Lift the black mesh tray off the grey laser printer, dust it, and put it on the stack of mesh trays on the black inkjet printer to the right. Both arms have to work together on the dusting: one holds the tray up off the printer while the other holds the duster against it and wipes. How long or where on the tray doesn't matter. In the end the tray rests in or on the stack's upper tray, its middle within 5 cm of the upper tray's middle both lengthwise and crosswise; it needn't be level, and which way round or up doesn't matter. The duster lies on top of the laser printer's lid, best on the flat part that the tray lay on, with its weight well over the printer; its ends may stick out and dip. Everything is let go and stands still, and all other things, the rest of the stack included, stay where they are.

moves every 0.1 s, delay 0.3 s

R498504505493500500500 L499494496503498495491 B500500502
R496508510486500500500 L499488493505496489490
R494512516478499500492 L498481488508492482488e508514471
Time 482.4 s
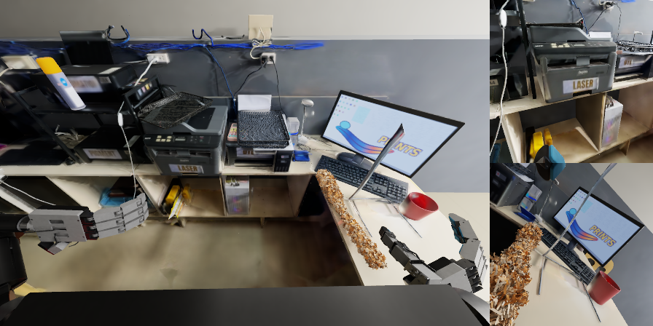C542 R619622307499539592400498499142e621637222 L377629333497534594592465516139e353631258 E500543

R492516521471499499492e486500493 L496475484511490477487e513517463
R491517523469499500496e479502499 L496475481511490475484
R492518523468500501500 L496472482511489474488
R490517525469499500493 L496471482512488474481e539515473
R490517525469499500500 L496471481512488473487e543512475
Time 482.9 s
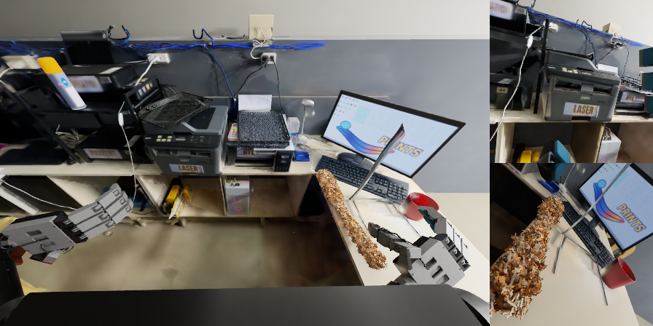C542 R615631318499579561400500499129e615637225 L376616326491518598569430519105e363637248 E500543

R490515525470499501500 L497473480512489473481
R490514524472499501500e479499555 L496471482513489473488
R493510518480500501493e492497549 L496472483511489475483
R495504514488500500493 L497474484510490477490
R498502507494500500500 L498482489508493483492
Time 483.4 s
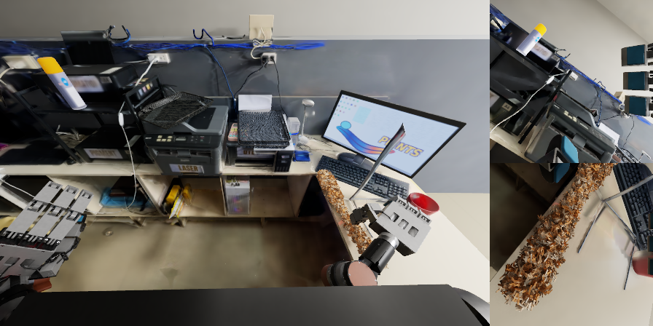C542 R611641329500600508400500497120e603638239 L373600316475502597523403508066e387642240 E500543

R499500502e509499512 L499488493506495489500
Re511500508 L500494496503498494500
hold
hold
hold
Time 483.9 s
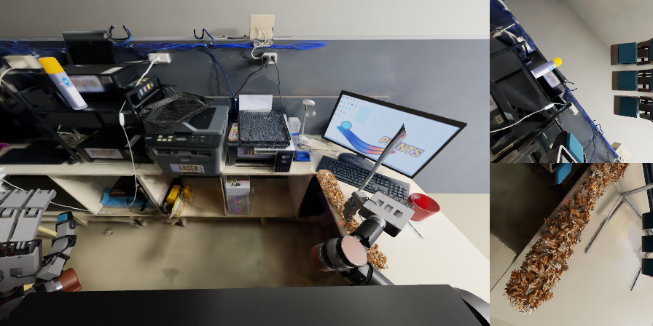C542 R610642332500600500400500497113e602637250 L373593311465498594501400498054e403641240 E500543

hold
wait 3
R502512501500498500500
R504524502
R505532501499498499500
R505535501500497499500e521502491
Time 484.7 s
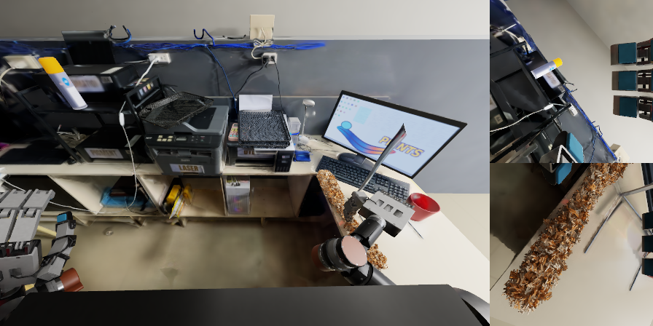C542 R610644332499600501400499496113e604638250 L373593311465498594500400498054e404641240 E500543

R504533499499498499494e519501494
R503528499499499499494
R501524500500500500493
R501521499
R500511499499500499460
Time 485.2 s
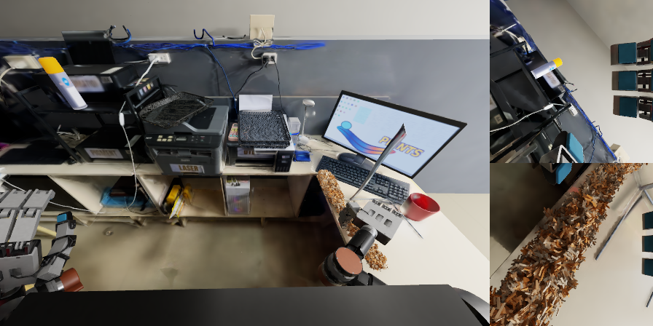C542 R611660333500600501400500493108e611639245 L373593311465498594500400498054e404641240 E500543

R500503499499500499460
R500500500500500500460
R500500500500500500460
hold
hold
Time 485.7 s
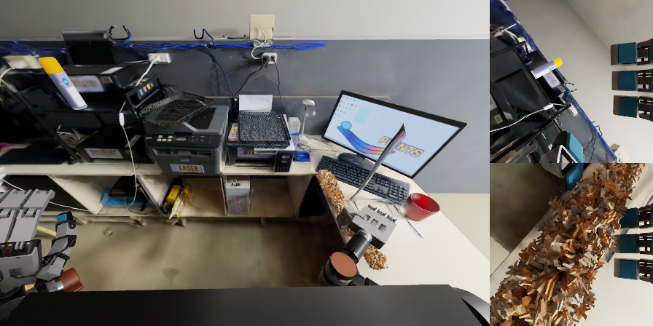C542 R612665333501600500400501493018e612639244 L373593311465498594500400498054e404641240 E500543

hold
hold
hold
R499488501504500501500
R498475501507499501500
R497467501509499501500e508499504
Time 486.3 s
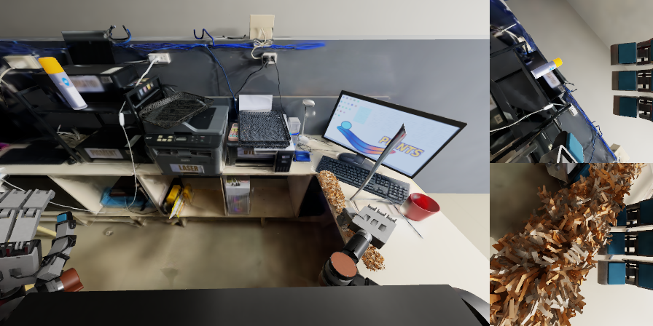C542 R612666333501600500400501493021e612639244 L373593311465498594500400498054e404641240 E500543

R496463502511499501495e508499506
R494462502511498500500
R492463500509498500500
R484458498508496500500
R477454496508495500500
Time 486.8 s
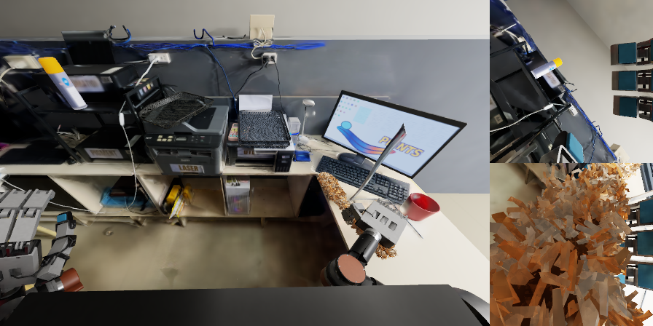C542 R609646333499598519400501490017e613638246 L373593311465498594500400498054e404641240 E500543

R472452494508494501500
R470451492507492500500
R469452493506492500500
R468453495506492500500e479493523
R465457502506490500500e481492526
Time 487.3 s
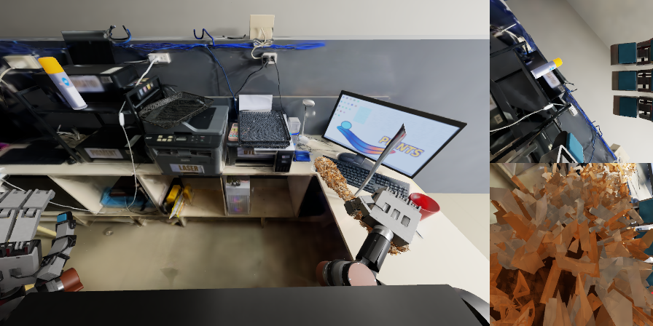C542 R598624330497595530402503481017e608637250 L373593311465498594500400498054e404641240 E500543

R463460508506488500500
R478478505503493501500
R494495502
hold
hold
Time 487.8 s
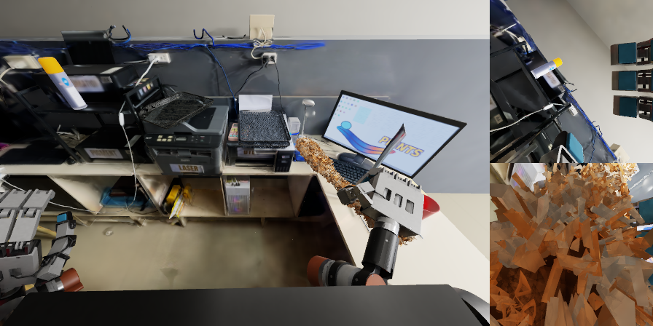C542 R582604331492592537406506466017e599634259 L373593311465498594500400498054e404641240 E500543

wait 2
R496493508501497499500
R492487517501494499500
R486479528502491499500
R481472536503488499500
R474471535504486499500e506483537
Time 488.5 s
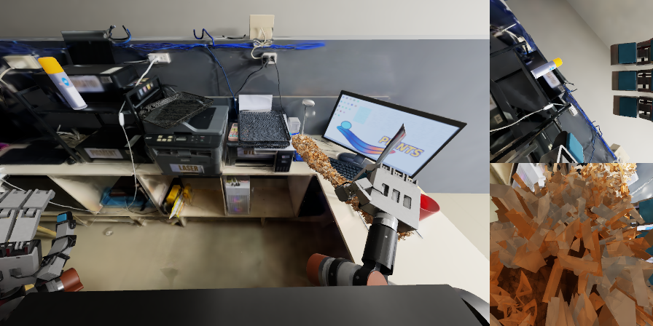C542 R580601335491592537408507462017e598632263 L373593311465498594500400498054e404641240 E500543

R467472532503484499500e507481537
R460474528503483499500
R455476524503483499500
R452478520502482499500
R450478519502482500500e503477528
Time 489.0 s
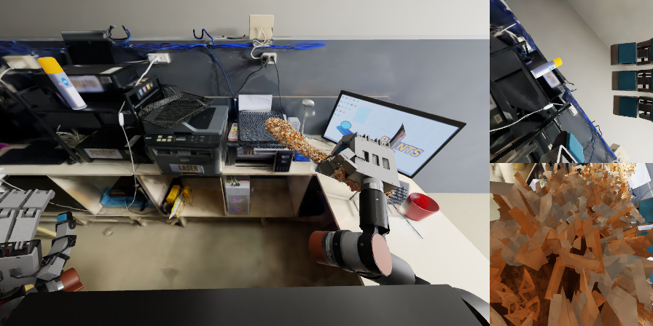C542 R563587352481590538423510438017e599625278 L373593311465498594500400498054e404641240 E500543

R449479519502482499500e506474531
R450478519503482498500
R454480518502484499500
R458482517501485499500
R469487512501489500500e504480517
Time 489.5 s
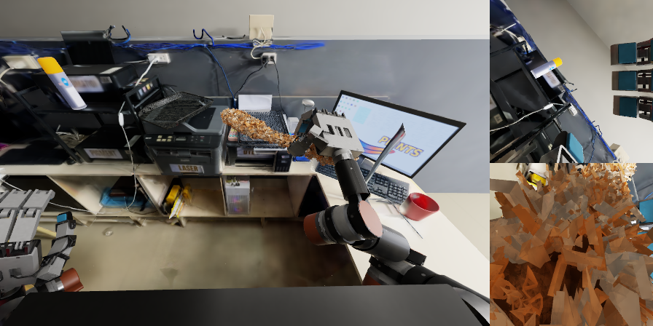C542 R532575363469590532451515414017e599614292 L373593311465498594500400498054e404641240 E500543

R481491508501493500500e506484513
R492496504501497499500
R499499501
hold
hold
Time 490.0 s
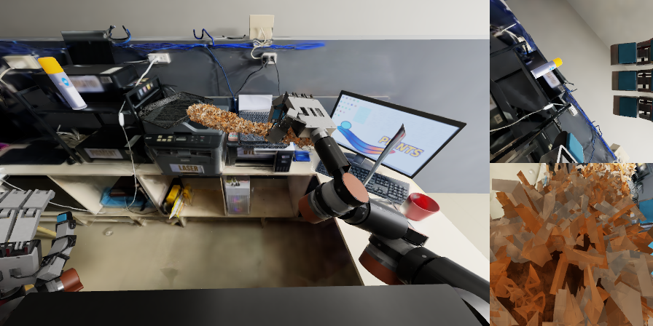C542 R520570368465589529465516408017e600606298 L373593311465498594500400498054e404641241 E500543

B505500497
B510500494
B515499491
B519499489
B521499488
B521498488
B521498488
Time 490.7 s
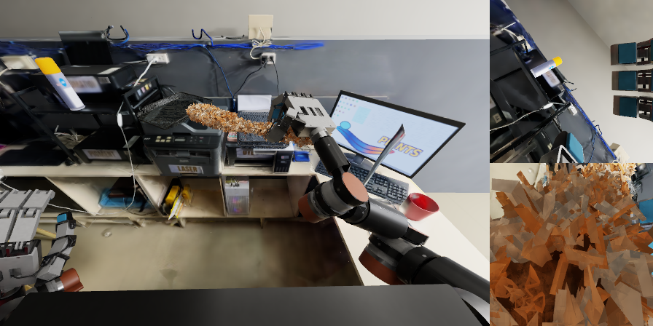C542 R520570368465589529465516408017e600606298 L373593311465498594500400498054e404641240 E500543

B521498488
B521497487
B522497487
B522497487
B522497487
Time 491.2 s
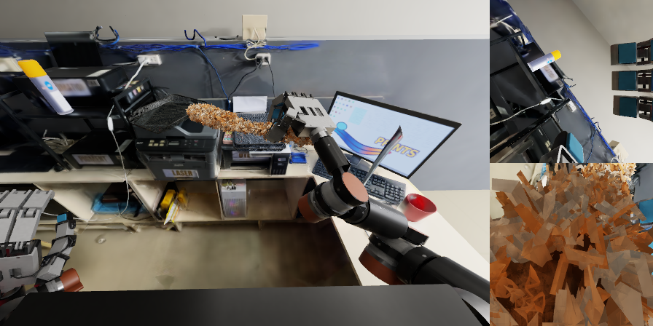C542 R520570368465589529465516408017e600606298 L373593311465498594500400498054e404641240 E500543

B522498487
B521498487
B521498487
B521497487
B521497487
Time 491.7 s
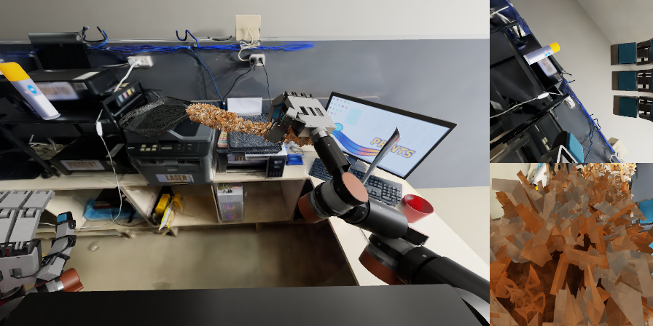C542 R520570368465589529465516408017e600606298 L373593311465498594500400498054e404641240 E500543

B521497487
B522497488
B522497487
B522498488
B522498487
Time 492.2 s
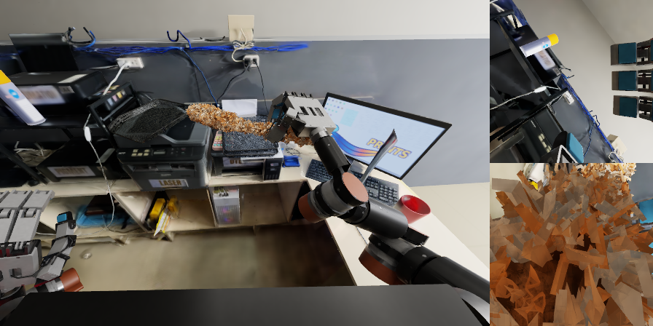C542 R520570368465589529465516408017e599606298 L373593311465498594500400498054e404641240 E500543

B521498487
B521497487
B521497487
B521497487
B522497487
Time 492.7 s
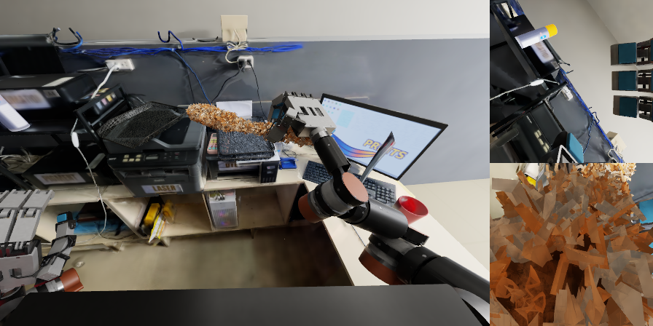C542 R520570368465589529465516408017e600606298 L373593311465498594500400498054e404641240 E500543

B522498487
B522498487
B522498488
B522498488
B521497487
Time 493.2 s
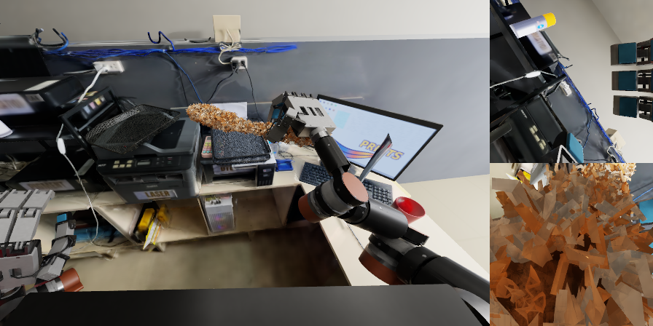C542 R520570368465589529465516408017e600606298 L373593311465498594500400498054e404641240 E500543

B521497487
B521497487
B521498487
B522498487
B522498487
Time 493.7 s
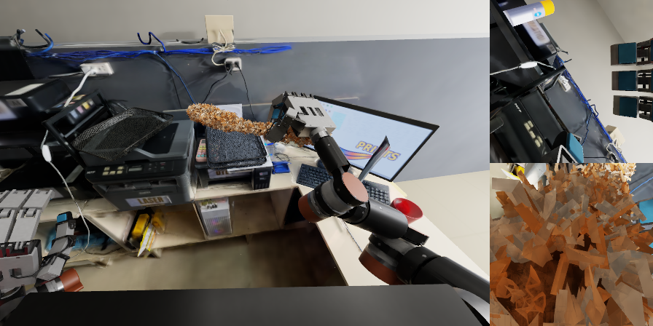C542 R520570368465589529465516408017e599606298 L373593311465498594500400498054e404641240 E500543

B522498487
B522497488
B522497488
B522497487
B522498487
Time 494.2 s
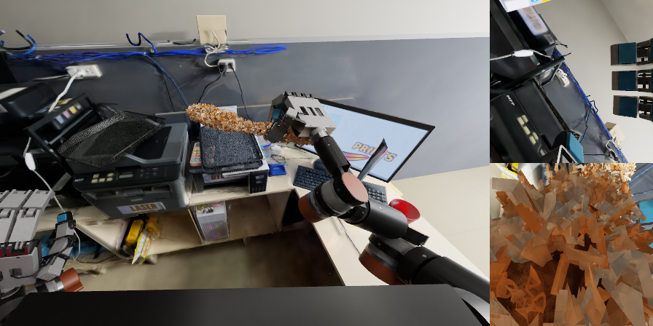C542 R520570368465589529465516408017e600606298 L373593311465498594500400498054e404641240 E500543

B521498487
B521498487
B521498487
B521498487
B522498488
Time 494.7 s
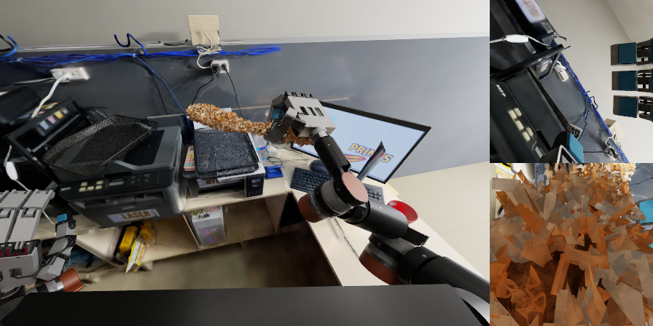C542 R520570368465589529465516408017e600606298 L373593311465498594500400498054e404641240 E500543

B522498487
B522497487
B522497487
B522497487
B522498487
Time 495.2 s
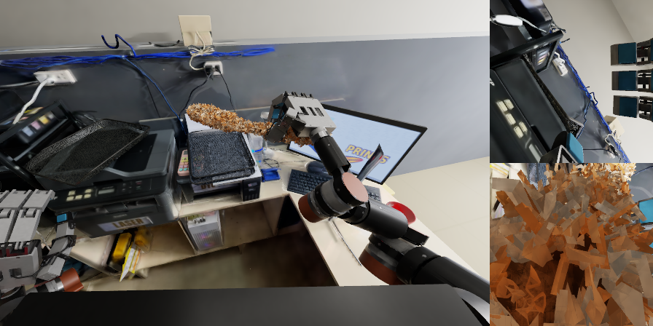C542 R520570368465589529465516408017e600606298 L373593311465498594500400498054e404641240 E500543

B517498491
B512499494
B507499496
hold
hold
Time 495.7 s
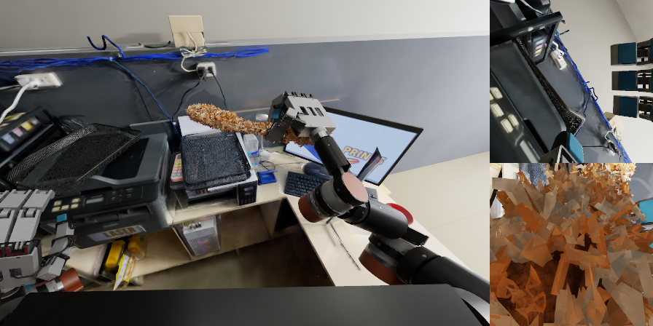C542 R520570368465589529465516408017e599606298 L373593311465498594500400498054e404641239 E500543

hold
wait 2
L497500512
L494500523500499501500
L492499526
L491499526
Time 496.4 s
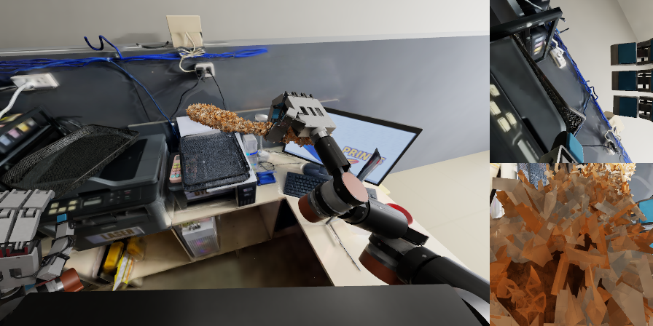C542 R520570368465589529465516408017e600606298 L372593314465499594500400499054e402641243 E500543

L491499526
L492499525
L493499522500500501495
L493499519500500500495
L496499512500500500487
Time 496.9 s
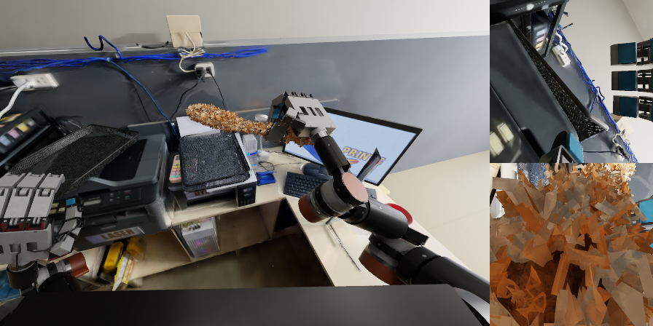C542 R520570368465589529465516408017e600606298 L367593328464498593501400499051e397640252 E500543

L498499506500500500486e500497511
L499500503500500500485e502497510
L498499503500500500486
L499500503500500500484
L499500503500500500487
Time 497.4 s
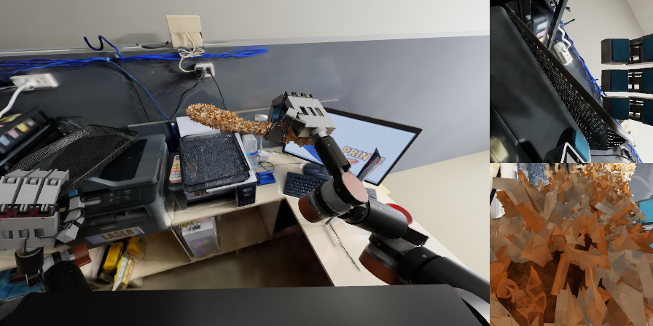C542 R520570368465589529465516408017e600606298 L365593333464498593501400499020e395639257 E500543

L507500504
L515499505500499500500
L520499504500498500500
L522500503500496500500
L522500501500492500500
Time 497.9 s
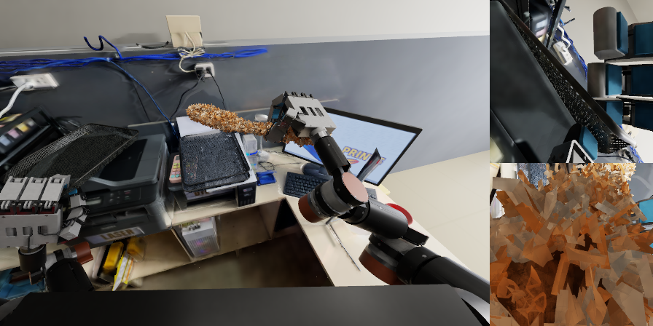C542 R520570368465589529465516408017e600606298 L368593335464498593502400499000e398638258 E500543

L521500498500489499500
L519501497500488499500e534493480
L517501497500487500500e530493476
L516501498500488500500
L514501499500488499500
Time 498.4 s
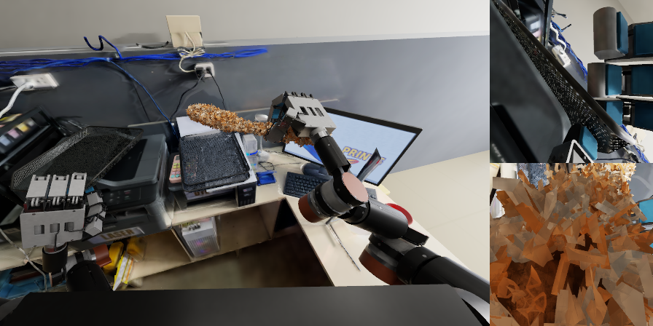C542 R520570368465589529465516408017e599606298 L379592335448498585502400498000e413635253 E500543

L513501499499489499500e503501459
L512502498499491500500e500501466
L508502499500496500525
L503501500500500500525
L500500500500500500540e492503492
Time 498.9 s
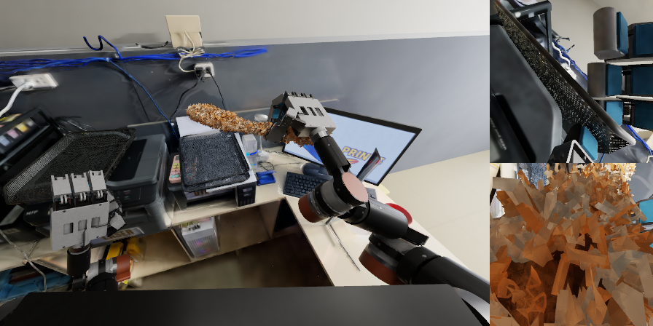C542 R521570368465589529465516408017e600606298 L385593334430498571502400499000e421634239 E500543

L500500500500500500530e493503492
L502500500500500500515
hold
hold
hold
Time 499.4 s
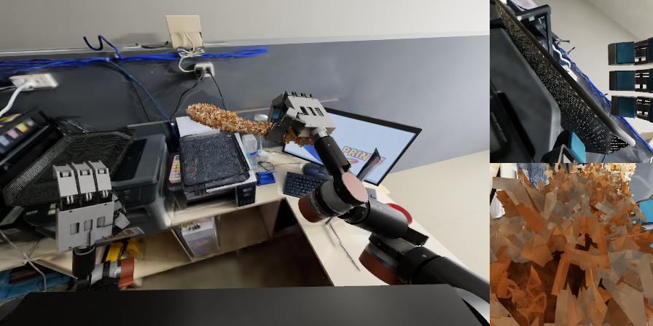C542 R521570368465589529465516408017e600606298 L386593334430498571502400499049e420635234 E500543

hold
hold
hold
hold
hold
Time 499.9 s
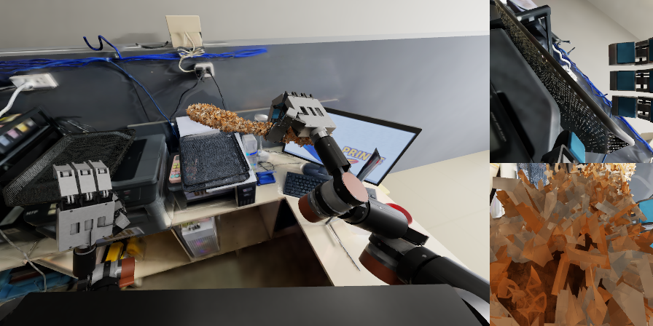C542 R521570368465589529465516408017e600606298 L385593334431498572502400499049e415636235 E500543

L491500498499506500500
L482500497499511500500
L478499497500512500500
L477499498500513500500e455513505
L476500498500514501500e457510509
L476500498500514501500
L477499498500512500500
L479499498500512500500e471501519
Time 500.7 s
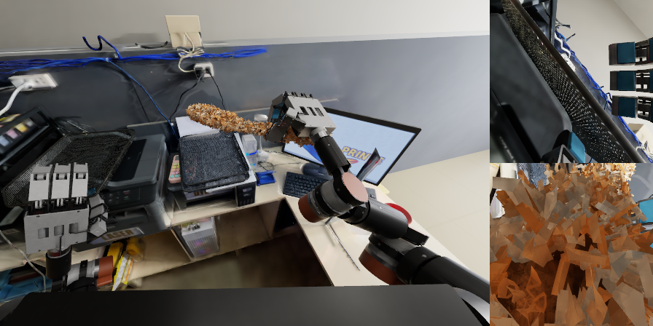C542 R520570368465589529465516408017e600606298 L375593333450500586501400500049e401641236 E500543

L486499500500508500485e490499522
L492498502500502500485
L497499502500500500482
L498500503500500500486e509498516
L499500503500500500486e513497520
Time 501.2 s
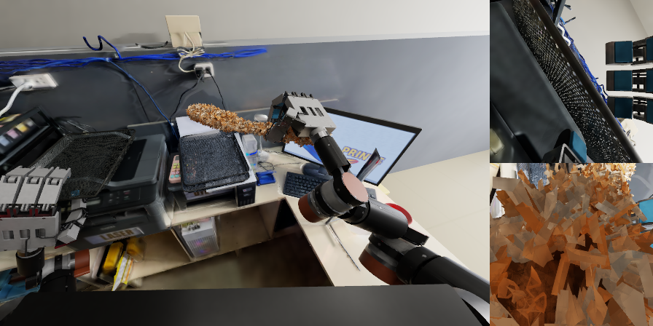C542 R520570368465589529465516408017e600606298 L366593332465500594500400500027e388642245 E500543

L497499504501499500490
L499499502500500500496
L500498501e509497513
L504489498502500503500e510496518
L507479496505500505500
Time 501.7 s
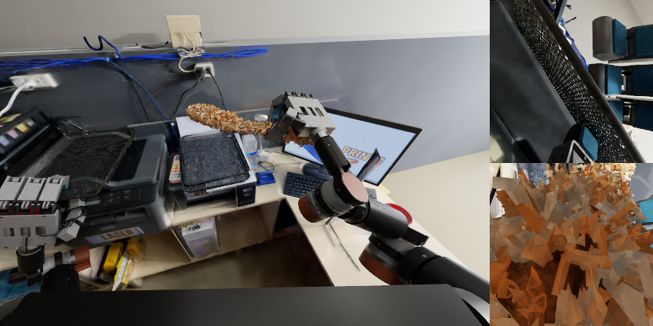C542 R520570368465589529465516408017e600606298 L366593334465500594501400500000e390641250 E500543

L513469493506501509500
L516461492507501511500
L513468493506501509500e502494522
L510477495505501507500e504493523
L503486498503499503500
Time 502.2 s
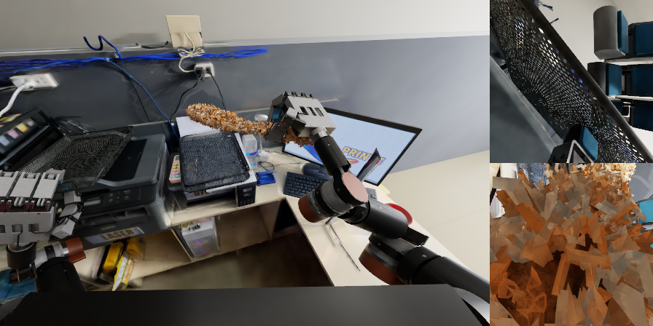C542 R520570368465589529465516408017e600606298 L372579331468488594514401492000e392640257 E500543

L501496499
hold
hold
hold
R493499495501497499500 L512502502500500501500
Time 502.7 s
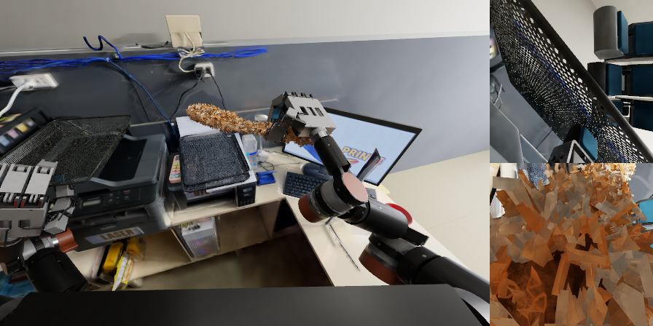C542 R520570368465589529465516408017e600606298 L374574330468483593519402489000e394638261 E500543

R487499490502494498500 L524503503
R486499488503494497500 L541505505500500502500
R486499488503494497500 L554508506500500503500
R485499489503494497500 L559509507500501503500
R485499489503494497500 L561509508500501503500
R485499488503494497500 L561510509500501503500
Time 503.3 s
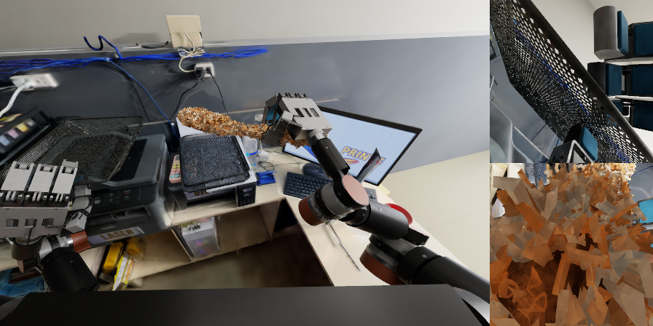C542 R515570363466589529474521406017e600606298 L390577332469482593523403489000e404636258 E500543

R486499488503494497500 L560512510499501503500e524494474
R486499489503494496500 L560514512e511500469
R486499489503494496500 L561517512499501503500
R490500493502495492500 L557516512499501503500
R493501496501497488500 L553514511499502502500e499500488
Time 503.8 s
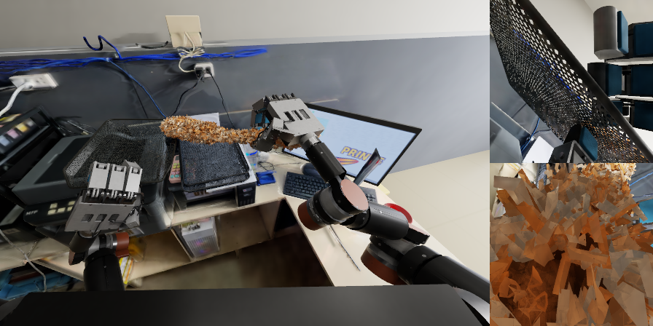C542 R507570357468590531486527405017e600604299 L423583339470480593528405489000e421632250 E500543

R495500498500498485500 L539510508e495502492
R495501499500499482500 L526507505499501502500
R496500499501499485500e486483505 L513503502
R496500499501499488500e485492500 L503500500e487506496
R490500505499501495500 Le480509496
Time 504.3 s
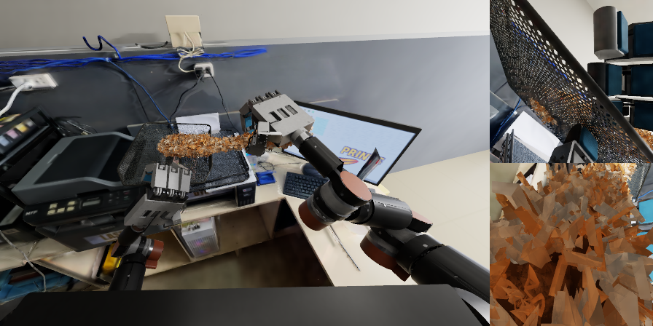C542 R503571355492595531500531405017e597596303 L447589344472481594533406490000e421633243 E500543

R486497511500503500500
R492499517500505500500
R499500521500507499500 Le485506498
R506502520500508500500 Le477509497
R511503517500507500500 L502501499
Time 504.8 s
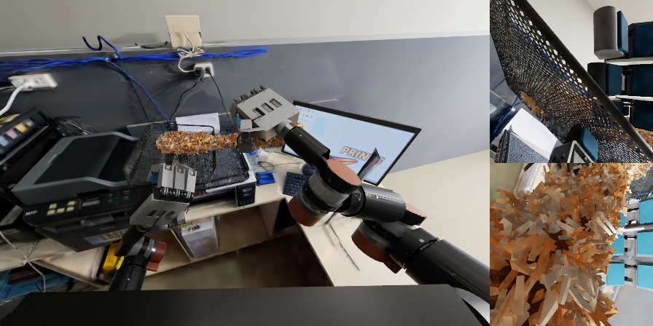C542 R499571359501595531498531405017e591591304 L447589344472481594533406490000e417634242 E500543

R516503509500505500500
R519503501 Le478507499
R516503491500498500500 Le474508499
R513502484500495500500 L501501499
R504500480500493500500
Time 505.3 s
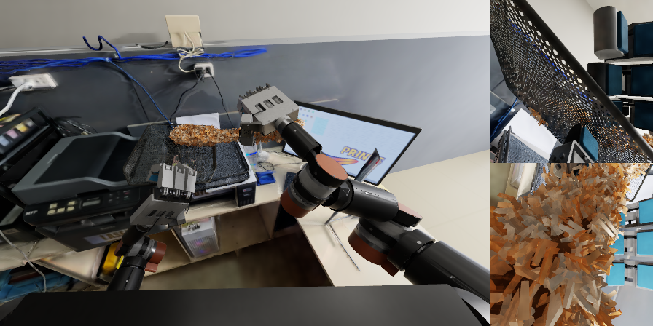C542 R505572366504595531488531406017e590592303 L447589345471481594532406490000e413636242 E500543

R497498478500492500500e503510496
R489497482500493500500e495506496 Le480505500
R483497487499494501500 Le479505500
R482497497
R482497505500500500500
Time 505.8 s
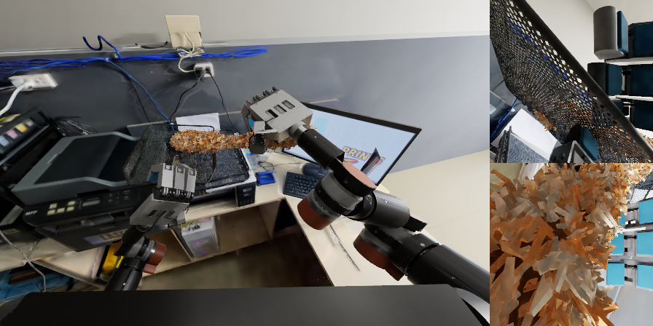C542 R505572355500595531501531405017e593595303 L447589344472480594533406490000e408637241 E500543

R488498514501504499500
R493499519501507500500
R501501520500508500500 Le486502501
R508502520500508500500 Le486502501
R514503514500506500500
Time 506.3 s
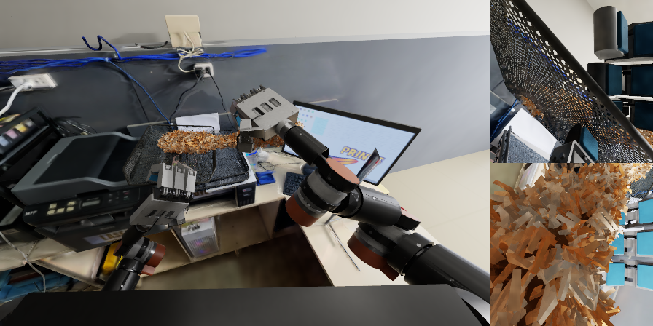C542 R499571360501595531497531405017e589594302 L447589344472481594533406490000e404638241 E500543

R518504508500504499500
R511502504
R503500501
hold
hold
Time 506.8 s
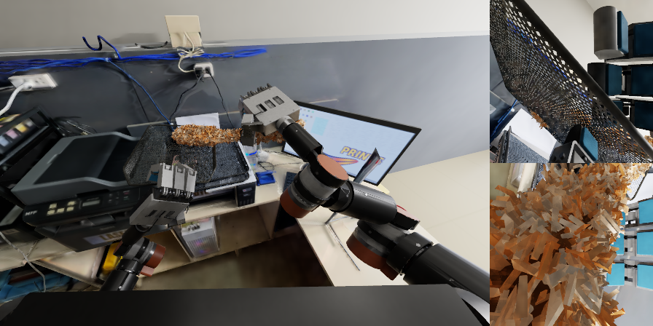C542 R505572367504595531488531406017e588593302 L447589344472481594533406490000e401639242 E500543

hold
hold
hold
R501498500500501507500 L512501502501498499500
R502497501500502513500 L524502505502496499500
R504496502500504520500 L538502508502494498500
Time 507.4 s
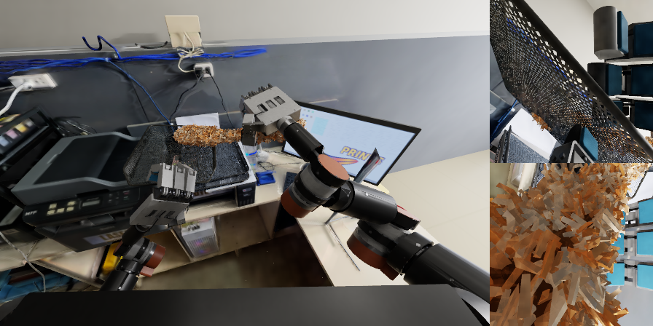C542 R505572366504595531488531406017e588595302 L447589344472481594533406490000e403638242 E500543

R506493502500506526500 L548503509503492498500
R515496500500510521500 L553504510503492498500e532485512
R524498499500513515500e502509494 L553504510503492497500e528483519
R534499496499518509500e500501499 L541513506502495498500
R545500495498522503500 L528521505501498499500
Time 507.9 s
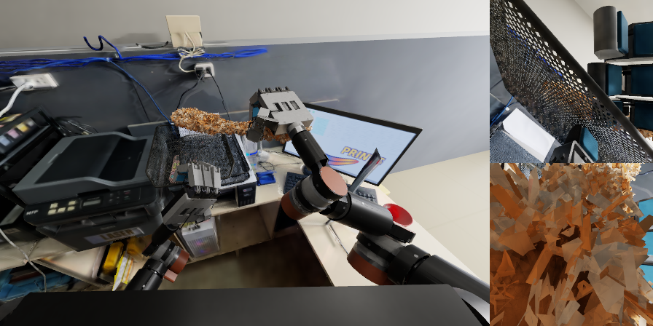C542 R509569367473591533467523408017e588602297 L467591349458476588532406489000e416633245 E500543

R544499493498522503500 L517529504
R545500493497523504500 L512533502
R545499493497523503500 L506527501497500499500
R545497494498523502500 L503520501495500498500
R545498495498523503500 L501518500494500498500
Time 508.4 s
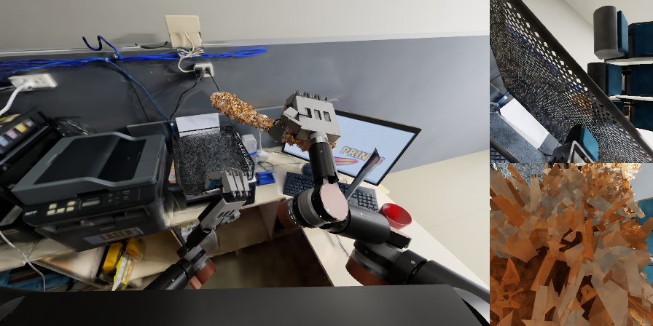C542 R532569365478589539431514429017e586602296 L481604351453474584531406488000e423628254 E500543

R544498495499523503500 L501517500493500497500
R533498496499517502500 L501515499493500497514
R523498498499511501500 L502512499495501498509
R512499499499506500500 L501509497498500499528
R502499500 L501505496499500500523
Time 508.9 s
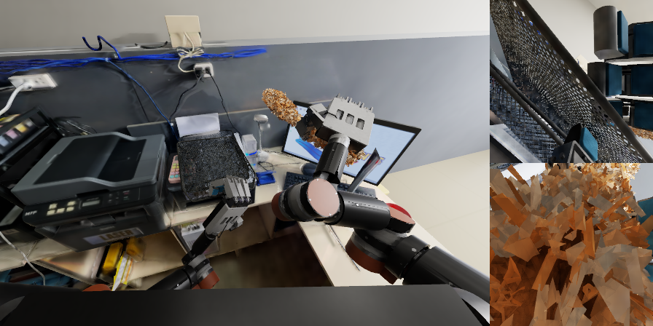C542 R556568362491590542407508463017e585593301 L482614351452487587526404500006e423627256 E500543

R500499500 L502504496499501500534
L502504496500501500523
L506503487497503500511
L510502478494505499500
L513504467491507497500
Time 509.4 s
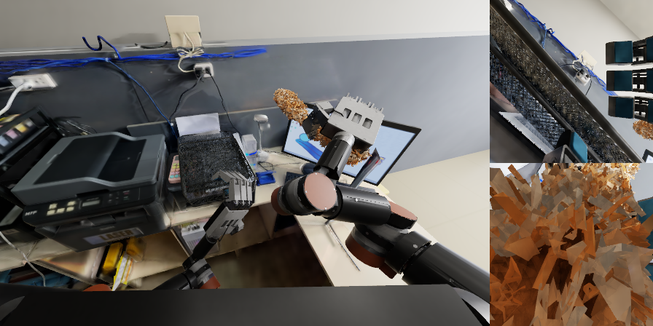C542 R558568362492591542406508466017e585591302 L482616350452488587526403501049e422628252 E500543

L517504461490509497500
L513503468492507498500
L509503478494505499500
L505502489497503499500e493503493
L501501497e495502501
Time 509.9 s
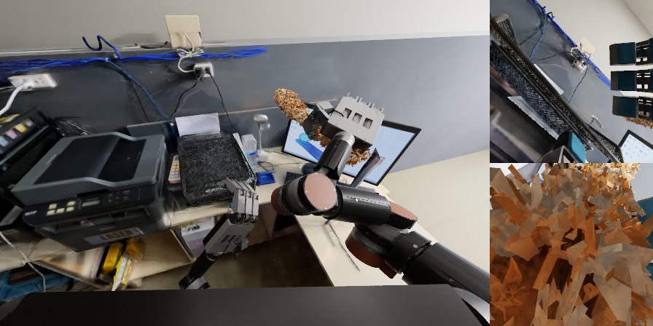C542 R558568362492590542406508466017e585591302 L489617335464503593523403512051e420631238 E500543

hold
hold
hold
L497500501496503500486
L494500503492506499486
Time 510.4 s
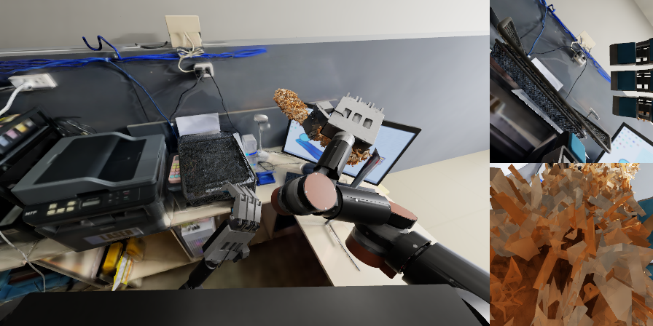C542 R558568362492590542406508466017e585591302 L490617332466505594522403514051e417633234 E500543

L492499503492506499482
L492499503491506499485
L492499503491507499487
L492498504491507499490
L492499508495504499492
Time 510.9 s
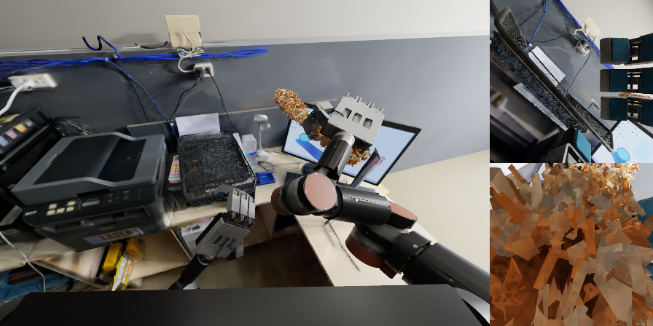C542 R558568362492590542406508466017e585591302 L487617333477520595522406526013e412635233 E500543

L493499511498501499500
L494498516
L494497520
L493496521
L493495522
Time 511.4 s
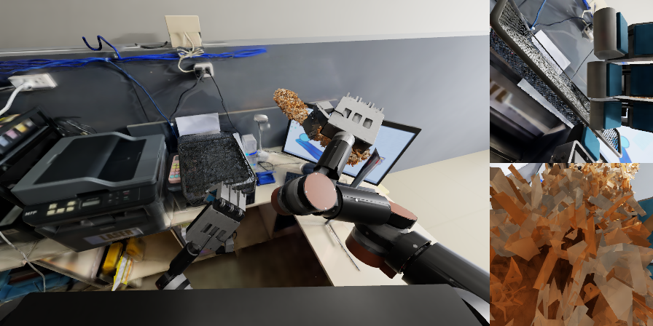C542 R558568362492590542406508466017e585591302 L484617338482528594522408532000e407636235 E500543

L493495522
L493494522e504498515
L493494522e505497514
L492494522
L493494519
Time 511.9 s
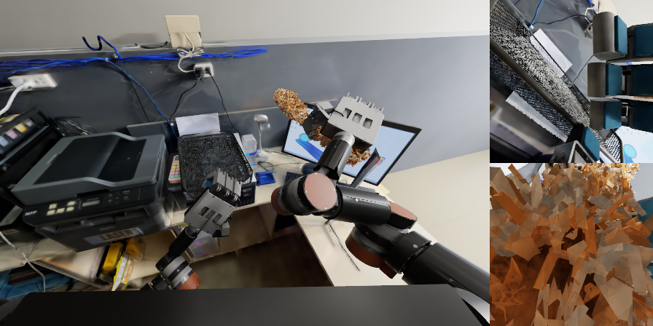C542 R558568362492590542406508466017e585591302 L480614351482528594522408532000e406636245 E500543

L494495517
L497497509
L499499502
L503501490
L505501480
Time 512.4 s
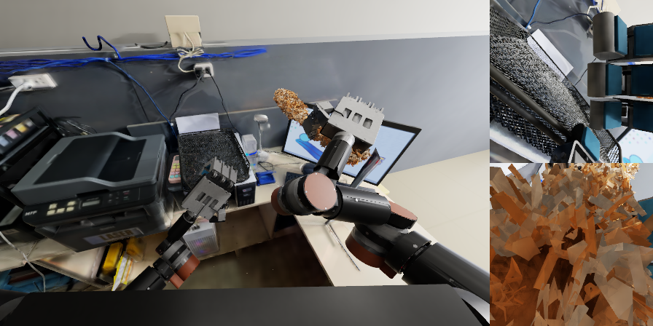C542 R558568362492590542406508466017e585591302 L477612359482528594522408531000e407635249 E500543

L505502469
L505503462
L495503458501500499500
L485502456502500498500
L477503453503500498500
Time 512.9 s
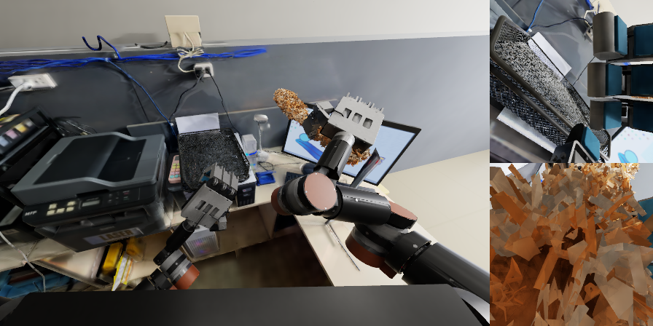C542 R558568362492590542406508466017e585591302 L479612346482527594522408531000e405636240 E500543

L472503451504499498500
L470503451503499498500e480494450
L470503451503500497500e482490451
L472503455503499498500
L475503459502499498500
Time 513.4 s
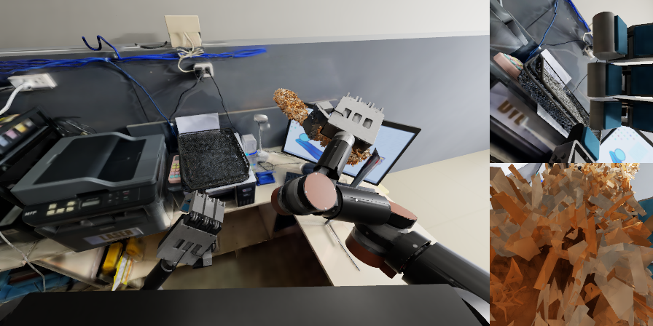C542 R558568362492590542406508466017e585591302 L467612321482521596518405524000e396636218 E500543

L483502470
L489503480501500499500
L494501491
L499501498e504498495
Le505498497
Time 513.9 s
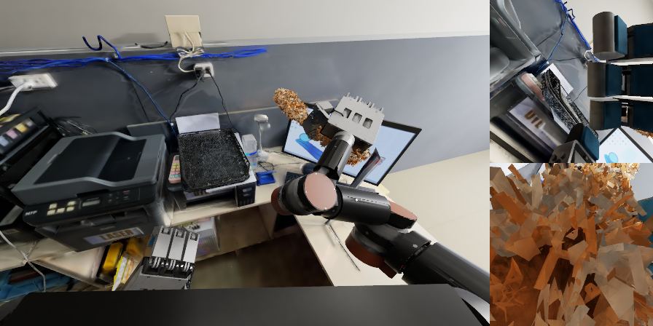C542 R558568362492590542406508466017e585591302 L456613302481517597514403520000e389632201 E500543

hold
hold
hold
hold
hold
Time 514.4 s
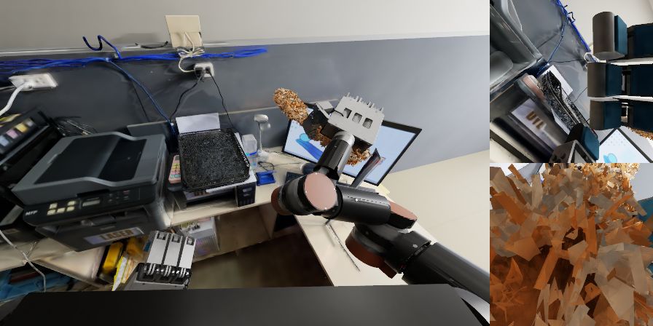C542 R558568362492590542406508466017e583591302 L456613302482517597514403520000e388631199 E500543

B500505504
B500510508
B500515512
B499519513
B500521515
B500522516
B500522516
B500522517
B500522517
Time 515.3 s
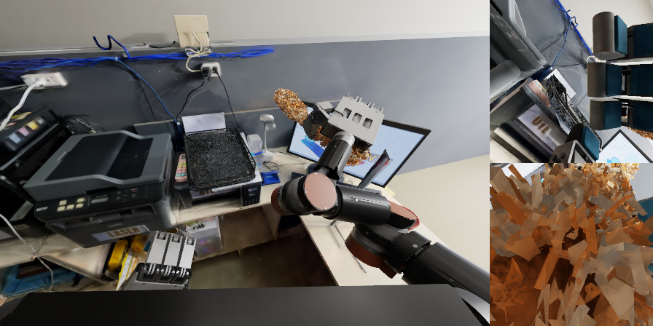C542 R558568362492590542406508466017e585591302 L456613302482517597514403520000e389631199 E500543

B500521517
B500521517
B500521517
B500521516
B500522516
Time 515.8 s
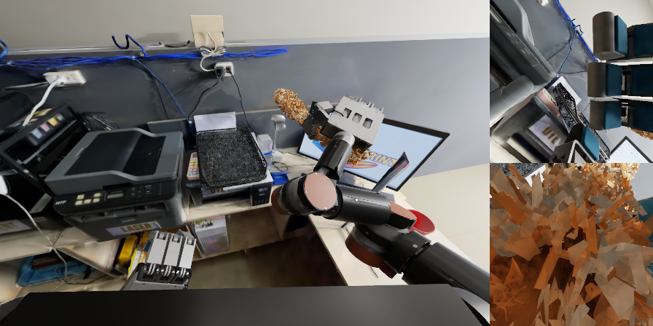C542 R558568362492590542406508466017e585591302 L456613302482517597514403520000e389631199 E500543

B500522517
B500522517
B500522517
B500521517
B501521517
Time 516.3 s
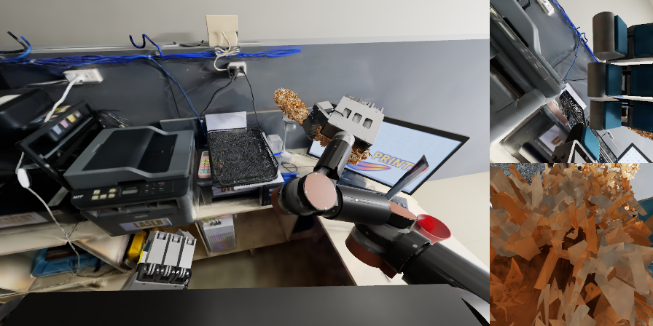C542 R558568362492590542406508466017e585591302 L456613302482517597514403520000e389631199 E500543

B501521516
B501521517
B500521516
B500521517
B500521517
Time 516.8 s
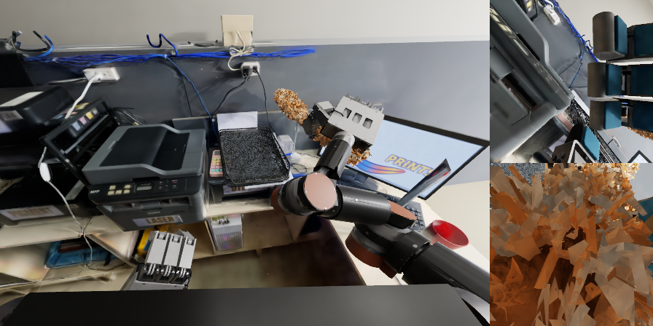C542 R558568362492590542406508466017e585591302 L456613302482517597514403520000e389631199 E500543

B500522517
B500522517
B500522517
B501522517
B501521517
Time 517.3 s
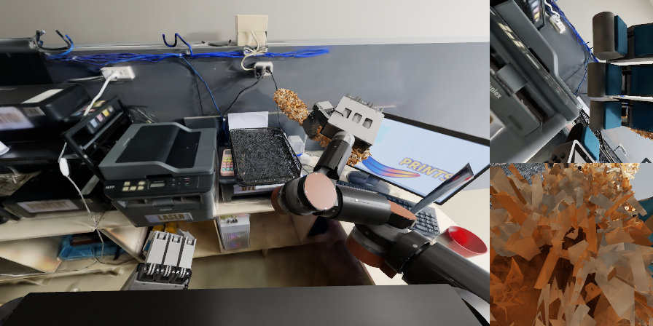C542 R558568362492590542406508466017e585591302 L456613302482517597514403520000e389631199 E500543

B501521517
B500521516
B500521516
B500521517
B500521517
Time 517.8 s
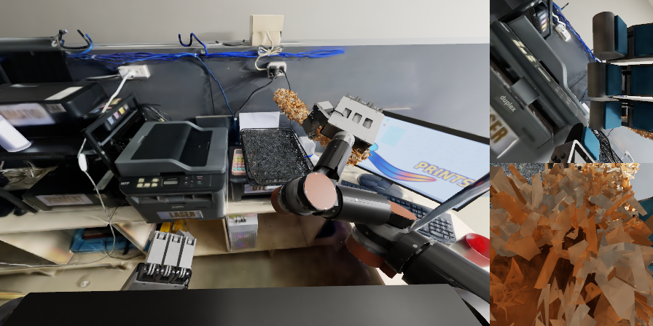C542 R558568362492590542406508466017e585591302 L456613302482517597514403520000e389631199 E500543

B500521517
B500521517
B500521517
B500521517
B500521517
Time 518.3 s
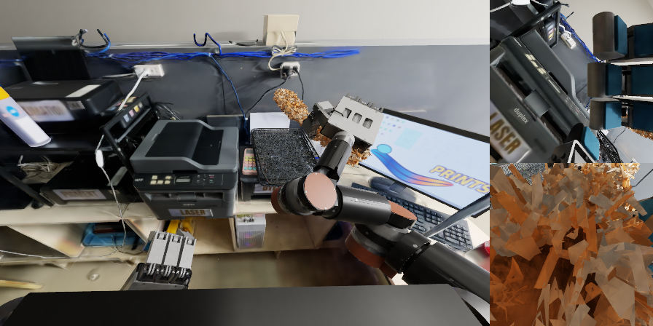C542 R558568362492590542406508466017e585591302 L456613302482517597514403520000e389631199 E500543

B500521516
B500521516
B500521517
B499521517
B499521517
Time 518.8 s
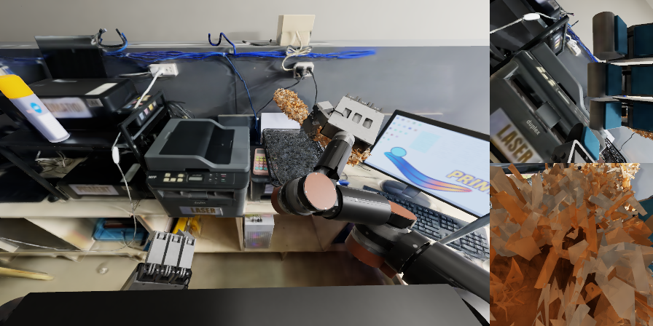C542 R558568362492590542406508466017e585591302 L456613302482517597514403520000e389631199 E500543

B499522517
B499522517
B498522517
B498521517
B497521516
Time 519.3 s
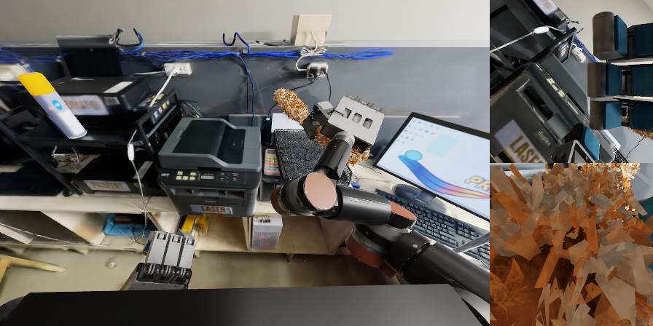C542 R558568362492590542406508466017e585591302 L456613302482517597514403520000e389631199 E500543

B497521516
B497521516
B497521517
B497521517
B497521517
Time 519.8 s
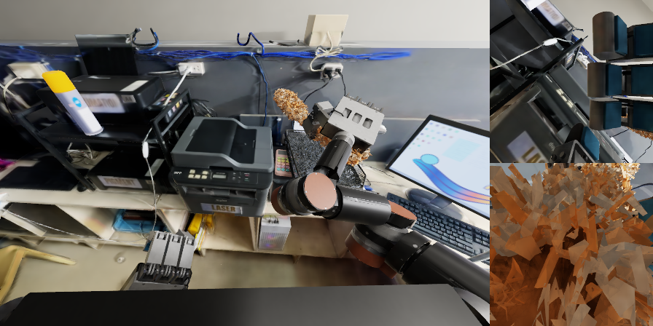C542 R558568362492590542406508466017e585591302 L456613302482517597514403520000e389631199 E500543

B497521517
B497521517
B497522517
B497522517
B497522517
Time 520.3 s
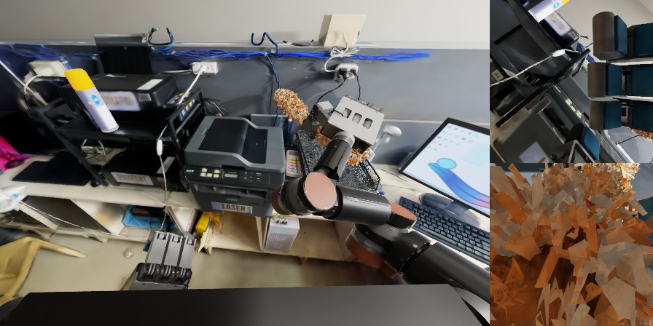C542 R558568362492590542406508466017e585591302 L456613302482517597514403520000e389631199 E500543

B497522516
B497521516
B496521516
B496521517
B496521517
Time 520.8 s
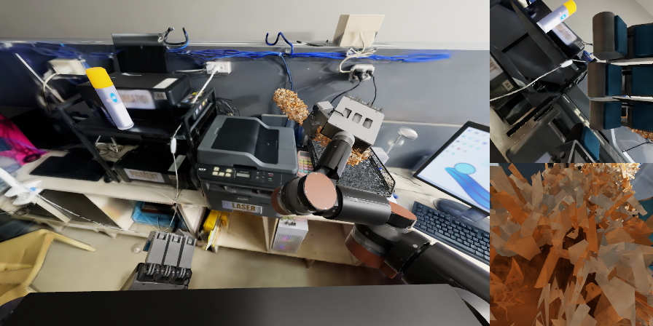C542 R558568362492590542406508466017e585591302 L456613302482517597514403520000e389631199 E500543

B497521517
B497521517
B497521517
B497522517
B497522517
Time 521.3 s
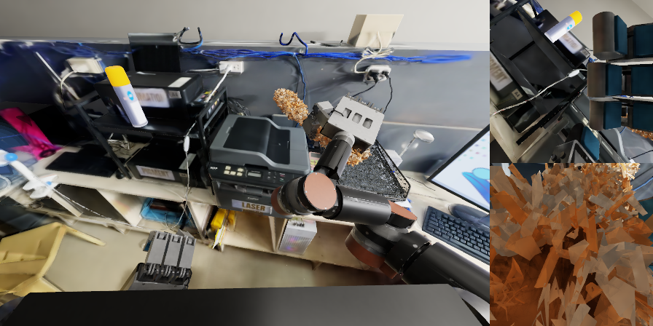C542 R558568362492590542406508466017e585591302 L456613302482517597514403520000e389631199 E500543

B497522517
B497522517
B497521517
B497521516
B497521516
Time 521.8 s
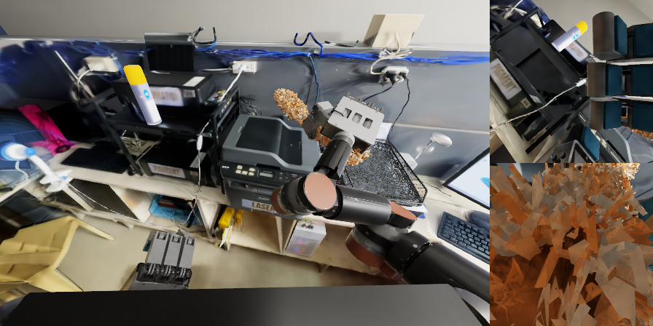C542 R558568362492590542406508466017e585591302 L456613302482517597514403520000e389631199 E500543

B497521516
B497522517
B497522517
B497522517
B497522517
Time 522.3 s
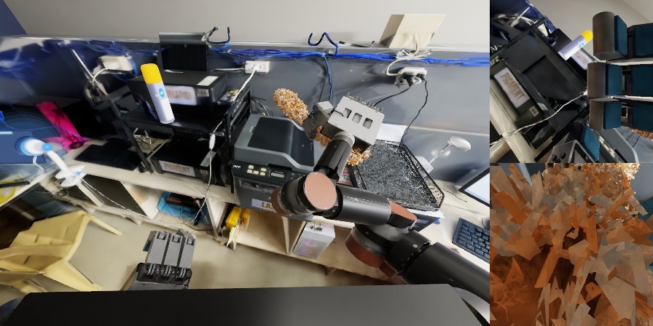C542 R558568362492590542406508466017e585591302 L456613302482517597514403520000e389631199 E500543

B497522517
B497521517
B498516513
B498511509
B498507505
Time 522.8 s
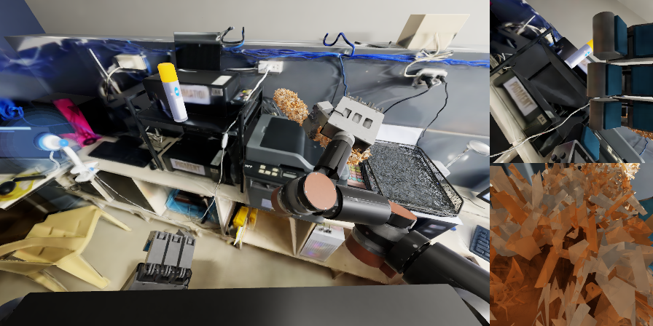C542 R558568362492590542406508466017e585591302 L456613302482517597514403520000e389631200 E500543

hold
hold
hold
hold
hold
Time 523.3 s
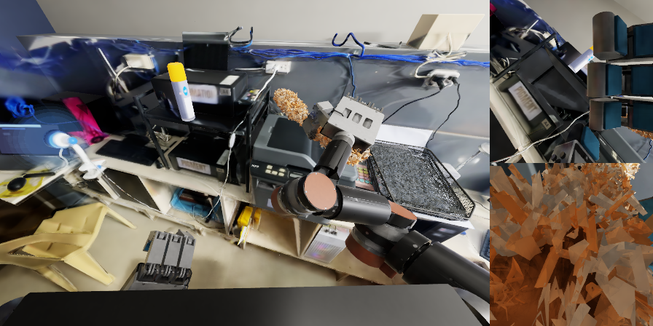C542 R558568362492590542406508466017e585591302 L456613302482517597514403520000e389631199 E500543

R499507508
R497513515498501500500
R497520522496503499500
R496523528495504499500
R497523526495504499500
R497521523496504499500
R498518515497503499500
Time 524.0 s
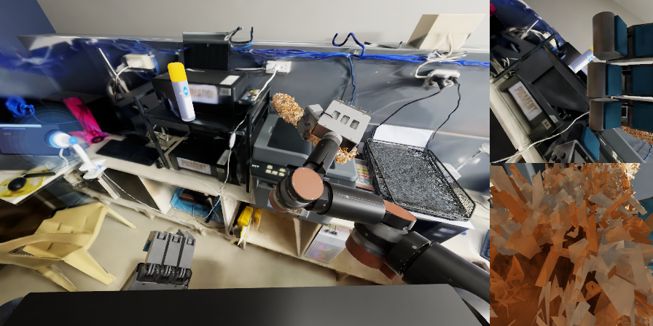C542 R556578373494593537405506469017e584590302 L456613302482517597514403520000e389630200 E500543

R499516508
R499516505499501501500 L500503500
R499515503 L500504500
R499508501 L500503500
R500502500
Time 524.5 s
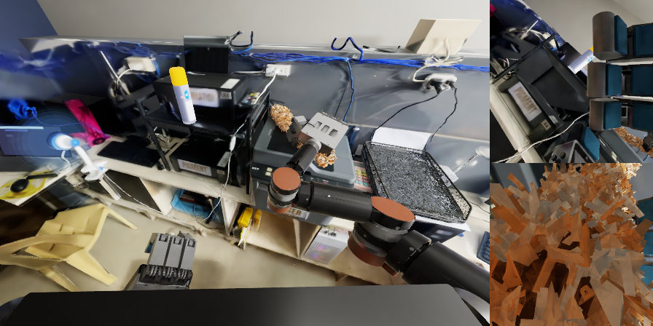C542 R555590379495594534404505472017e583590301 L456616302482517597514403520000e389631200 E500543

R500499500500500500523
R500498500500500500523
R500498500500500500533
R500498500500500500524
R501496499499500500523
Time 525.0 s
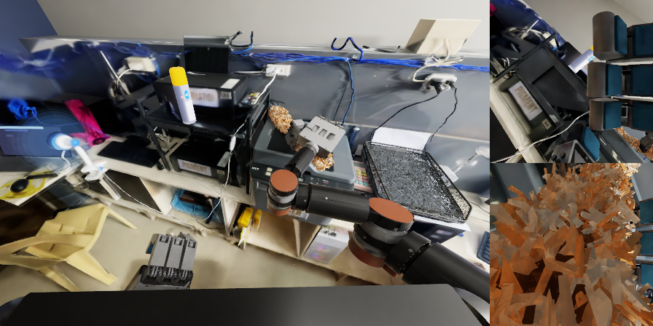C542 R555592379495594534404505473041e582590301 L456616302482517597514403520000e389631200 E500543

R501494499499499500514
R502482496499496500512
R505471494499494499507
R508465491499493500511
R511462487498493500509e504505501
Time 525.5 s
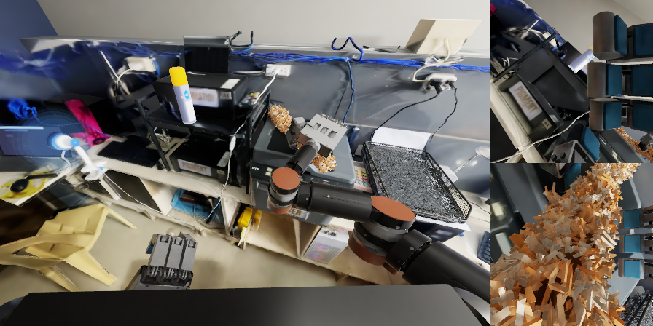C542 R555587378495595532405505470072e584590302 L456617302482517597514403520000e389631200 E500543

R521468478499493501505
R530475469501494502500
R534479468501495501500
R533482468501495501500
R525487477501497501500
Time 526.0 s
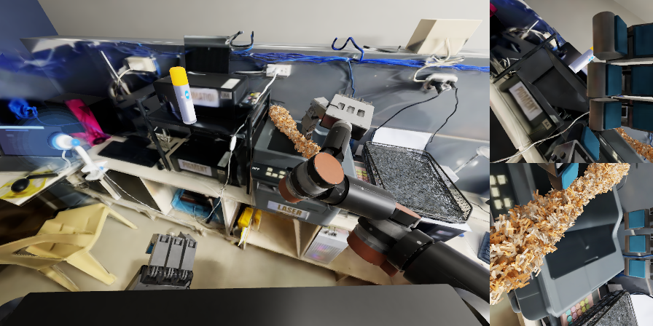C542 R565570368492595530409505458082e590592303 L456617302482517597514403520000e389631200 E500543

R516492486501498501500e500509498
R507496493e495509496
R501501498
hold
hold
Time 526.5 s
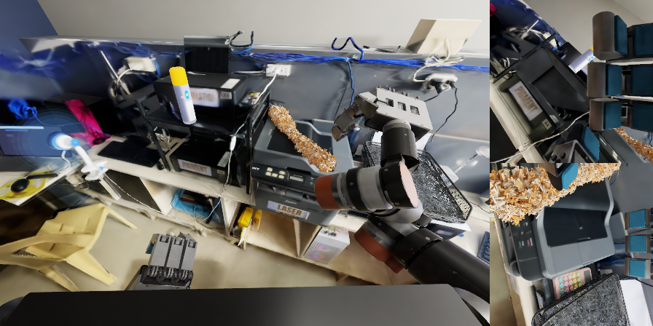C542 R576564357489595530412505453082e597594305 L456617302482517597514403520000e389631200 E500543

hold
hold
hold
hold
hold
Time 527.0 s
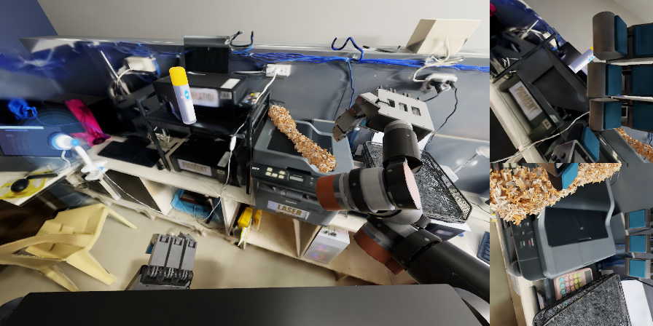C542 R576564357489595530412505453082e597594304 L456617302482517597514403520000e389631200 E500543

hold
hold
hold
hold
hold
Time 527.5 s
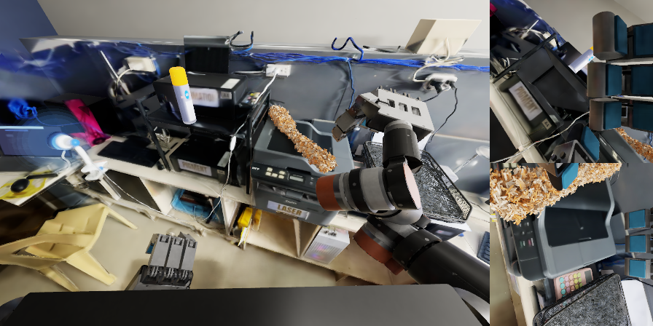C542 R576564357489595530412505453082e597594304 L456617302482517597514403520000e389631200 E500543

hold
hold
hold
hold
hold
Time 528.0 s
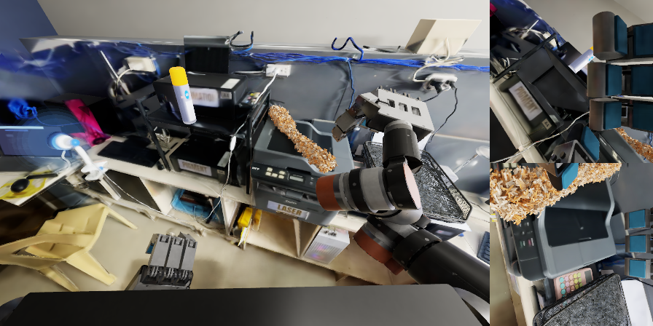C542 R576564357489595530412505453082e597594304 L456617302482517597514403520000e389631200 E500543

done
